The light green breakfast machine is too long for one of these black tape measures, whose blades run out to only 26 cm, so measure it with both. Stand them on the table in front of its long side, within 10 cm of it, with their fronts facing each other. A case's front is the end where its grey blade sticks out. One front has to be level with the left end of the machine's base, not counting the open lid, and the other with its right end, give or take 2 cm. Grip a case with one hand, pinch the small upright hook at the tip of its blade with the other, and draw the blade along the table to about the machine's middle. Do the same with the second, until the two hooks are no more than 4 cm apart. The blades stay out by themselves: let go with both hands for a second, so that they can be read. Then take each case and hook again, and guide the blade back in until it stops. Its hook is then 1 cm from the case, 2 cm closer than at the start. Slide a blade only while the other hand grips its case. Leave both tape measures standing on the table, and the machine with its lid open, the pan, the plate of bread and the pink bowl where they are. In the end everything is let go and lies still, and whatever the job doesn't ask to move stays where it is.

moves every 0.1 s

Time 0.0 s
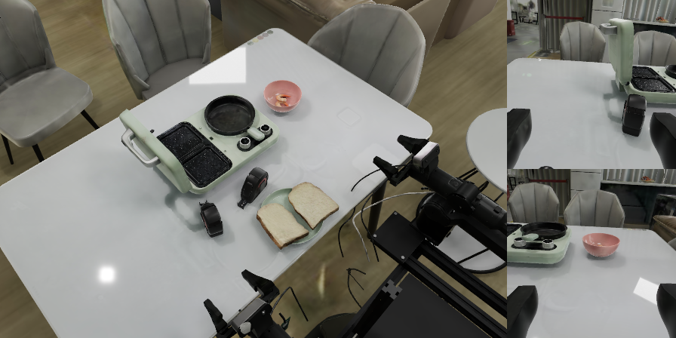C554 R594723429433509573573492568084 L488723333435508576575496565084

R495500499499497497500 L500501502498501499500
R490501498497494493500 L500501504495502498500
R482500497496490488500 L500502508492503496500
R476493496497487485500 L499500512491504494500
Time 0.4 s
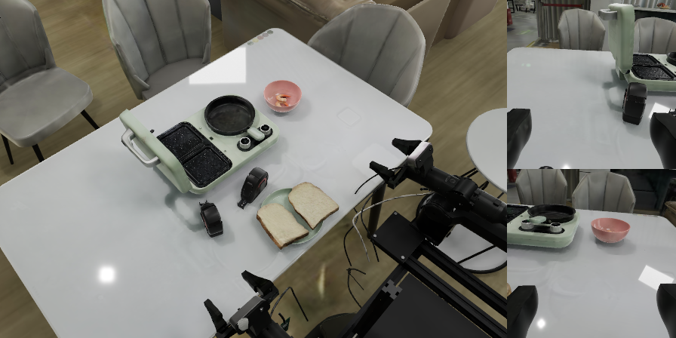C554 R590727428429521568567489573084 L488728335437517576576497564084

R471487497499485484500 L499493514491504494500
R469486498500485483500 L498488516492504495500
R467488499501485482500 L497487518492504496500
R466489500501484482500 L496488519492504495500
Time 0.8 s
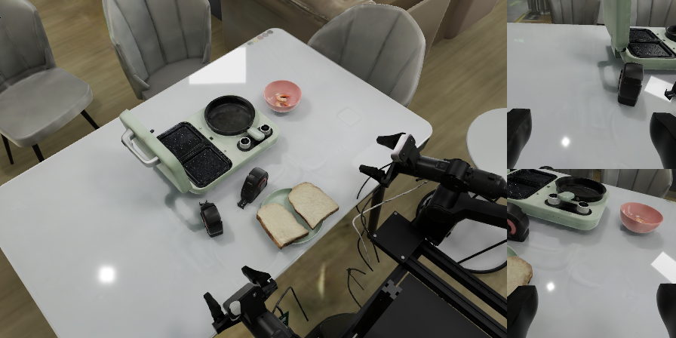C554 R581726426426539555551479584084 L488729339442532575579499561084

R464490501501484483500 L496489520492504495500
R462492501500484483500 L495489521492504495500
R460493500500483484500 L495491523492504495500
R458494499500482485500 L495492524492505495500
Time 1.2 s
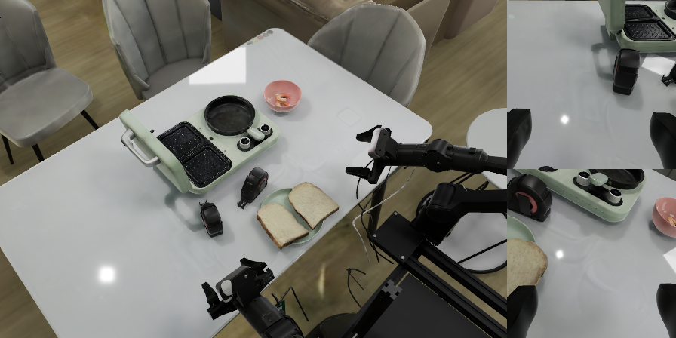C554 R569727426428556541529471591084 L487730344448546573581500558084

R457495499500481486500 L494492526492505495500
R457496498499481486500 L493493527492504495500
R456497497499481487500 L493494529492504494495
R457500496498480487500 L493495531493504494495
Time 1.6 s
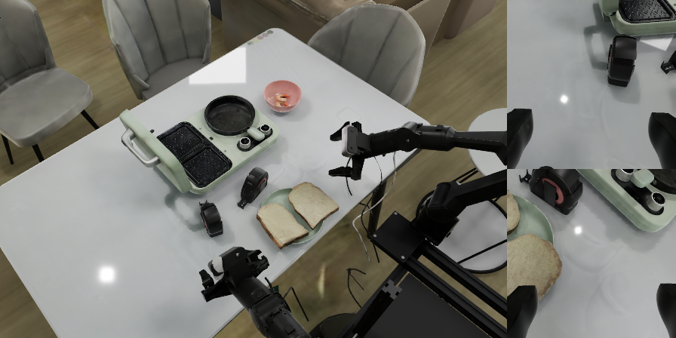C554 R555730427434570525504470595084 L485732352455558568584502554080

R457499495498479488500 L493497533493504494500
R458499495497478489500 L493498534493504494500
R458499494497478490500 L493499536493504494500
R459498493496477491500 L494500537492503494500
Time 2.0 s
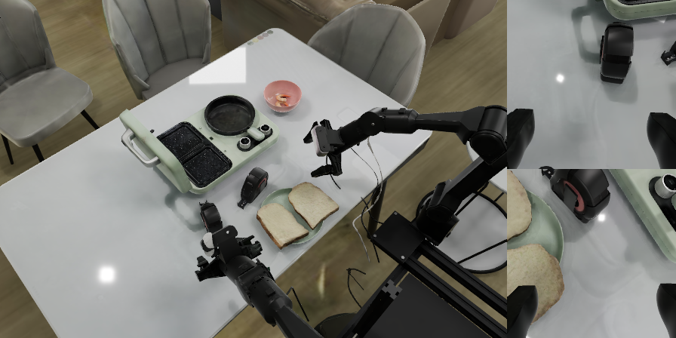C554 R541735429441581509479474594084 L483737362464570561587502549079

R460498492496476492500 L494500537493503494500
R461497492495475493500 L493501537493503494500
R462496492495475495500 L493501536494503495500
R463494491494475496500 L494500536495503495500
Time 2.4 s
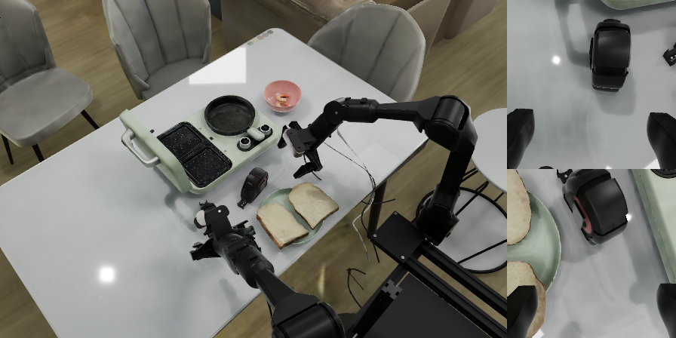C554 R527742431451587493454481586084 L480742373470579553589502546079

R467492491494476497500 L496499534496503496500
R473488489494478498500 L497497530497503497500
R480484488495480499500 L498494525498502497500
R489478486495486501500 L500489517
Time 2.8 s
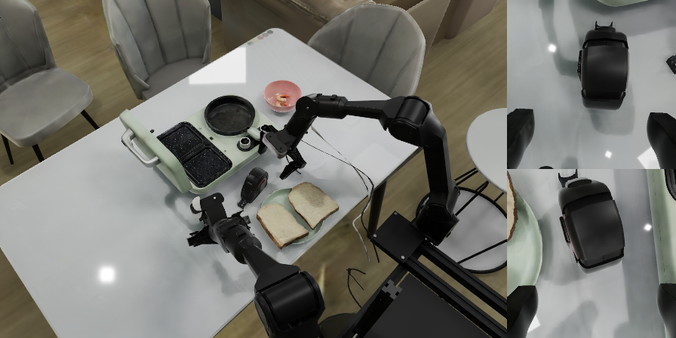C554 R517749432458589481437487576084 L478747381475584548590502543079

R492474485495488502500 L501487514501501498500
R493473485496489502500 L501486514
R493471485496488503500 L501485514502501499500
R495470484495489503500 L501484513
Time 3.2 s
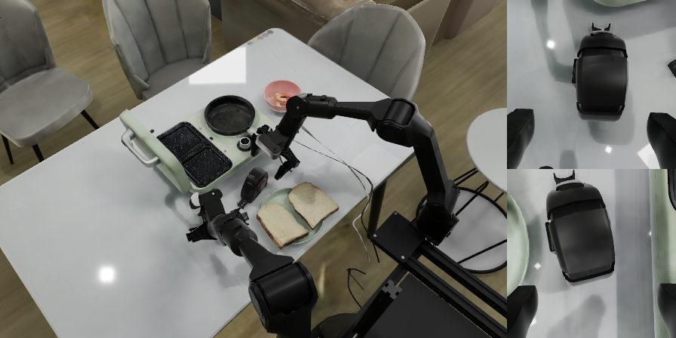C554 R513752433461589477431488571084 L477749384477585546591502542079

R496469484495490503500 L501484512502500499500
R497468484495490503500 L501483511502500499500
R497467484496490503500 L502483510502500499500
R497466484496490503500 L502482510502500499500
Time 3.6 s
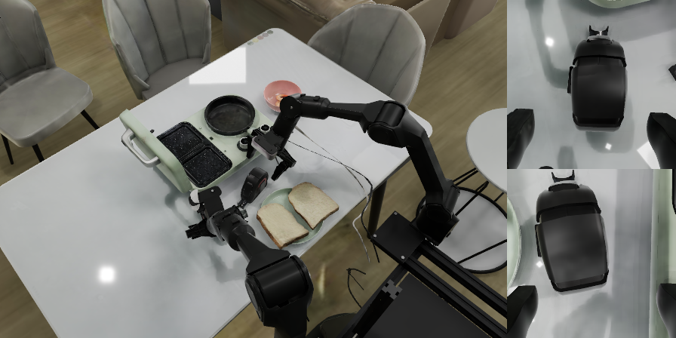C554 R510754434463589474427489567084 L477751386478587545591502541079

R499464483496492503500 L502481508
R503464483496494503500 L502480506503500499500
R505464483496495503500 L502479505503500499500
R506464483496495503500 L502478504504500500500
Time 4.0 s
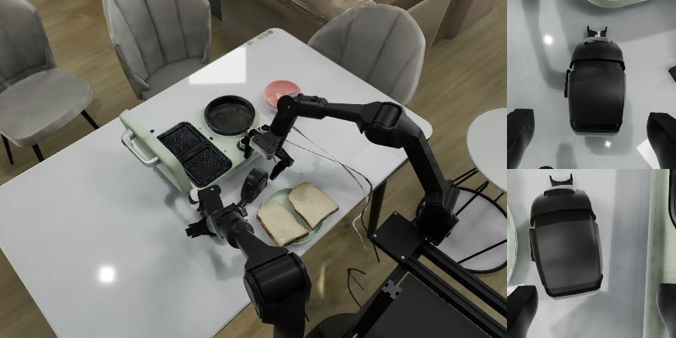C554 R509754434463589473425489566084 L477751387479587544591502540079

R506464483496495503500 L502478504504499500500
R506464483496495503500 L502478504504499500500
R505466485496496502500 L502480503504499500500
R504473489498496502500 L502485503503500500500
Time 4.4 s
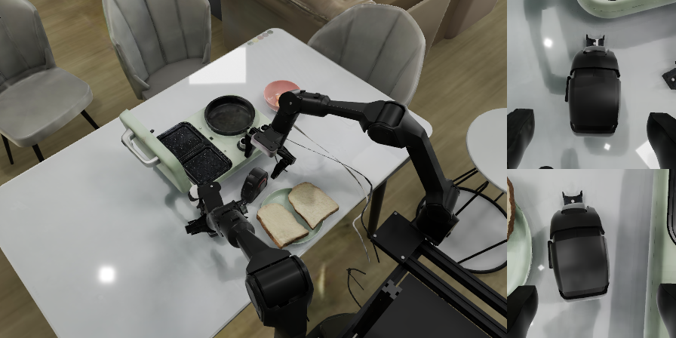C554 R509748431462587469424489564084 L477748388478586546591501541079

R503483493 L501492501
R502493497 L501497501
R501498499
hold
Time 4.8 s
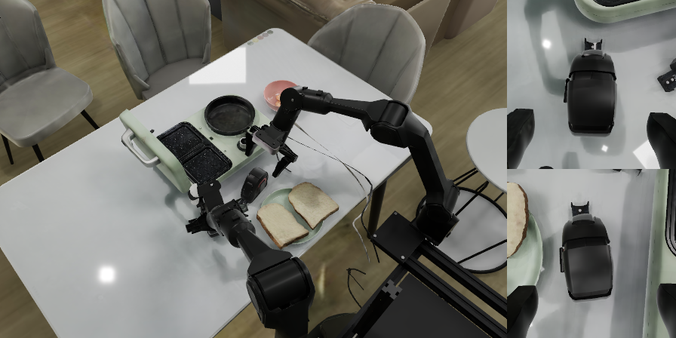C554 R510745430462587468423490563084 L477746388479586547591500541079

hold
hold
R496511493499499498500 L497510507
R493522485498498497500 L493521513
R491532480497497495500 L491529518
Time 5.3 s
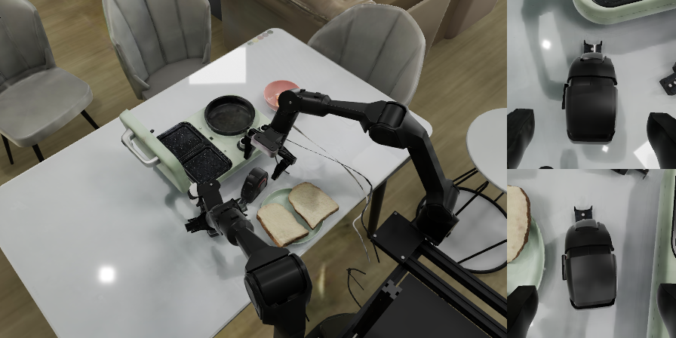C554 R509747427464587466421491561084 L476749390479586547591500541079

R489537479496497494500 L490533520500501500500
R490533485497498495500 L491527517
R492527490499499497500 L492521514
R494516496 L494512509
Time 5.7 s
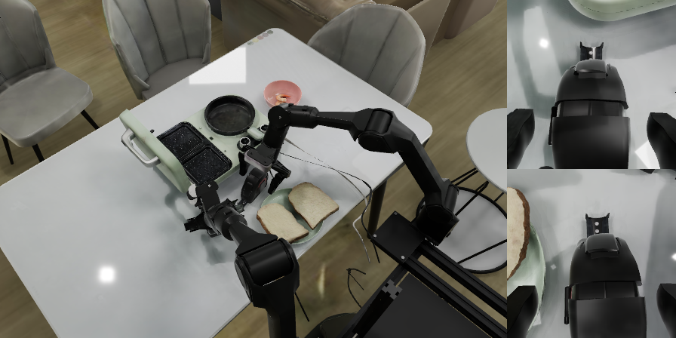C554 R506757422470588463418496558084 L475758395480587546592500539079

R496509499 L495506505
R499504501500502500460 L497502502501500501460
R500502502500502500460 L498499501501500501460
R500503502500501500465 L498500500501499501469
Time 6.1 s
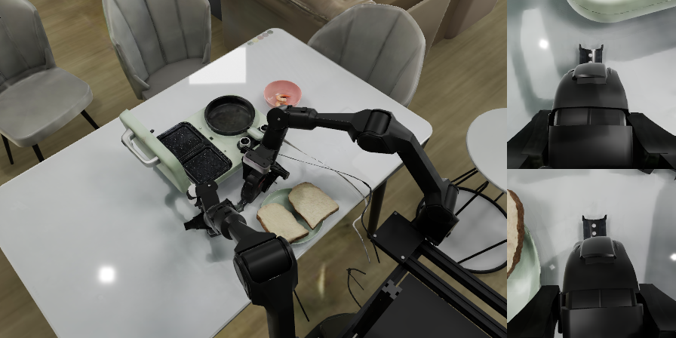C554 R505757422469588463419495558047 L474759396480586546592500539045

R501503501499501499484 L498500500501499500488
R503504500499501498490 L497500500501499501489
R502504499499501498490 L497500500501500501489
R502502499499501498490 L497498500
R502500500 L498496500
R503490500499501499490 L499486500
R503480499500501500490 L499477500
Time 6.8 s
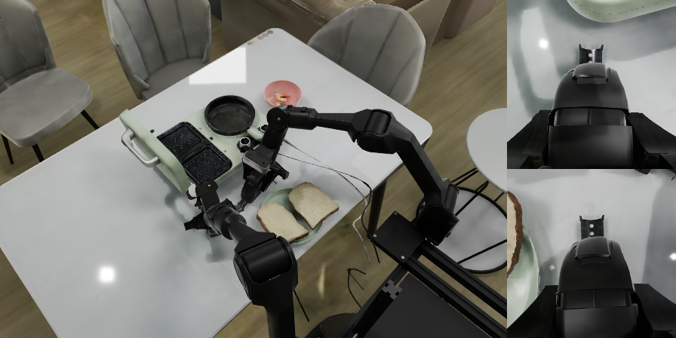C554 R506757421469588463419496559044 L475759395481587546592500539045

R509477504501502500490 L500477498499504501490
R512475511502502502490 L500477499499509502490
R519472520503503503490 L498476501499516503490
R526471528503504503490 L498477501498520503490
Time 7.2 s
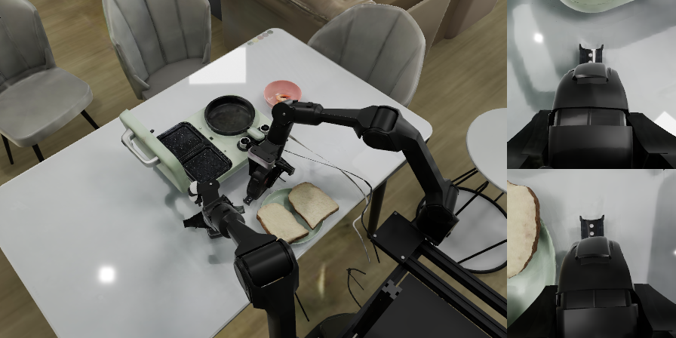C554 R510753424470588464420498561044 L476756393486590542596502527045

R519477523503503503490 L498479502500514503490
R521480524503503503490 L497480501501515502490
R525481525502504503490 L496481501501518502490
R519484519502503503490 L496482502501514502490
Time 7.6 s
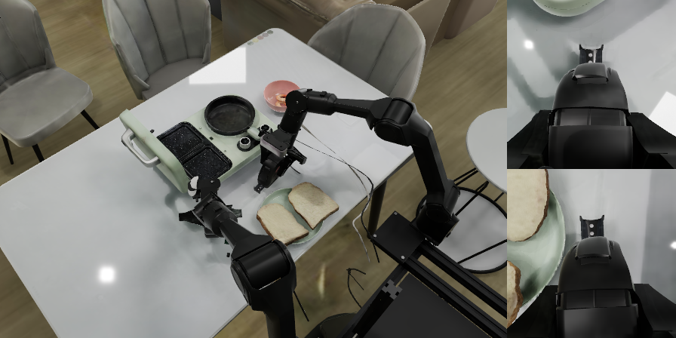C554 R519749431468589466423497564044 L475753392493590542600504508045

R520485523502504503490 L496484502501516501490
R523486525501504503490 L495487500501518500490
R518489520501503503490 L497489500501514499490
R520490523501504503490 L497491500501515498490
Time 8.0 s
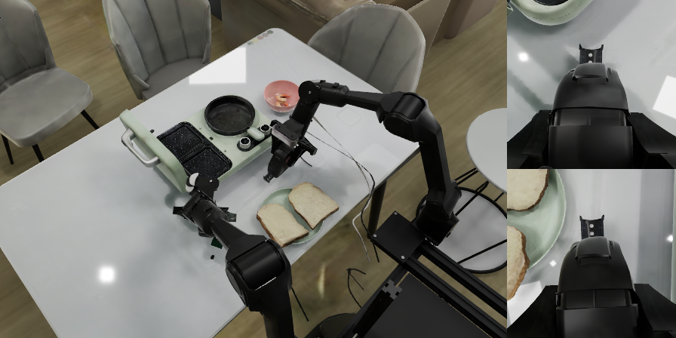C554 R526747438466589468425496567044 L473752392500591542599505490045

R524492524500505503490 L497492500501518497490
R518492518500504503490 L499492500502515498490
R521494521500504503490 L499493499503516497490
R524496524500505502490 L499493498503518496490
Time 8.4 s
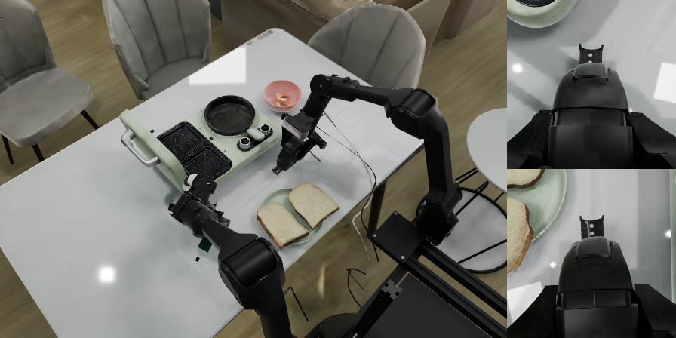C554 R533746444464588469429496570044 L471752391507591541596505472045

R518497519500504502490 L501492499502515496490
R521499521500504502490 L502493499503516495490
R524502523500504502490 L503493498503519494490
R519500518500503502490 L505493499503515494490
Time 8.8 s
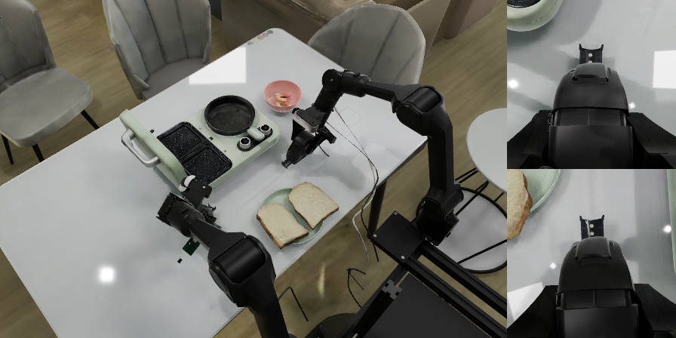C554 R541748451463588470432496573044 L468753390515591540589505454045

R519502518500504501490 L506493498504515493490
R518503517500503501490 L507492498504515492490
R519504516500503501490 L507492498504515492490
R513502512 L509490499504511493490
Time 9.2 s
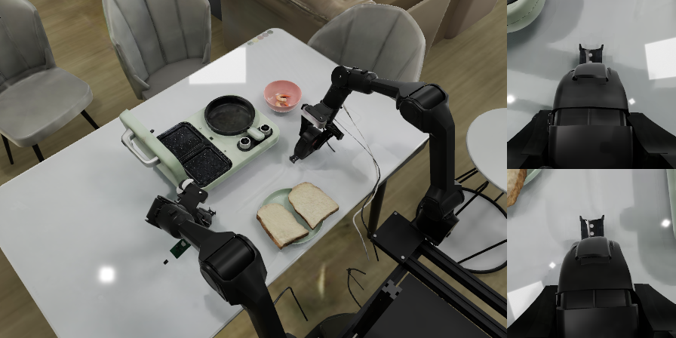C554 R547750456462588472435496575044 L466755388522590538581505441045

R511502510500502500490 L511489499504509493490
R510502508 L511489500504509492490
R510503508 L511489500503509492490
R510504507499501500490 L512489499503508492490
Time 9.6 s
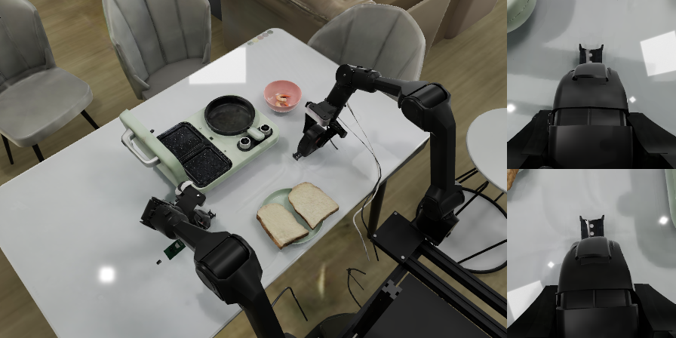C554 R550750459461588473436495576044 L465756388526589537576505435045

R509505506 L513488499503507492490
R509505505 L513488499503506492490
R508506505498501499490 L513487499503506492490
R508506505 L513487499503506492490
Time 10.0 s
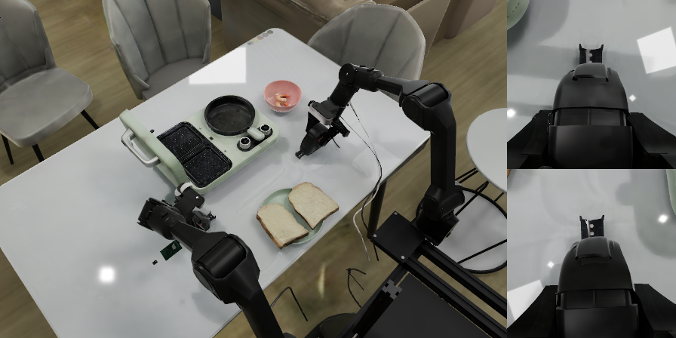C554 R552751461461588473437495577044 L464757387528589536572505431045

R507505504 L514487500503505491490
R505503502 L514486500503504491490
R504502501 L515486500503503492490
R503501500 L515485501503502492490
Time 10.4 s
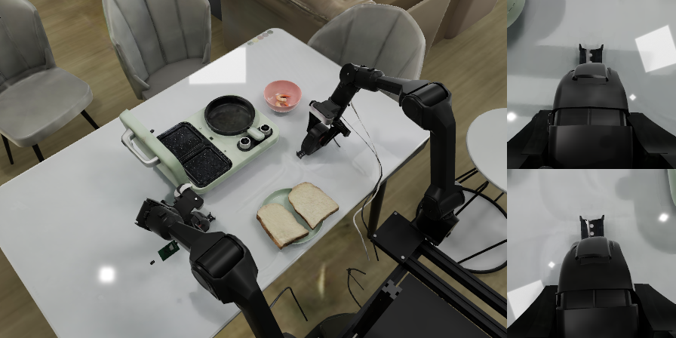C554 R553752461461588473437496578044 L464757387529589536570506429045

R503501500 L516485501503502492490
R503502500 L514486500502502493490
R502501500 L510489500501502495490
L507492499501501497490
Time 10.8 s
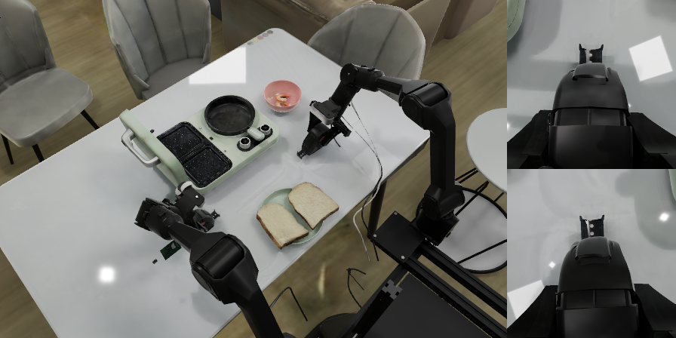C554 R553753462461588473437496578044 L466754388534586537570503429045

R501499498 L504495499
R501499498 L503498498
R501499498 L503501498
R500498498 L503502498
R500499498 L504502498
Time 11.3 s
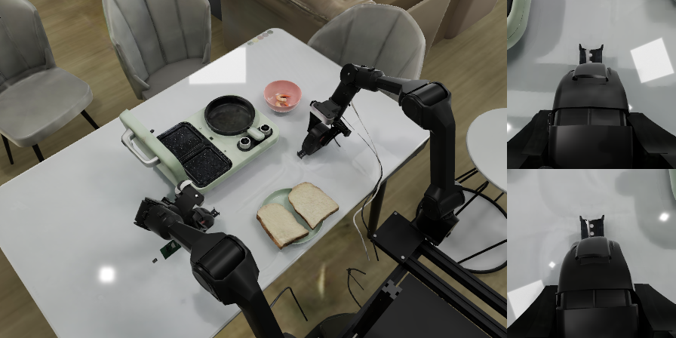C554 R553753462461588473437496578044 L466753388534586538571504429045

R501499497 L504501498
R501499497 L503501498
R501500497 L503501498
R501500497 L503501498
R501500497 L503501498
R501500497 L503501498
R501500497 L503500499
R501500497 L503500499
R501500497 L502500499
R501500497 L502500499
R501500497 L502500499
R501499497 L502500499
R501499497 L502500499
R500505496 L503506499499501498490
R498509496 L503511499498502498490
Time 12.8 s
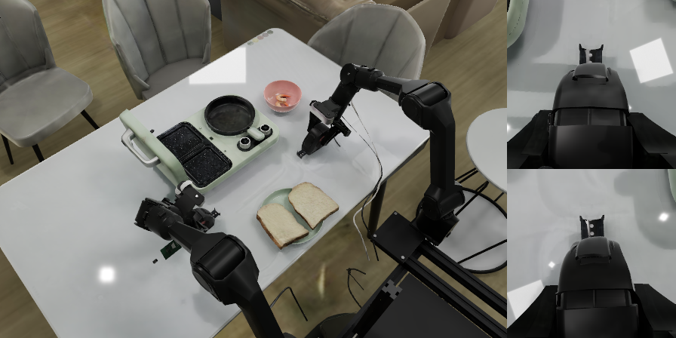C554 R553753462461588473437496578044 L467754388535586538570503429044

R497512496498500499490 L504515499498502498490
R496514497 L504517499498502498490
R495512498 L503516500
R495510499 L502514500
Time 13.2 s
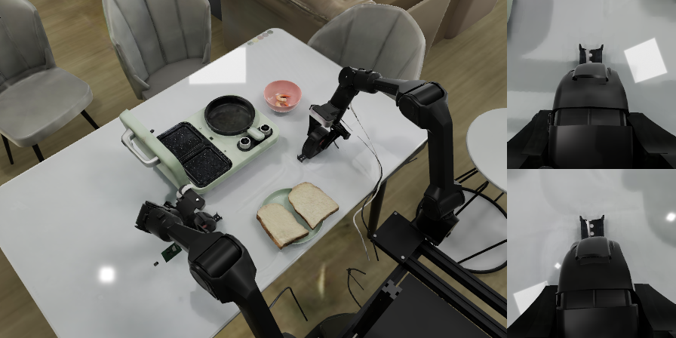C554 R553756461463588470437500578044 L468758387537585536569500428044

R495507501 L500510501
R495505503 L498507502
R495504504503502501529 L497505503
R495503504503502501529 L497505503
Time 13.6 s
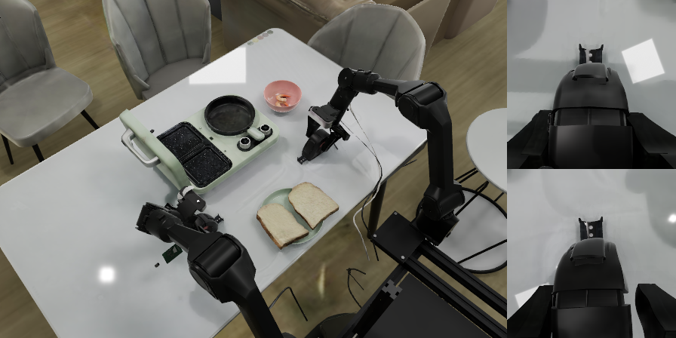C554 R553757460462587469437501578061 L468758386538585535569499427044

R488495498504501502518 L497505503
R482488492506499502500 L497505503
R476483485506498502500 L497504503
R473481481506498502500 L496503503
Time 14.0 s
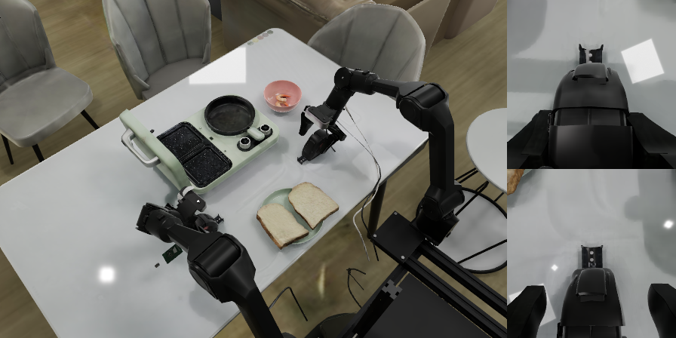C554 R548751455461587470434497575071 L469759386539585535569499427044

R474482482506499502500 L496503503
R473483481506499502500 L496503503
R472485481506500502500 L496503503
R472487482506500501500 L496503503
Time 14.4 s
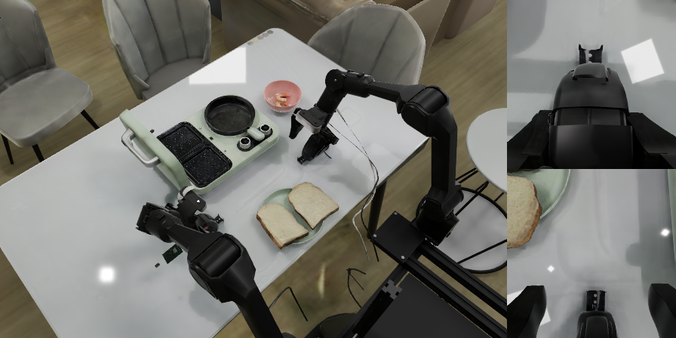C554 R540745446461587470431494572071 L469759387539585535569499427044

R470491482505500501494 L496503503
R467493482505501502494 L496502502
R468495483505501502500 L496502502
R465498484505502502492 L496502502
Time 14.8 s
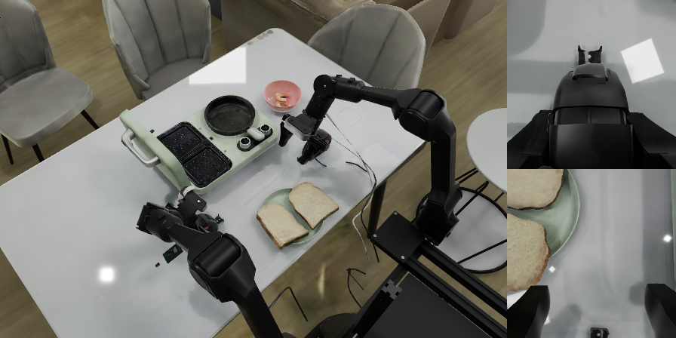C554 R531741436463587468428495570064 L469759387539585535568499427044

R462500485506502503492 L496501502
R461503487505503503500 L497501501
R458507488505504504493 L498501501
R455509489505505504493 L498501501
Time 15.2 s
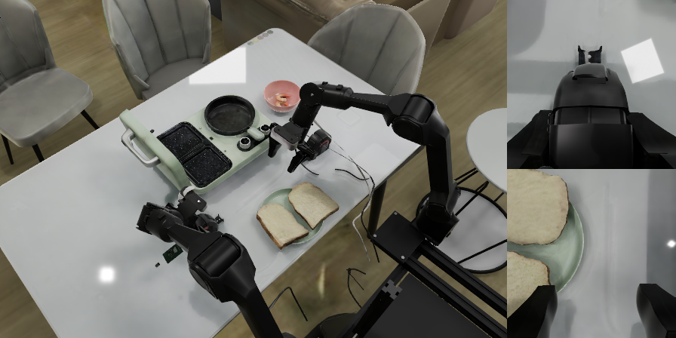C554 R522740427465587466426497567054 L469759387539585535568499427044

R455509491506505505500 L498501501
R453510491506506506492 L498501501
R451511491506506507492 L498501501
R451510493507507508500 L498501501
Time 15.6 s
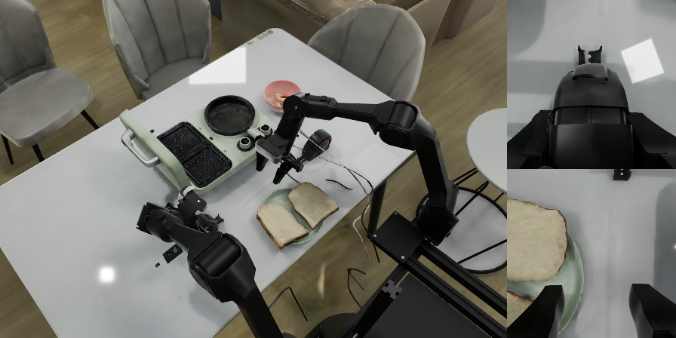C554 R513743418468588464425500567044 L469759387539585535568499427044

R450511492507507509500 L498501501
R448510491507507510500 L498501501
R448509492506507511500 L498501501
R448510491506507511500 L498501501
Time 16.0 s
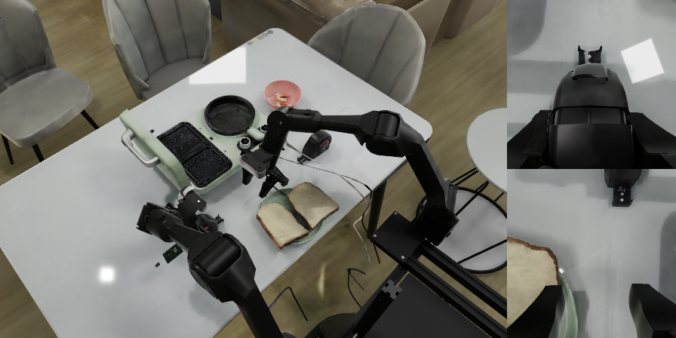C554 R503748410469588464425500567044 L469759387539585535568499427044

R449510491506506512500 L498501501
R451509491506506512500 L498501501
R459503498506507512500 L498501501
R462501500505507512500 L498501501
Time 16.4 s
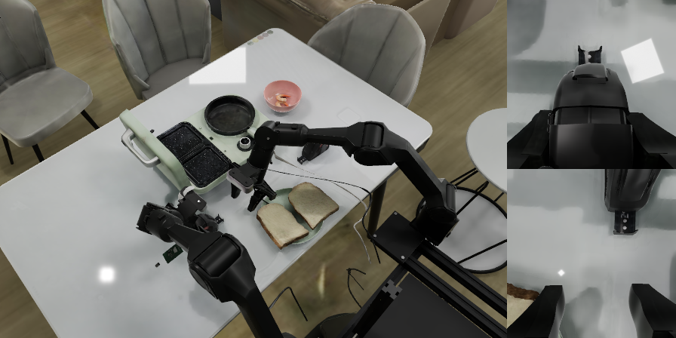C554 R496754403470588464425501566044 L469759387539585535568499427044

R463499502505507513500 L498501501
R463498503505507513500 L498501501
R465498502506506513500 L498501501
R466496503506506513500 L498501501
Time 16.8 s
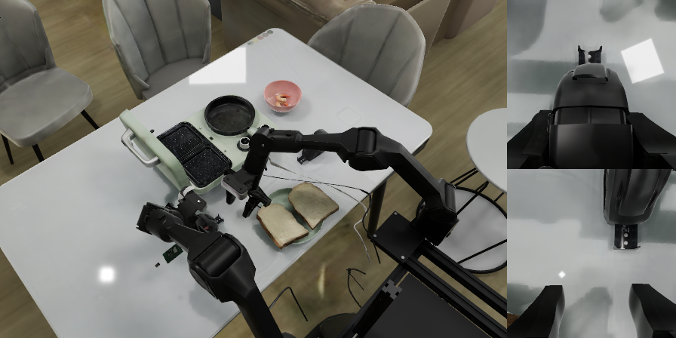C554 R493757400470588464425502566044 L469759387539585535568499427044

R467494505506506513500 L498501501
R468493506505507513500 L498501501
R469493507505507513500 L498501501
R469493506505506513500 L498501501
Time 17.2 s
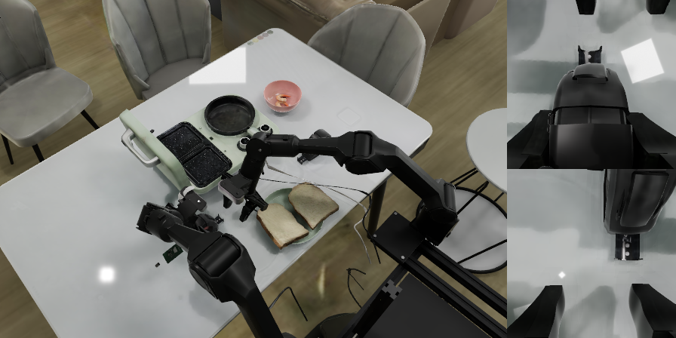C554 R491759398469588464426502567044 L469759387539585535568499427044

R469492507505506513500 L498501501
R471490508506506513500 L498501501
R474489510506506513500 L498501501
R475488510505506513500 L498501501
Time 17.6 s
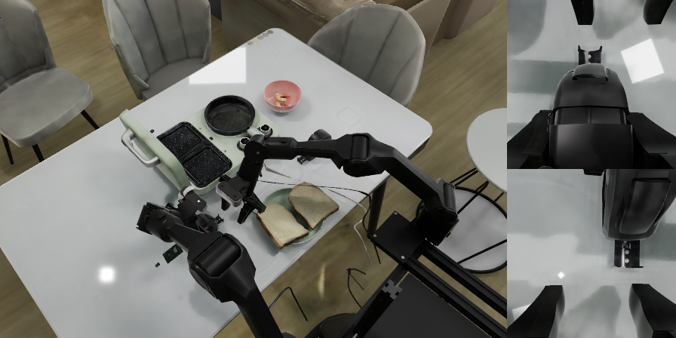C554 R490760397469588464426501567044 L469759387539585535568499427044

R475488511505506513500 L498501501
R475488511505506513500 L498501501
R476488510505506512500 L498501501
R479489509504505511500 L498501501
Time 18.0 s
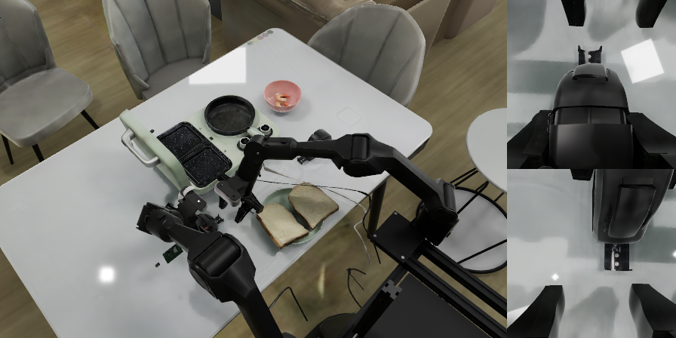C554 R487759398465588467427497568044 L469759387539585535568499427044

R483490508503504509500 L498501501
R486491506502503508500 L498501501
R490494505502502505500 L498501501
R493497503501502503500 L498501501
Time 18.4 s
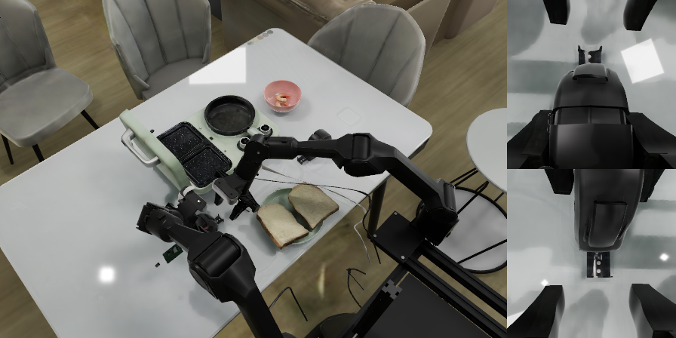C554 R484757399460586469429491570044 L469759387539585535568499427044

R496498502 L498501501
R497499501 L498501501
R498499501 L498501501
L498501501
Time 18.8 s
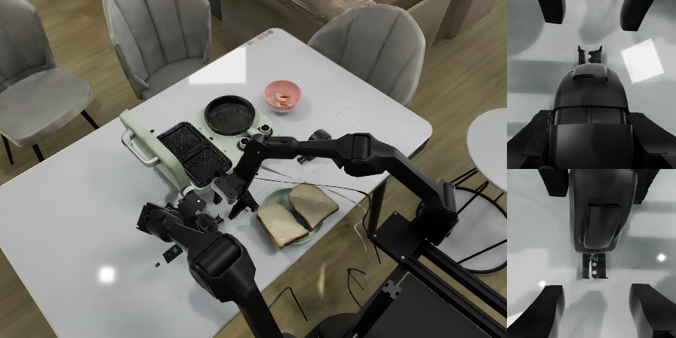C554 R484757400458586470429490570044 L469759387539585535568499427044

L498501501
L498501501
L498501501
L498501501
R498510497 L498501501
R494518494 L498501501
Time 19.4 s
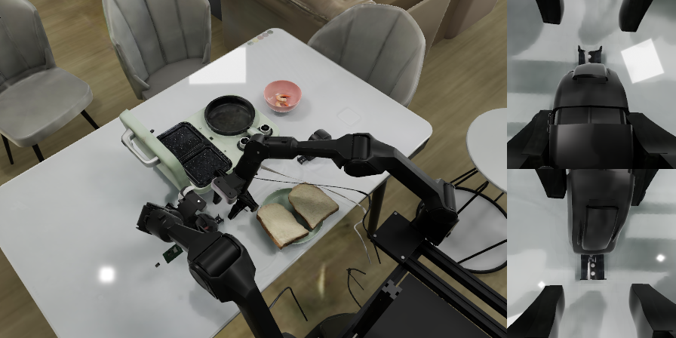C554 R483758399458586470430490570044 L469759387539585535568499427044

R492523492 L498501501
R492523491 L498501501
R494516493 L498501501
R495510495 L498501501
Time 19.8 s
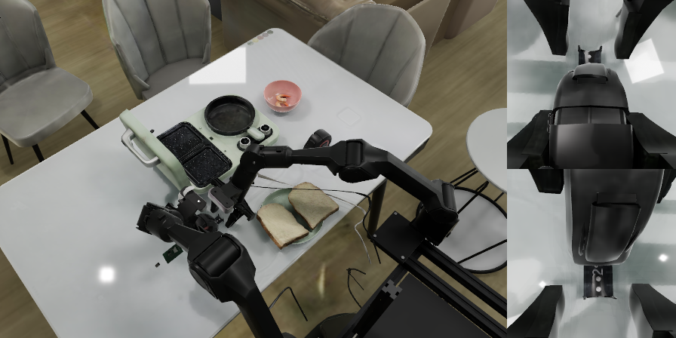C554 R481765397459586470429491570044 L469759387539585535568499427044

R497504498 L498501501
R498502499 L498501501
L498501501
L498501501
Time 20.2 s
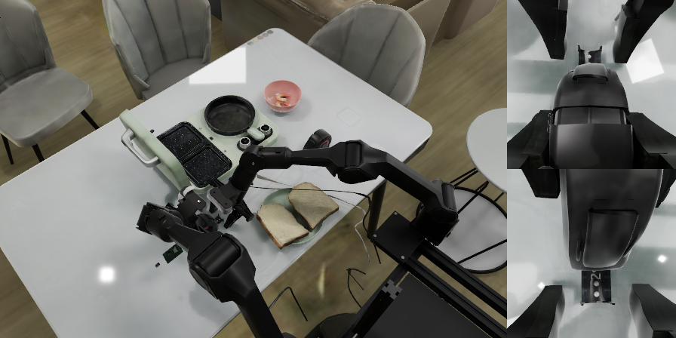C554 R480765397458586470430490570044 L469759387539585535568499427044

R500502499500499500472 L498501501
R500502499500499500472 L498501501
R501502500500499500486 L498501501
R501502499500500500494 L498501501
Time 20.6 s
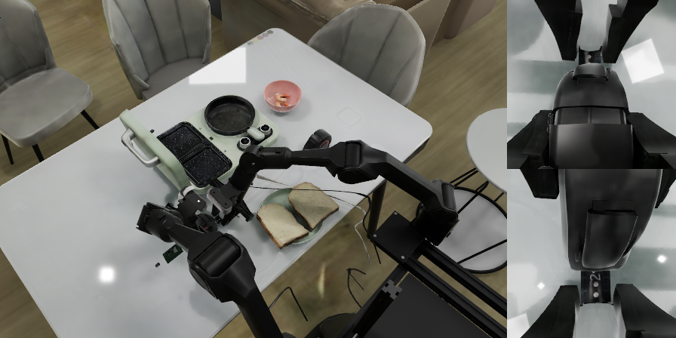C554 R480765397458586470430490570022 L469759387539585535568499427044

R506501505500500499494 L498500501
R511501510500500499494 L498499501
R520502519501499499504 L498499501
R528502525 L498499501
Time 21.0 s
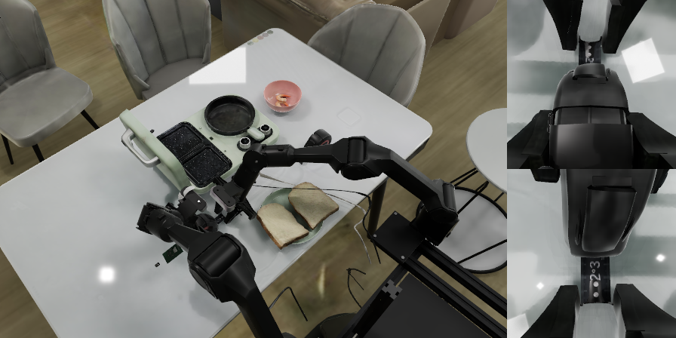C554 R483765400457585471430489571022 L469759387539585535568500427044

R533502530 L498499501
R535503532501499498500 L498499501
R528503525 L498499501
R528503525 L498499501
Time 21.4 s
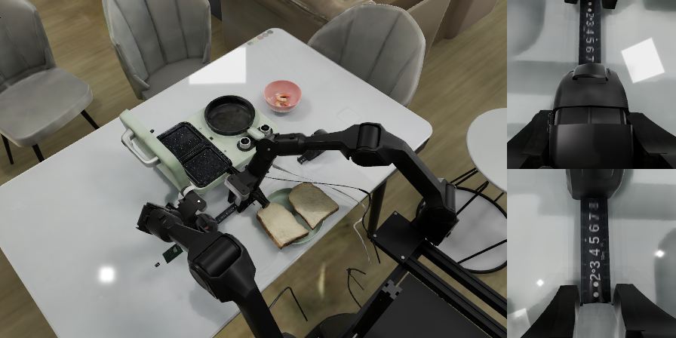C554 R492765408457586471430489571022 L469759387539585535568500426044

R531503528501498498500 L498499501
R527503524501498498500 L498499501
R528503525501498497500 L498499501
R529503527501498497500 L498499500
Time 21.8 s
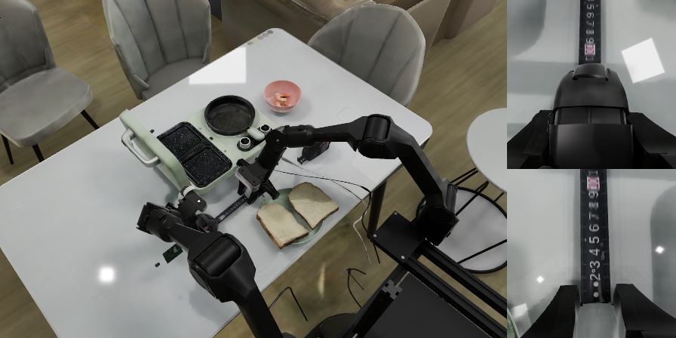C554 R499765415458586472430489571022 L469759387539585535568499427044

R529503526
R527503524
R520503515
R513503508
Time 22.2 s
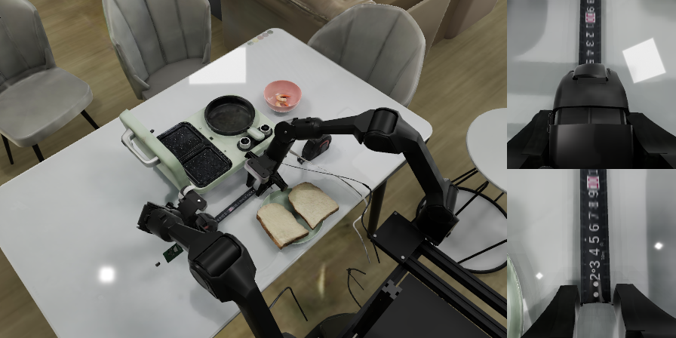C554 R505764421458587472430489570022 L469759387538585535569500427044

R509502504499499498522
R508502502499499498522
R510494504500499499513 L499500499500500499528
R511487504501498500500 L499500499500500499528
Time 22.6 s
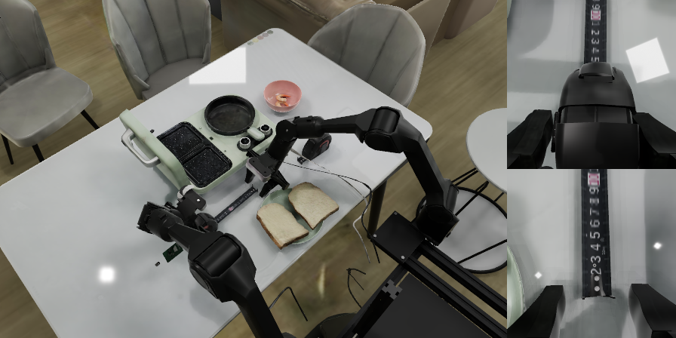C554 R506763422458587473430488570043 L467759388536586537570502429061

R512476506504498502500 L501499499500501499518
R513469508505498503500 L506500496499502497500
R516467509505498503500 L507490498502499499500
R518468510505498503500 L508479502505496502500
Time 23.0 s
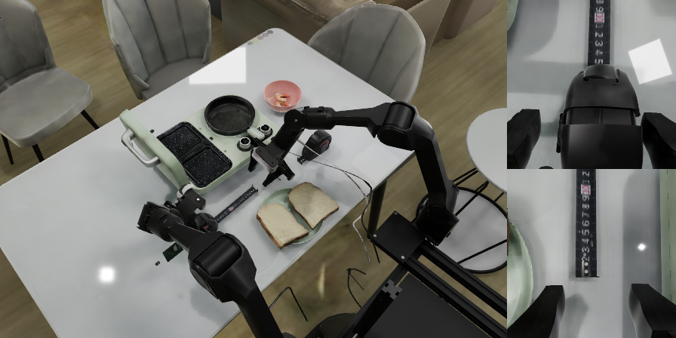C554 R508752425453585478430479568044 L468758388535585539571503429070

R522471511504499502500 L513464506510492505500
R525473512504499501500 L515452510514488508500
R525479512503500499500 L522455513513488507500
R524485512503500498500 L526461515511489505500
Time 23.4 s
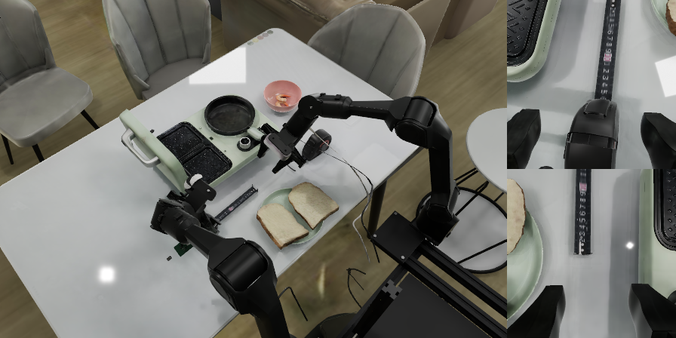C554 R515741429450585482430473566044 L473743392524581553576518438070

R522490511 L526469514509491503500
R523494511501501497500 L527478518507494501500
R524495512501501497500 L529484523505496500500
R524497512500502497500 L530488525503497499500
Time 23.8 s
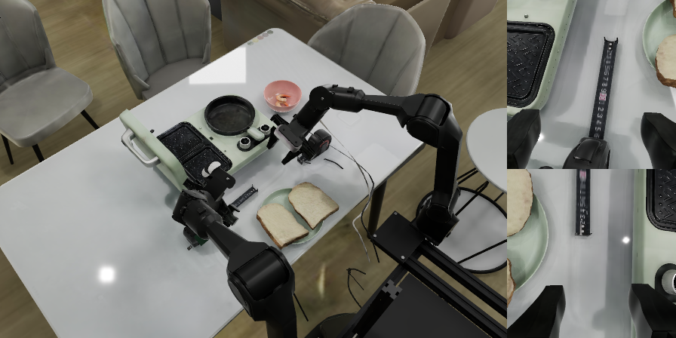C554 R521736433450585486431471566044 L484735397522578559578523442070

R524499513500502496508 L529493528501498499490
R525502514499502496508 L528495531501500499490
R525503514499502495500 L525496533500501500495
R525505515499503495508 L523502534499501500493
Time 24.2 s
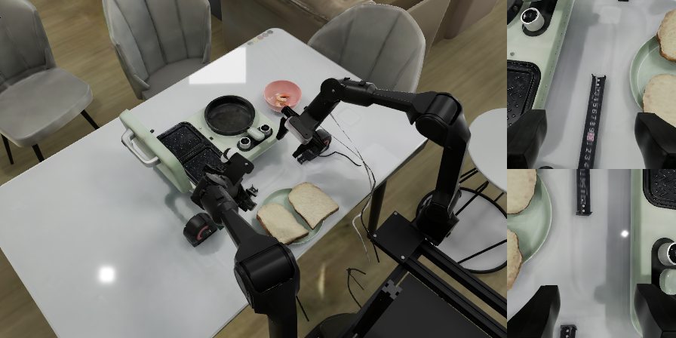C554 R529733438451586488432471567053 L495733406526577559577520440060

R525507515498503495508 L523505534499500499493
R525508515498503494500 L522506534499500499500
R525510515498503494507 L522506536500500500493
R525512516497503493507 L522505537501500500493
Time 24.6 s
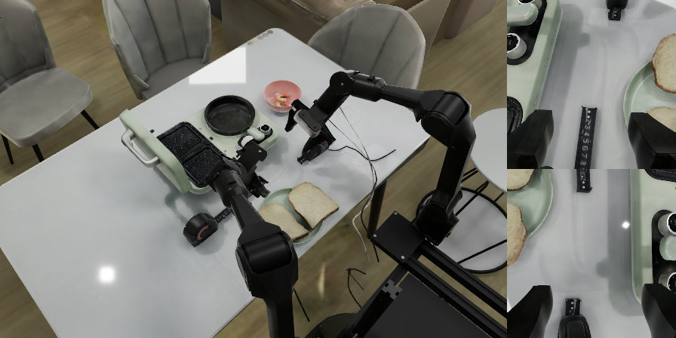C554 R536732443453588491434472570063 L505736416530578555576515436051

R525513516497503493500 L522504537501500500500
R524514516497503493508 L522505537502499500494
R524515516497503493508 L523505537503499500494
R523515516496503493500 L523504536503499500500
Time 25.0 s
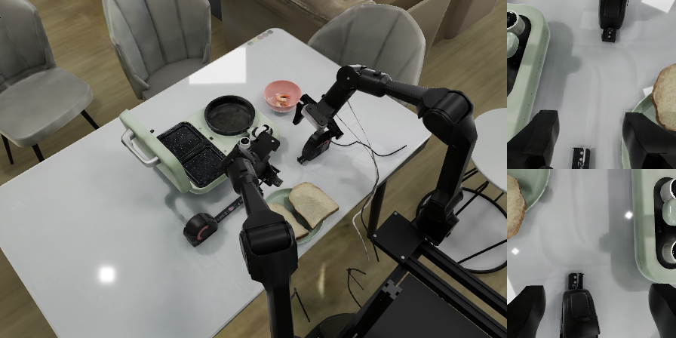C554 R542733449456590493436475572072 L515740427534578553574512434044

R523517516495502493507 L522505537504498500500
R523518517495502493507 L522505537504498500500
R522519517495502493500 L522505536505498500500
R521521518495502493500 L522507534505498501500
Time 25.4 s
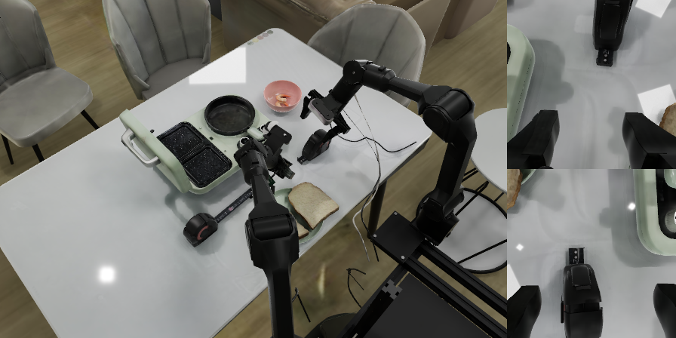C554 R549735456459591493438477575079 L524746436538577551574508433044

R520522518494502492500 L522509533505498501500
R518522516494501493500 L520508531505498501500
R514519510494501494500 L512501524505498501500
R513518508494500494500 L508499520505498502500
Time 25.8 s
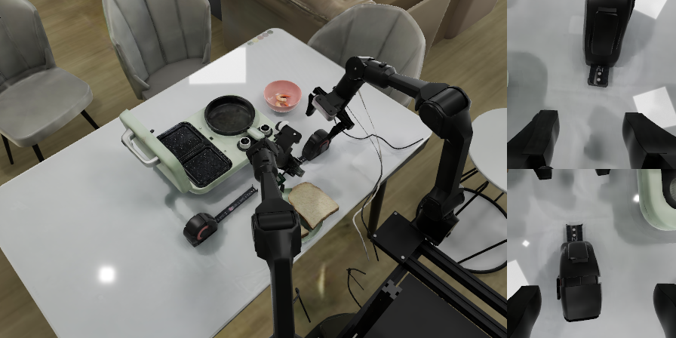C554 R553738461462592493439481577079 L532754442540577549573506432044

R511518506494500494500 L505498517506498503500
R511518506494500495500 L505497516506499503500
R511518505495500495500 L505496515506499503500
R510516503495500495500 L503493515506499503500
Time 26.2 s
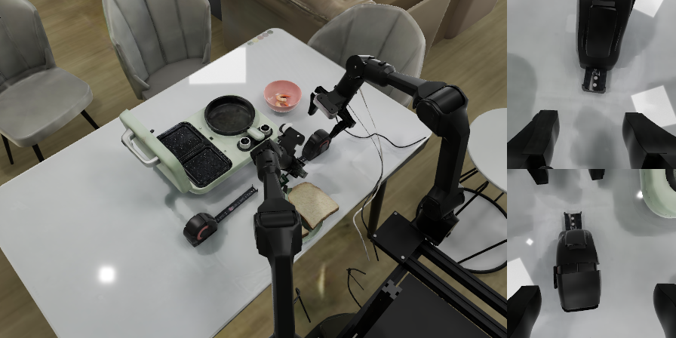C554 R555740464464593492439483578079 L535758444540578548572505431044

R509515502495500495500 L502491514506498503500
R508515501494500496500 L501490513506498503500
R508515501494500496500 L501489513506498503500
R508515501494500496500 L501489513506498503500
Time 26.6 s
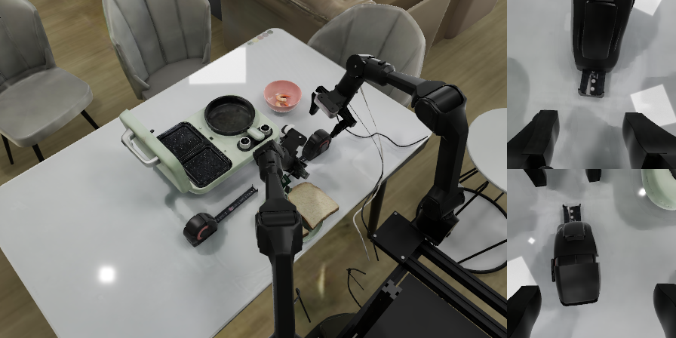C554 R556741465465593492439485578079 L536761445540578547572504431044

R507514500494499496500 L501488513506498502500
R507513499495499496500 L500486512506498502500
R506512497495499496500 L498484511507498502500
R506511497495499496500 L498482510507498503500
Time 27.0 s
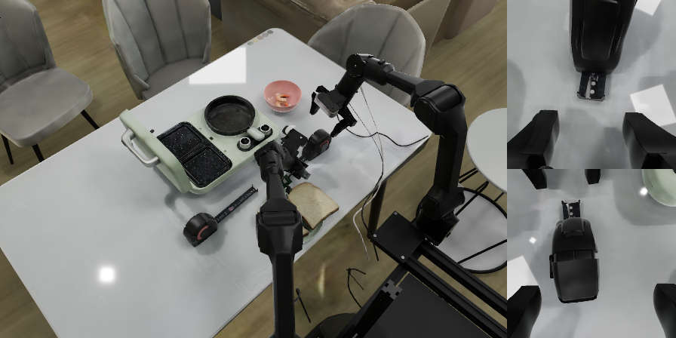C554 R557741466466594491439485578079 L537763446541578547572504431044

R505511497495499497500 L497482509507498503500
R505512496495500497500 L497481509507498503500
R505510497496500497500 L497481509507498503500
R503506498497500498500 L497483508506499502500
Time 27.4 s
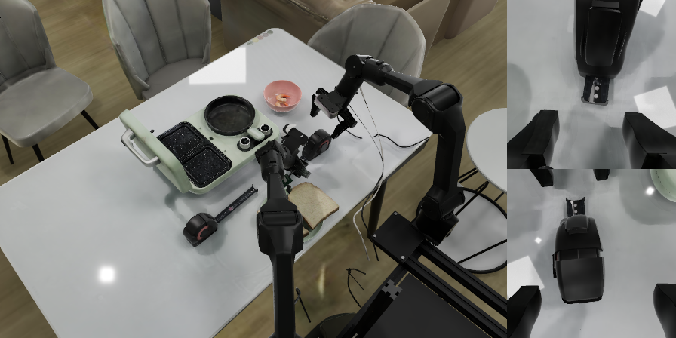C554 R557743466468594488439489578079 L537761447539578549573507431044

R503503498 L498487505504499501500
R501501499 L498492503
L499495502
L499498501
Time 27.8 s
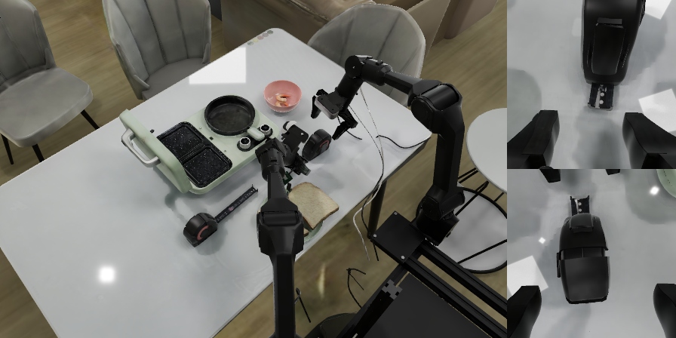C554 R558744465469594487438490578079 L537759448538577551573509432044

hold
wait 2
R499512496498499499500 L506508504499500499500
R497525492497497498500 L512516507498500498500
R496534489495497497491 L515521508497500498500
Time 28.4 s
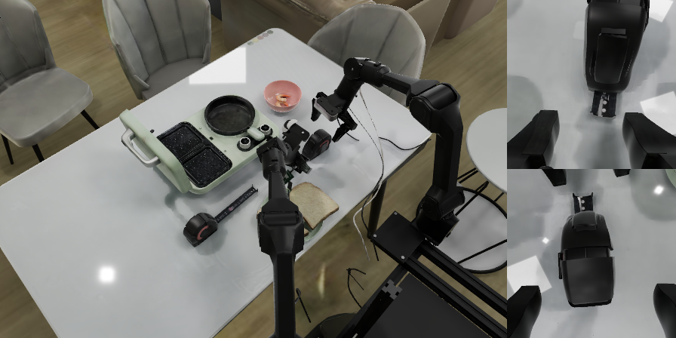C554 R558748465470594484438494578077 L538759450539576553573509432044

R494538488495496497491 L515526507495501497500
R492532489497496498495 L511522504495501498500
R491525491498497500500 L507516502496500499500
R493514493 L504510500
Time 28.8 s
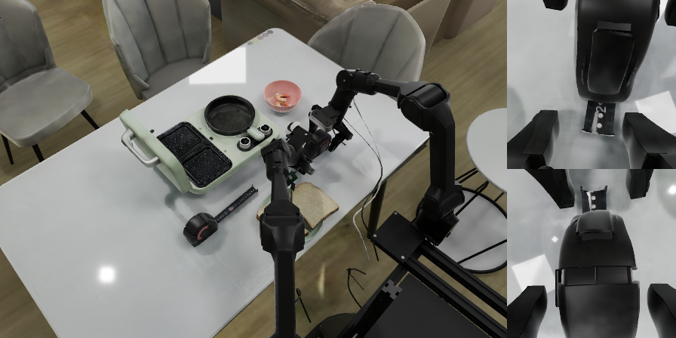C554 R557758462474594480436498577070 L541765452540577551573507432044

R495507494 L503506499
R497502495500499501463 L502505498
R498500495500499501463 L502505498
R497500495499499501478 L501505498498501499472
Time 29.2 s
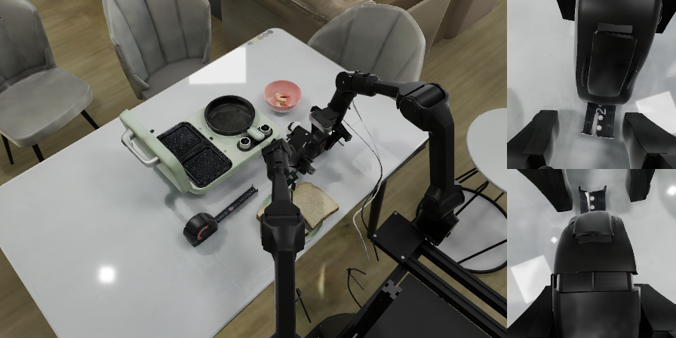C554 R557759462473594480436498577044 L542765452540577550573506432037

R498500495499499500490 L501505498498501499472
R498500495499499500490 L501505498499501500485
R498500495499499501490 L498504499500500500494
R498498495 L492504495498500501494
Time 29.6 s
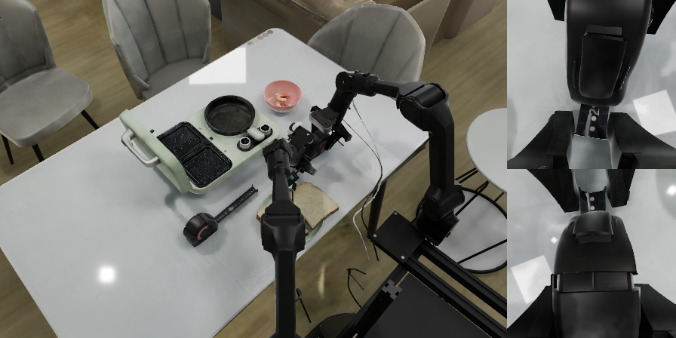C554 R557759462473594480436498577044 L543765452540577549573506432022

R498497495 L486503490496500503494
R498497496 L478504482494500505504
R498498496499500500490 L470505476492500507500
R497498496 L463506471490501509500
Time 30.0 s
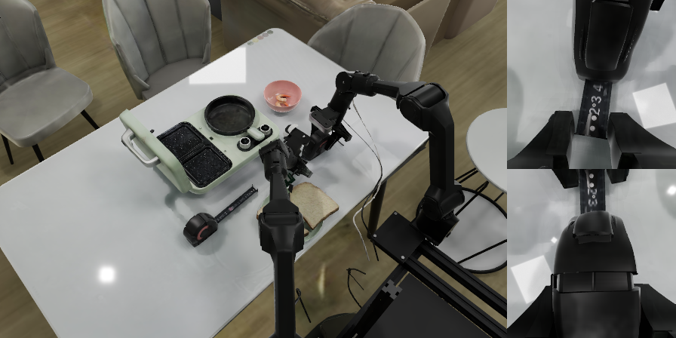C554 R557759462473594480436498577044 L537765448537581546573505432022

R497497496499501500490 L459506469489502510500
R497497496 L467506475491502508500
R497498497 L466506474491502509500
R498498498500501501490 L466506474491502509500
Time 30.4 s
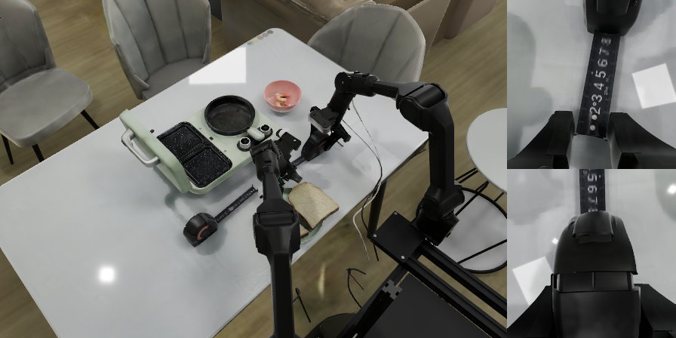C554 R556759462473594480437499578044 L528766441532586539573504432022

R499498499 L468506476492502509500
L469506477493502508500
L472506479493502508500
L474506481493503507500
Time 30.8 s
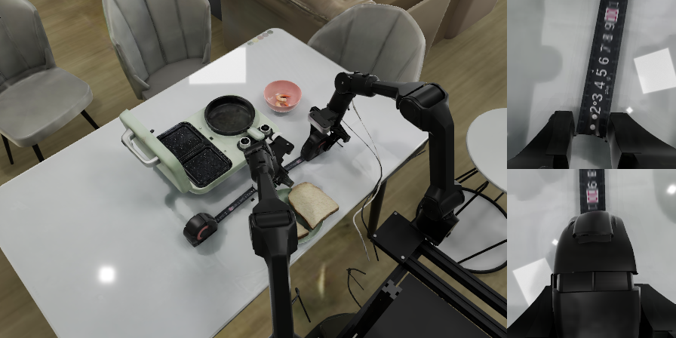C554 R556759462473594480438499579044 L522766436527590534573504431022

L476507482494503506500
R500499501 L480506484495502506500
L481506486495502505500
L482507486495502505500
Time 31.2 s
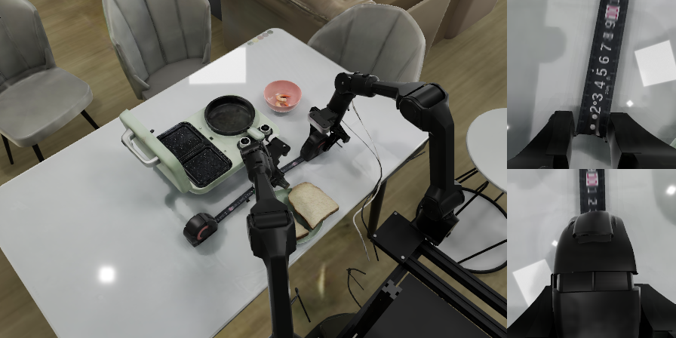C554 R555759461472594480439499579044 L519765434525591532572504431022

R501499502 L481507486495503505500
R501499501501500500490 L480508486495503505500
L480508485495503505500
L482508487496502505500
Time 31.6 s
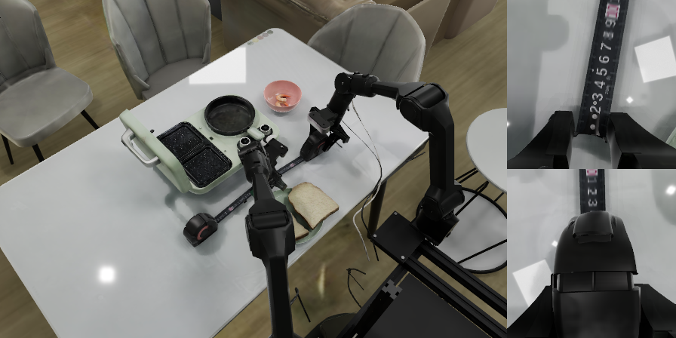C554 R555759461472594480439498579044 L516765433524592531572504431022

L485507488496502505500
L487507490496502504500
L488507491497502504500
L488507491497502504500
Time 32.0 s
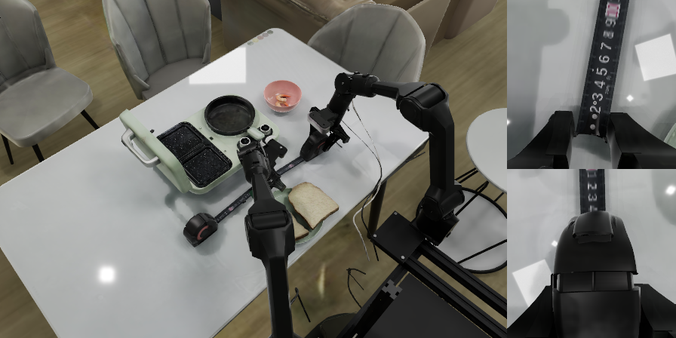C554 R555759461472594480439498579044 L516765432523593530572504431022

L488507491497502504500
L490506493497502503500
L493506495498502502500
L496505496498502501500
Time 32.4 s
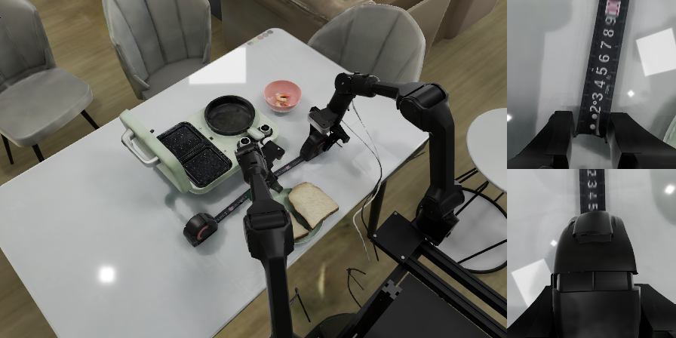C554 R555759462472594481439498579044 L513766430522593528571505430022

L499504498
L500504498
L501503499
L502503500
L502503500
L501502500
L501502500
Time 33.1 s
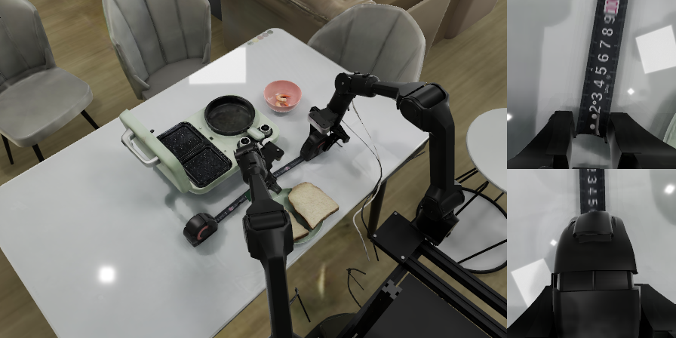C554 R555759462472594481439498579044 L513766430521594528571505429022

hold
hold
hold
hold
hold
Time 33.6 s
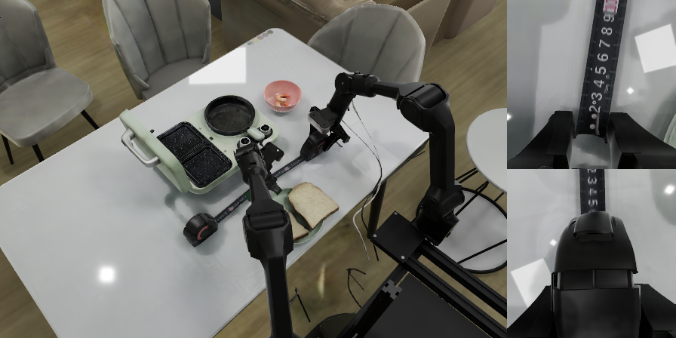C554 R555758461472594481438498579044 L513767430522594527570504429022

R500500500499500500537 L501499501500500500522
R500500500499500500537 L500499501500500500522
R501495504499503500525 L499497498500499499512
R502494508499506501505 L501495495500499498500
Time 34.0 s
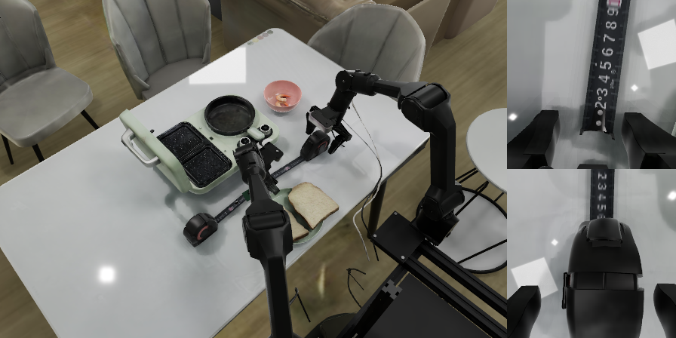C554 R556756461472594479435498576080 L511767430520594527568507427043

R502495507499505501500 L500495495
R502494506499505502500 L500493495500501497500
R500494505498505504500 L500492496501502497500
R500494505498505505500 L501491496501502497500
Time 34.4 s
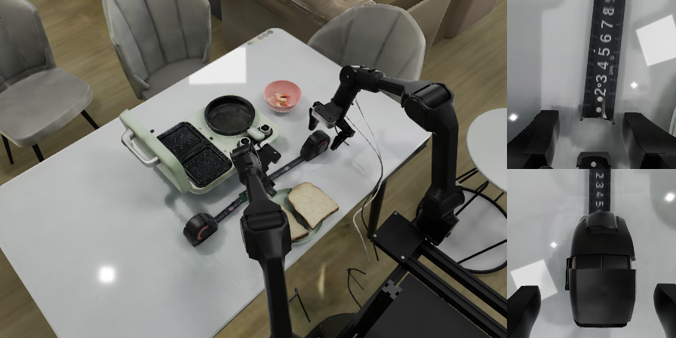C554 R557753462470593479436497577080 L509767428520594526566506425043

R500495505497505505500 L502490497502501496500
R499498504498505503500 L504490498501500496500
R498498503497505504500 L504489499502501496500
R498497503497505505500 L505488499502502496500
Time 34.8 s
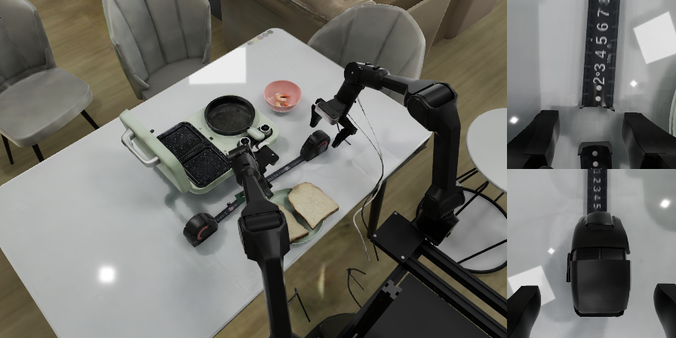C554 R558750463466591478436495577080 L508767427522594525563506423043

R498498503497504505500 L505487500502502495500
R498500502497504503500 L506488500502500495500
R498503501497504501500 L508487502502499496500
R498504500496504500500 L508487503502498496500
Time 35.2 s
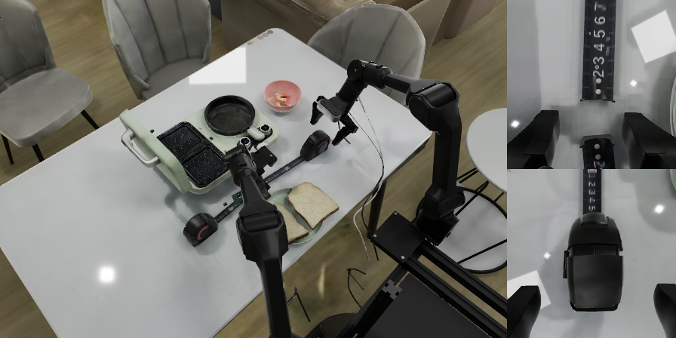C554 R558749463463590478437493577080 L507767426523594525561506421043

R498504499496504500500 L509488503502498496500
R498504499496504500500 L509488504502498496500
R499504498496504500500 L507489503502498497500
R499504499497503499500 L505491502502498498500
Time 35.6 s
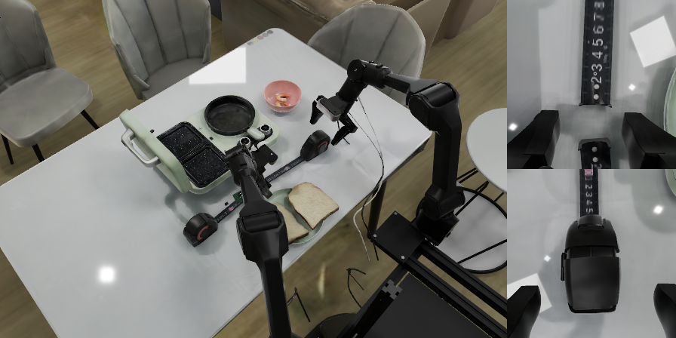C554 R558749464462590478439493579080 L508765427525593526562505422043

R500504499 L502494502
R500503499 L502498500
L501502499
L501502499
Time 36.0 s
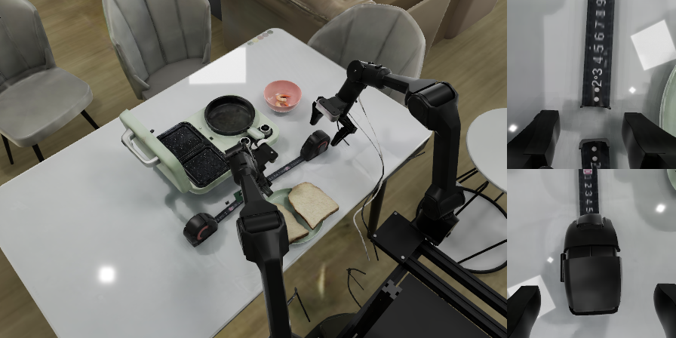C554 R558750464462590477440495580080 L509763427525593527563505422043

hold
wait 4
R496507495499499500500 L502503501
R492514491 L503505502
R490520489498498499490 L503507503
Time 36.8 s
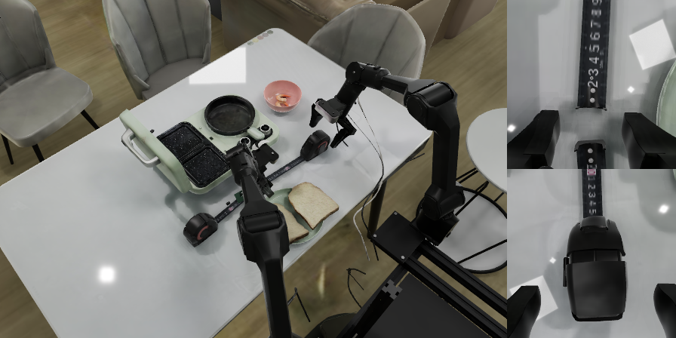C554 R557752462463589474439498579077 L509764427526593526562505422043

R487523489499499500490 L503509504
R488521495 L501510503
R490518499 L500511502
R493512502 L499509501
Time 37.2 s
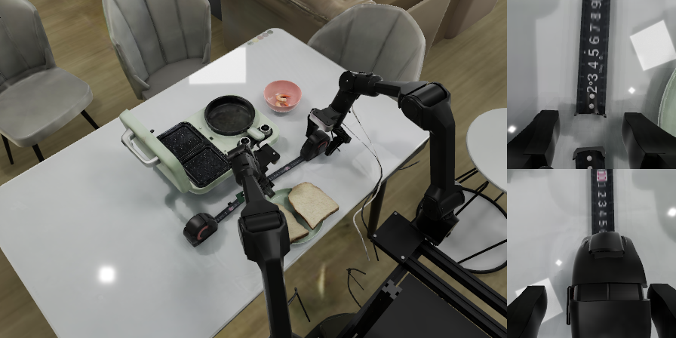C554 R554757458464589471438500578070 L510765427526593527562505422043

R495508503 L499508501
R497504504503500501463 L499507502
R498502505502500501463 L499506502
R498502504502500501478 L499506502500500500473
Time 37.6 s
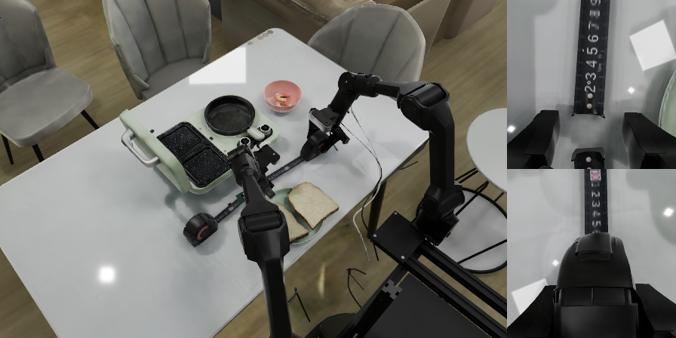C554 R553758459463589473439498579045 L510766427526593527563505422036

R500503501501500500489 L499505502500500500473
R500503500501500500489 L499504502500500500486
R500503500501500500489 L500503501500500500494
R500502500 L507501506501500499494
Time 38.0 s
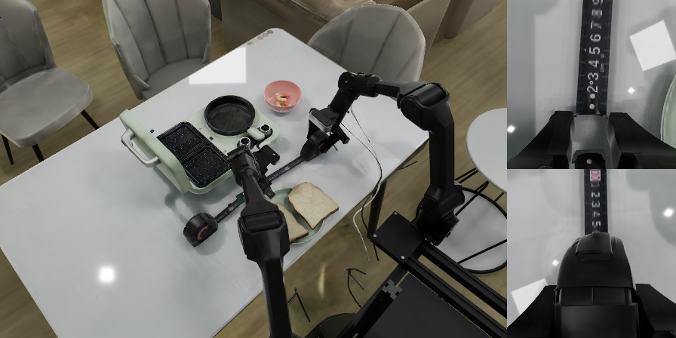C554 R553758459463589473438498579045 L510766427526593527563505422022

R500500500501499500490 L514500510503499497494
L526499517505498495504
R501501500501498500490 L534498522506498493500
L532498521505498494500
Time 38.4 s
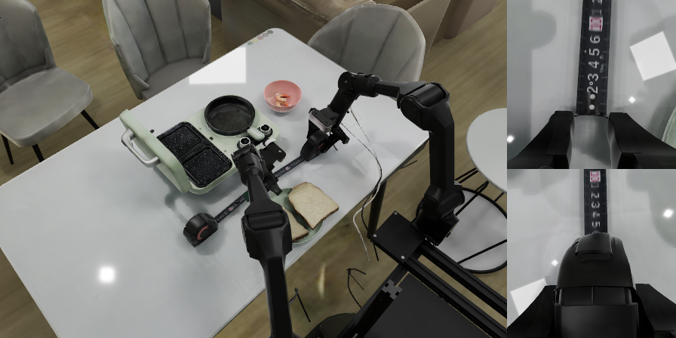C554 R553758459463589473438498578045 L517766432530590531563506423022

R501501500501497499490 L533497522506497493500
R501501500501497499490 L535496524506497492500
R502500500500497499490 L538496526507497491500
R502501500500497499490 L540495528507497491500
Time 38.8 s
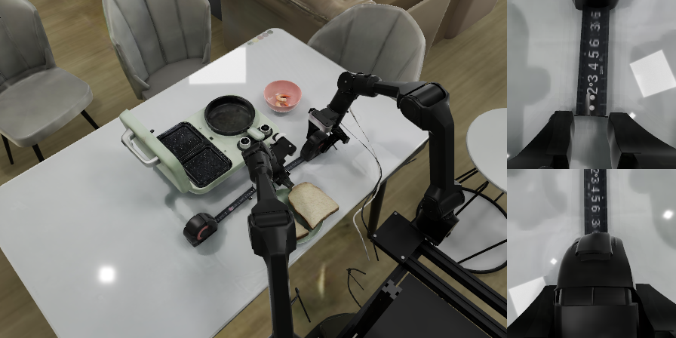C554 R553758459463589473436497577045 L527766439535586536565506424022

R502501499500496499490 L540495529507496491500
R502501499500497499490 L536495526507496492500
R502500499 L531495523506496493500
R501500499499498499490 L527495521506497493500
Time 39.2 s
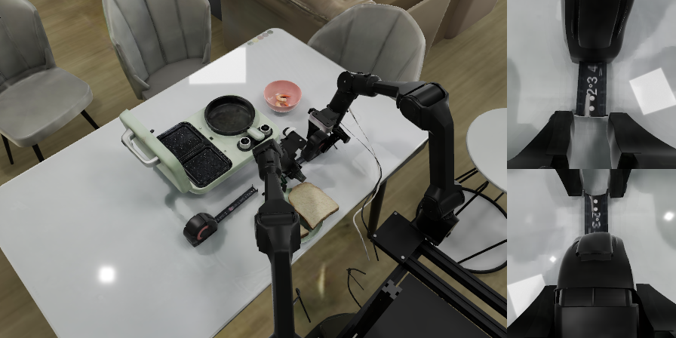C554 R553758459464589473433496574045 L536766446540582541566505425022

L523495519505497494500
L518495515505497495500
R500500500500500500490 L500500500500500500500
L500500500500500500500
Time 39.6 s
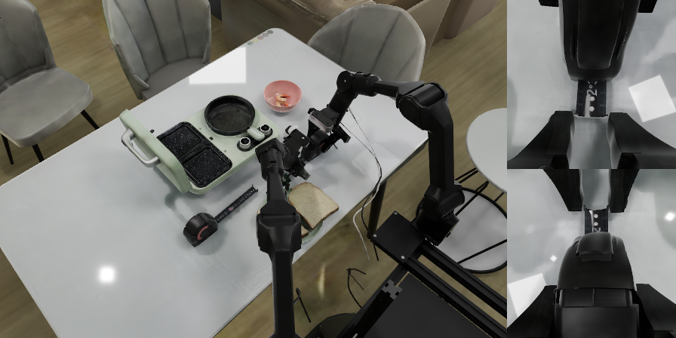C554 R553758459465589472433497574045 L538766447542580543567505426022

hold
hold
L502498502
L505496504501499499500
L509495508502498499500
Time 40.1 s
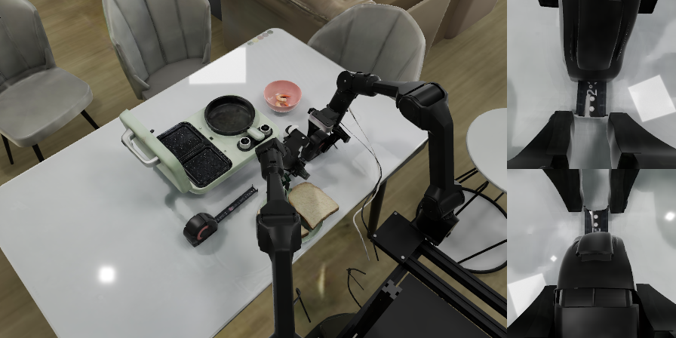C554 R553758459465589472433497574045 L539766448542580542567505426022

L511495510503498498500
L512494510503498498500
L512494510503498498500
L512494511503497498500
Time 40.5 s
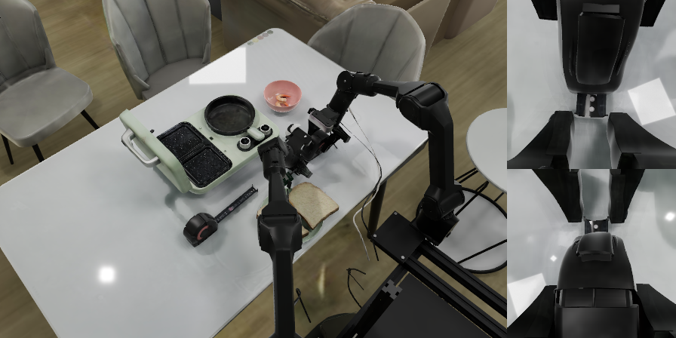C554 R553758459465589472433497574045 L541766449542580543567504426022

L512494511503497498500
L510494510503497499500
L509494509503497499500
L509494510504497499500
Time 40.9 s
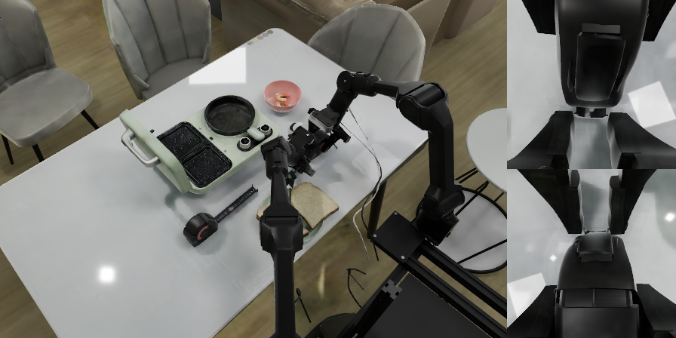C554 R554758459465589472432496573044 L543766451543579544568504427022

L507494509503498499500
L507494508503498499500
L507494507504498499500
L506494507504498499500
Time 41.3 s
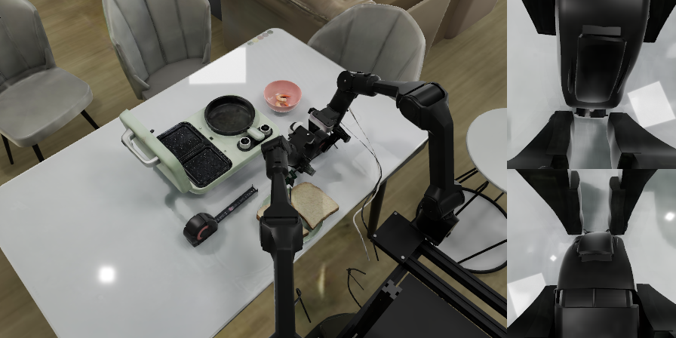C554 R554758459465589472433496574044 L543766451543579544568504427022

L506494507504498499500
L506494507504498499500
L506494507504498499500
L506494507504498499500
L506494507504498499500
L506494507504498499500
L504494504504498499522
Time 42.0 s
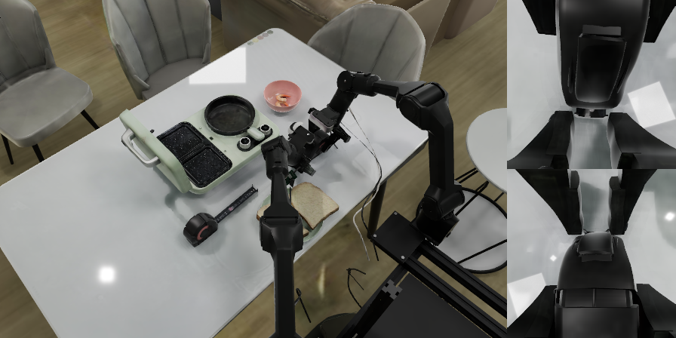C554 R554758459465589472433497574044 L543766451543579545569504428026

L502493502504498499522
R500500500500499500529 L503493501503499500512
R500500500500499500529 L503493499
R500499501500499501518 L501481495
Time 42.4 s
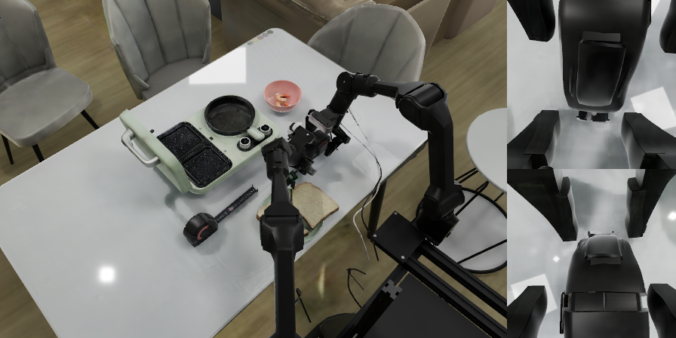C554 R554758458466589471433498574071 L543766452542578547570504429042

R500498503 L499469491
R499498503 L495458487502500501500
R499499503 L490447485503499501500
R499499502 L486444485504499501500
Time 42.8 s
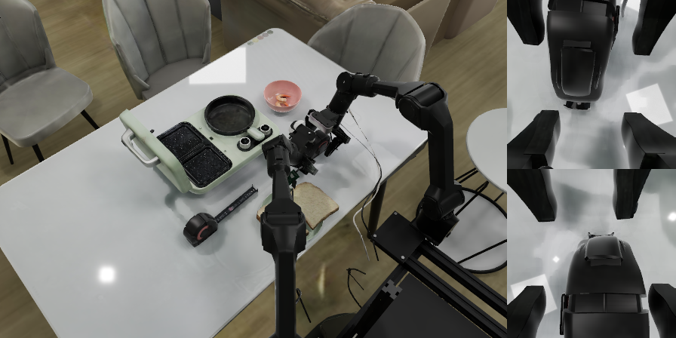C554 R553758458465589471433498574072 L543758447542579545570503429042

R495496498501499500500 L482448483504499502500
R492493494 L475453479503499502500
R489491492501499500500 L474458478503499502500
R485487487502498500500 L471463476503499502500
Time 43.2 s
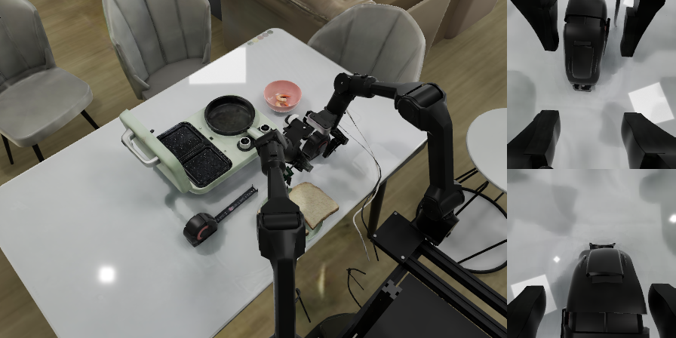C554 R551758456466589470432498573072 L536746440540579546570505429042

R482482484502498500500 L470466475502499502500
R481481483502498500500 L471469474
R481481483503498500500 L470474473502499502500
R481481483503499501500 L468478472
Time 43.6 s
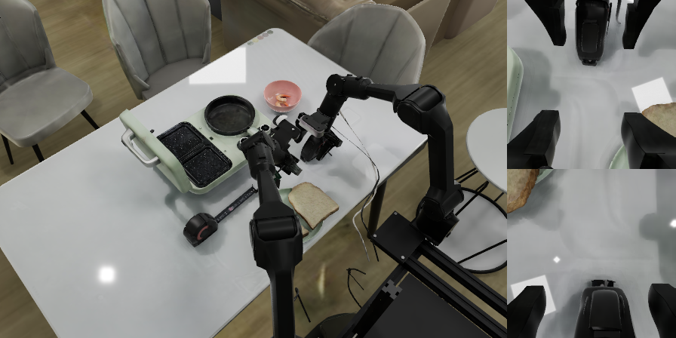C554 R545753450467589470430498571072 L526738432538580547571508430042

R480481484504499501500 L468481472502500502500
R479481485504499501493 L467484472501500502505
R479481485505499501493 L467488471501500501505
R479481485505499501500 L468490470501500501500
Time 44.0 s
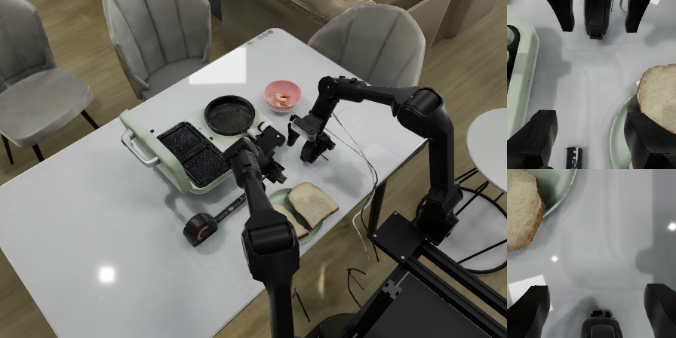C554 R538749444467590471428496569066 L515734423536580548571510430046

R478482486505499502492 L468494470500500501509
R477482486506499502493 L469496470500500501509
R477482487506499502500 L470498470500500501500
R475483488507499503492 L470501469499499501508
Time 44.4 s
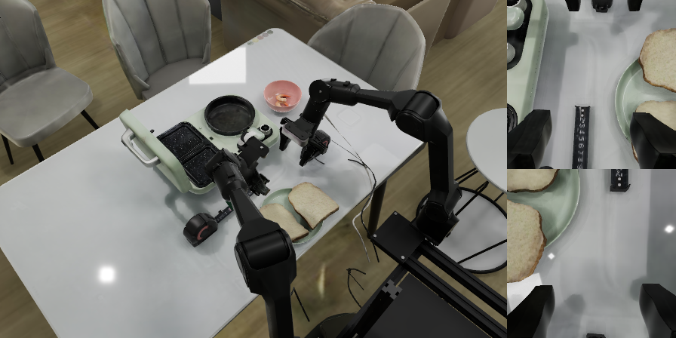C554 R531745437468591473426494567057 L504733413533581548571513431057

R473484489507499504492 L470502469499499501508
R473485489507499504500 L470504469
R471489491508500504493 L470506470499500500508
R469495492507500503493 L471508470498500500508
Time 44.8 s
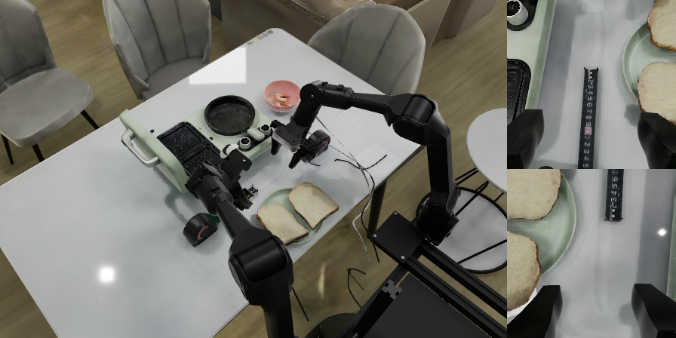C554 R524742431468591476424490564046 L492734404529582549572516432067

R468497493507500503500 L472509470
R469503494506501503500 L472510470497500499509
R470507495506502504500 L471512470497500499509
R471509496505502504500 L472512471497500498500
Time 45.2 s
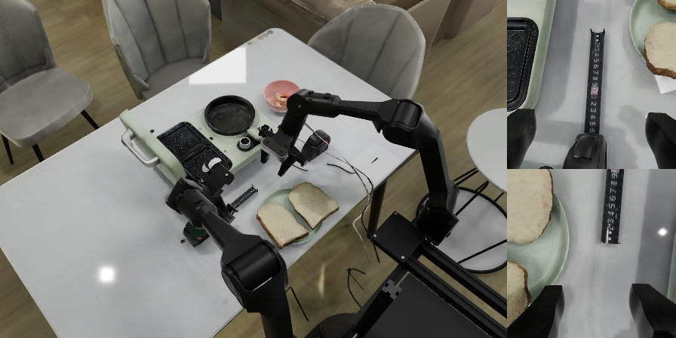C554 R517745427470592477422490562045 L481737395526583549572517433077

R472512499504504504500 L472514471497500498500
R475515500503505504500 L472516472496500497500
R478515501502505504500 L475518474496500496500
R482508503503504504500 L484517480496501495500
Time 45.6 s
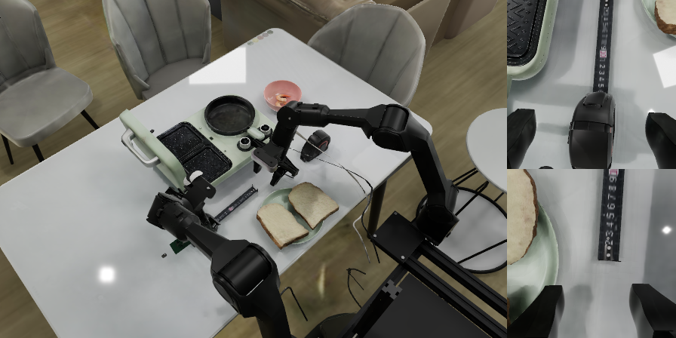C554 R512753424471593477423493564045 L470740388524584548573517434077

R485505504502505504500 L487516484496501495500
R486502504502505504500 L489515486496501495500
R487502504502505505500 L489514487497501495500
R487501504502505505500 L491512488497502495500
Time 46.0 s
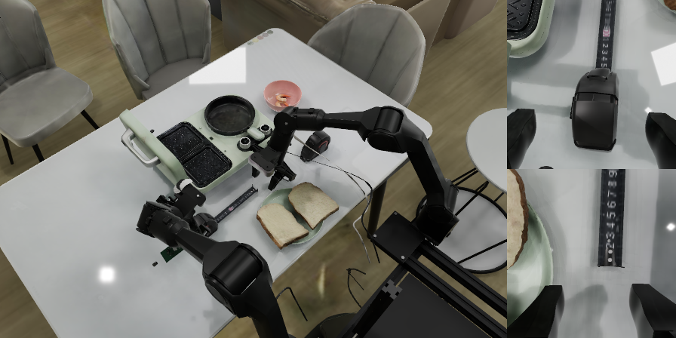C554 R511757424472593476425494566045 L465743384525585547574515434077

R488500504502504505500 L493510490497502495500
R489499503501504504500 L496509491497502495500
R490499503501504504500 L497508491497502496500
R490498503502504504500 L497508491497502496500
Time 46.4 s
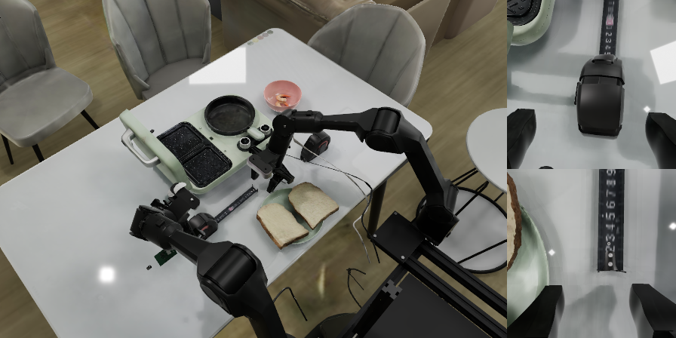C554 R510760423472593476427496568045 L462745383525585547574514434077

R490498504502503505500 L497508491497502495500
R490498504502503505500 L498508491498502495500
R491496504502503504500 L501507492498502495500
R492495504503502504500 L503505494498502495500
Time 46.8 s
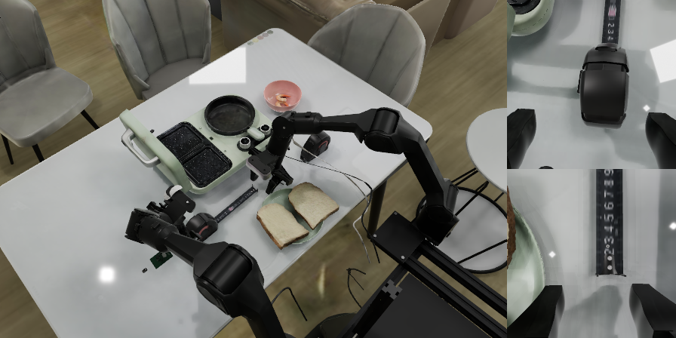C554 R510761423471593475428496569045 L460746381525585546574514434077

R492494505503502504500 L505504495498502495500
R492493505503502504500 L506504496498501495500
R492493504503502504500 L505504496498501495500
R492493504503502504500 L505504496498501495500
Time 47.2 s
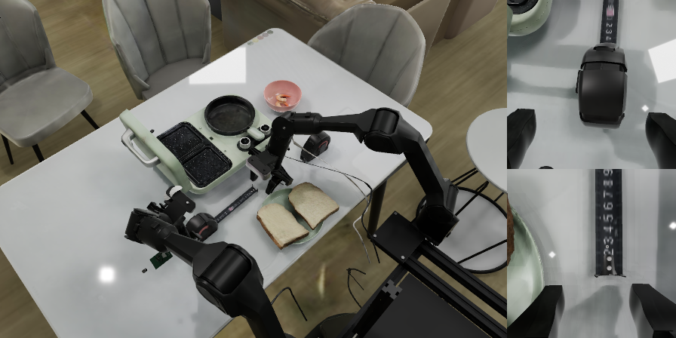C554 R509761423471593476428496570045 L460746381526585545574513433077

R493493504503501504500 L504503496498501496500
R495494504502501503500 L503502497
R497494503502501502500 L502501499
R499495502
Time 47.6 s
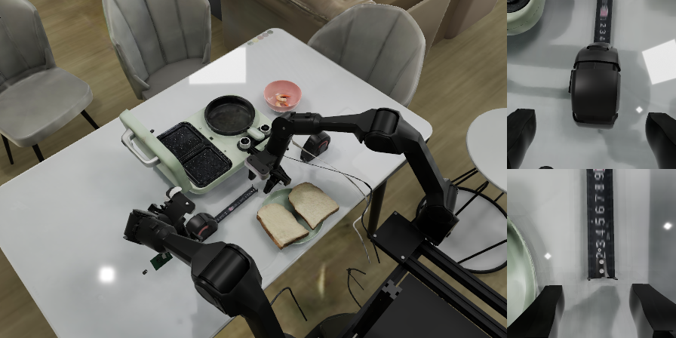C554 R508761423469592477429493570045 L461747380529585544573510433077

R499496502
R500498501
hold
hold
R499505500 L506511505499502498500
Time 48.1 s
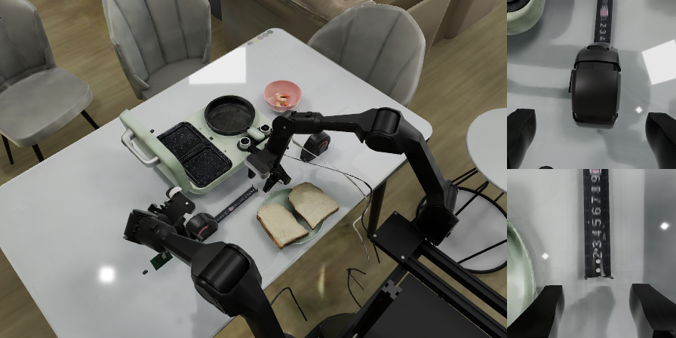C554 R508760424468592478429492570045 L461747380529585544574510433077

R497510499 L510522511498503495500
R496514499 L513529515497504494492
R496518498 L516530518497505494492
R497518498 L514524517499504495495
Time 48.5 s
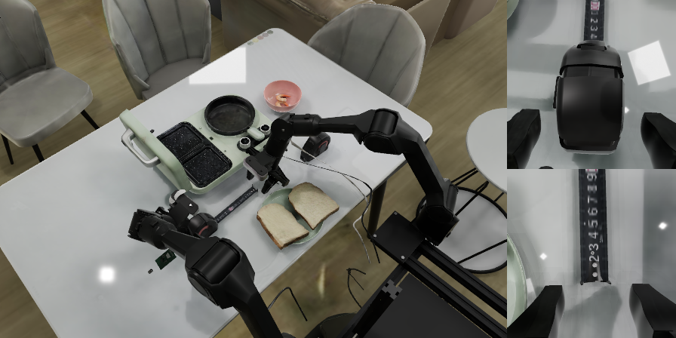C554 R507762424467592479430491571045 L465757383537585538571501429070

R498515498 L511518515500502497500
R499511498 L507509511
R500508499 L503503508
R500507498 L501498506502500501463
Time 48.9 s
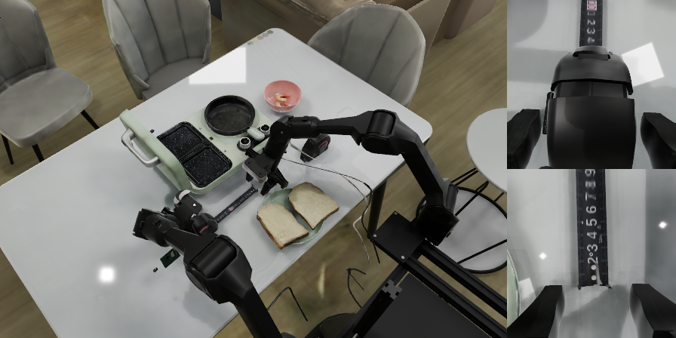C554 R506764424467592479430491571045 L467761385540584537570498429062

R500506498 L500496504502500501463
R501506498499499500472 L500496504502500501478
R500506498499499500472 L500496504502500501490
R500505498499499500485 L501496504502500501489
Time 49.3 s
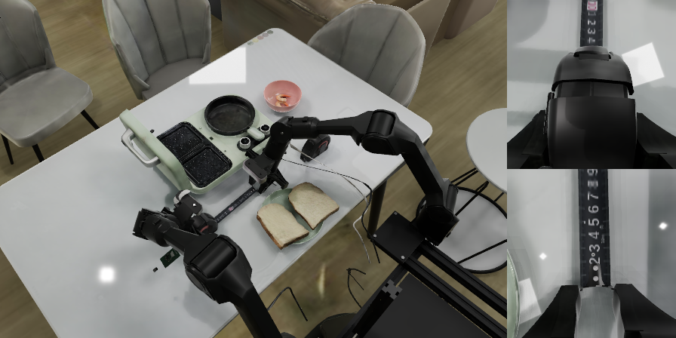C554 R506765424467592479430491570021 L467761385539584537570498429044

R500504499499500500495 L501496504502500501489
R495502493498500500495 L501495503
R489499487498500501495 L501494503
R480499477496500503505 L501494503
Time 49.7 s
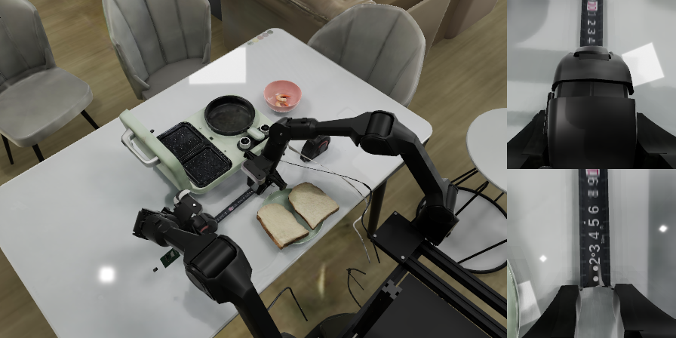C554 R504765422466591478429491570021 L467761385539584537570498429044

R473498469495500504500 L501495503
R476498472495500504500 L501495503
R475498471495501504500 L501495503502501501490
R473497468495501505500 L501495502
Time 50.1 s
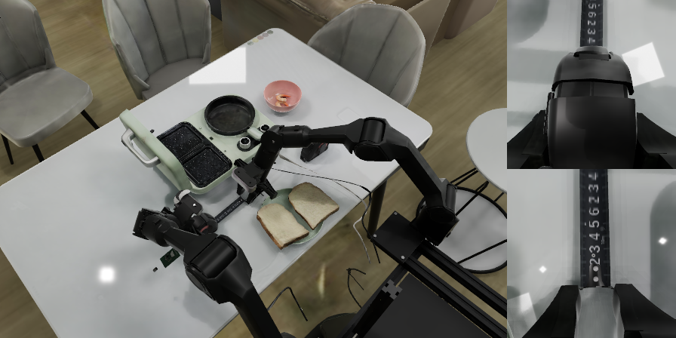C554 R496765414462589474429491570021 L467761385539584537570499428044

R470496466494501505500 L501495502
R468496464494501505500 L502496502
R469496465494501505500 L502496501501501500490
R473496467494501504500 L502496501
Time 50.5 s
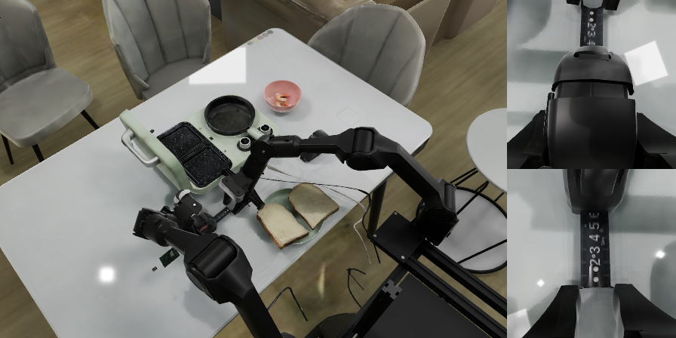C554 R487765405457585470430490571021 L466760386538584538569501428044

R477496470494501504500 L503497500
R481496474495501503500 L503497500
R484496477495501503500 L503497500
R488497481496501502500 L503498500
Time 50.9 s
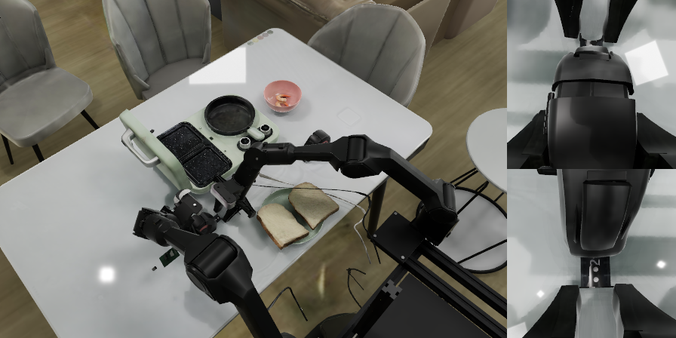C554 R481765399454583467431490572021 L466760386538584538569501428044

R490496483497501501500 L503498500
R491496484 L503498500
R492496485 L503499499
R494496486 L503499499
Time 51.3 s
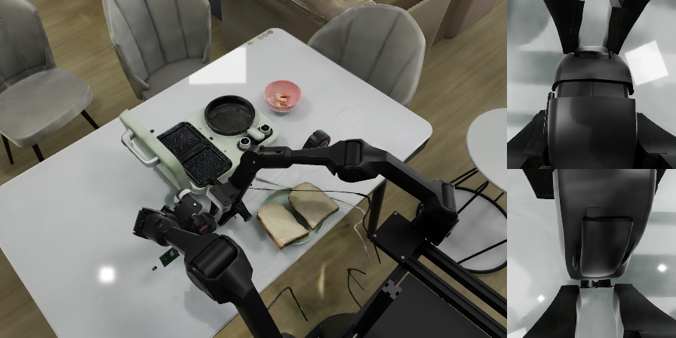C554 R478765397453582466431491572021 L466760386538584538569501428044

R494496487 L503499499500502499490
R492495485 L503499499
R492495485 L504499500
R494496486 L505499500
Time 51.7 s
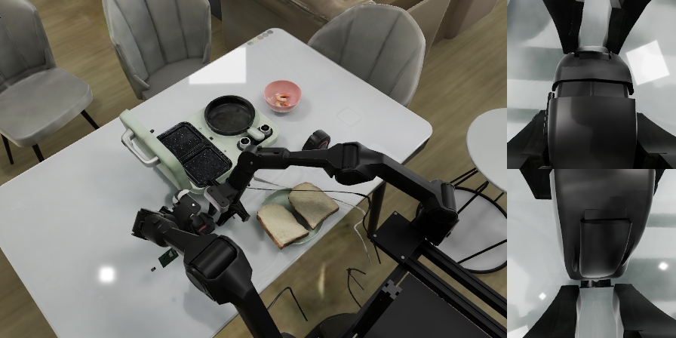C554 R477765396455583467431491572021 L465760386537585538570501428044

R495496486 L506499500500503498490
R496495486 L507499500499502498490
R496496486 L507499500499502498490
R496496486 L507499500499502498490
R496495486 L506499500500502498490
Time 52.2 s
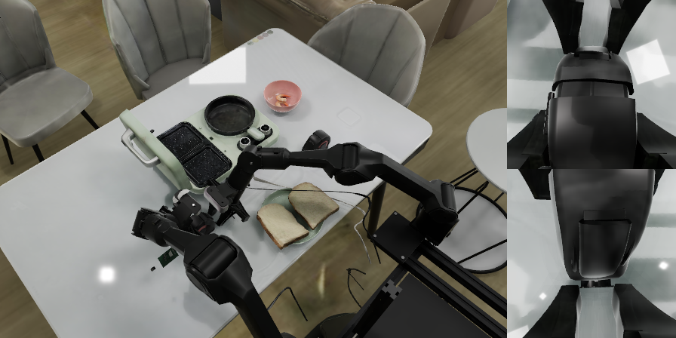C554 R477765396455583467432491572021 L465760386537585538570501428044

R496496486 L506499499500502498490
R496495486 L506499499500502498490
R497495492498500502524 L506499499499502498490
R498494498498500502524 L506499499499502498490
R499494498499500502513 L505500498499501497528
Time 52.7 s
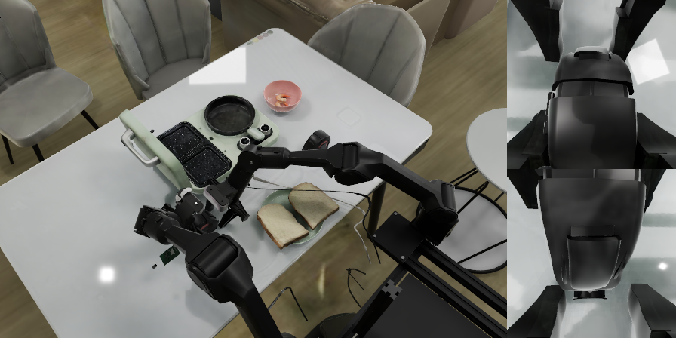C554 R477765397454582467432491573043 L467759387538584538568502427048

R499495495 L501500495499500498528
R502490497 L498497492499499499518
R505485500 L492498486498498501500
R510477504 L487488480499496503500
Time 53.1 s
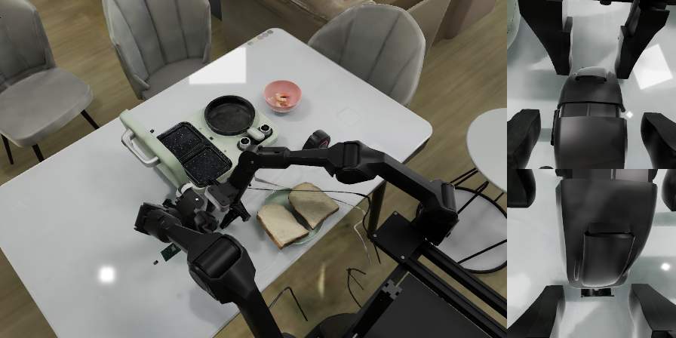C554 R478765396455582466432493573043 L467755388538583541568505427070

R513468509 L482478474500494506500
R509467509 L483482474499495505500
R504467509500501504500 L486490478498496504500
R501472508499501503500 L490500481496497502500
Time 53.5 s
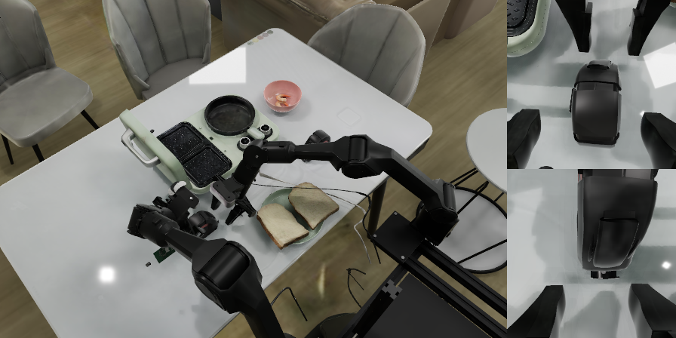C554 R482761397456583466431493572043 L463746385531583546571513431070

R501477506 L492504483496497501500
R501478505 L492505483496498501500
R499476505500501504500 L492505484496498501500
R499475506500501504500 L492505484496498501500
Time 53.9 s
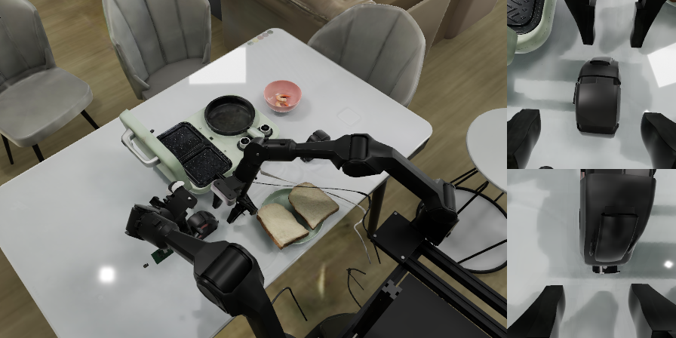C554 R483759398457583465430494571043 L462743384528583548572515432070

R500476505500501504500 L493506484496498500500
R500479505499502503500 L494508485495498500500
R499481505499502503500 L495511486495498499500
R498481504499502503500 L496512487495499499500
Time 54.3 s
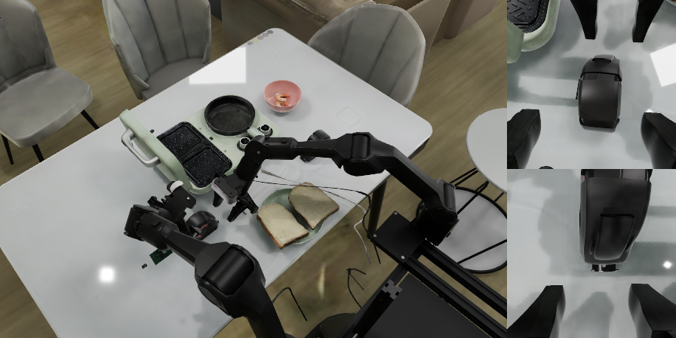C554 R483758398457583465430494571043 L461742383527583548572516433070

R498482504499501503500 L497513488495499499500
R498482504499501503500 L497513488495499499500
R498484503500501503500 L497512488495499499500
R498488502 L497510490496499499500
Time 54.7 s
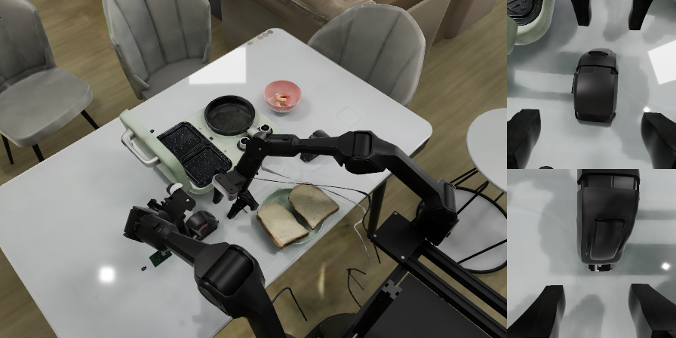C554 R483755399455582465431493572043 L460743381527584546573514433070

R498493501 L498508494
R499498500 L499506497
L500504498
L500503499
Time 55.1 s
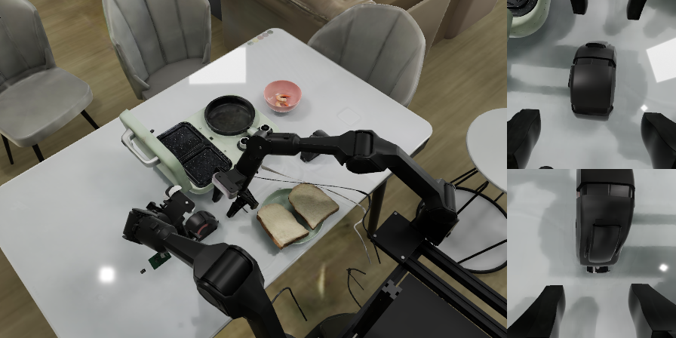C554 R483754399454582465431492572043 L460744380527585545573513433070

L500502500
hold
hold
hold
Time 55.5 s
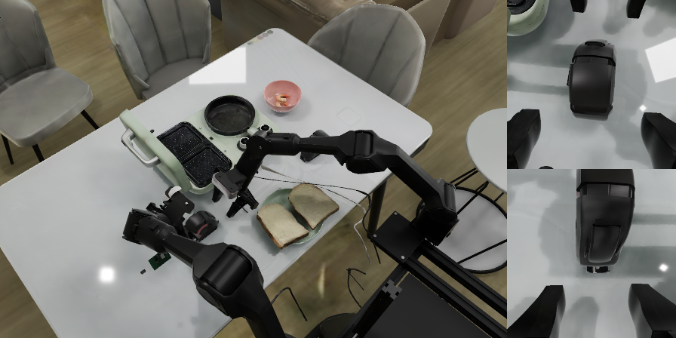C554 R483754399454582465431492572043 L460745380527585545573512433070

hold
hold
hold
hold
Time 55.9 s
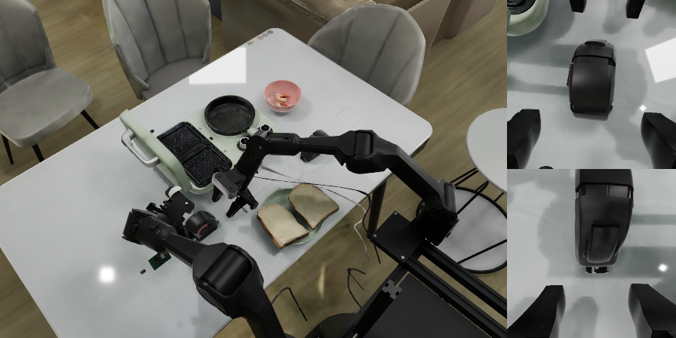C554 R483754399454582465431492572043 L460745380527585545573512433070

hold
hold
hold
hold
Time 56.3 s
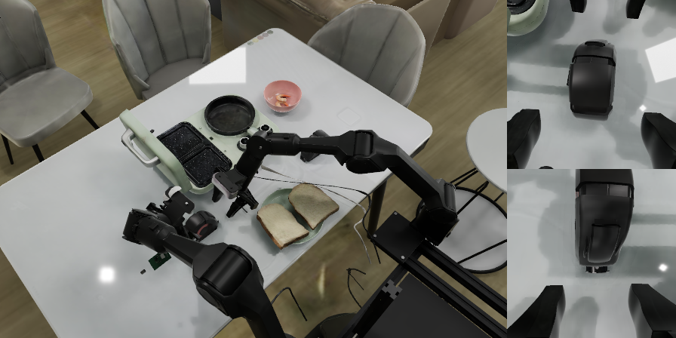C554 R483754399454582465431492572043 L460745380527585545573512433070

hold
hold
hold
hold
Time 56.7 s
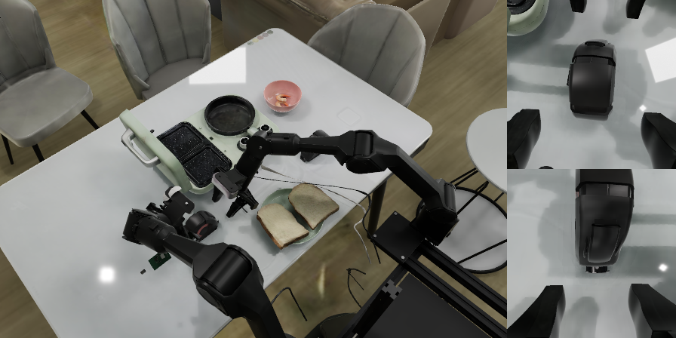C554 R483754399454582465431492572043 L460745380527585545573512433070

done
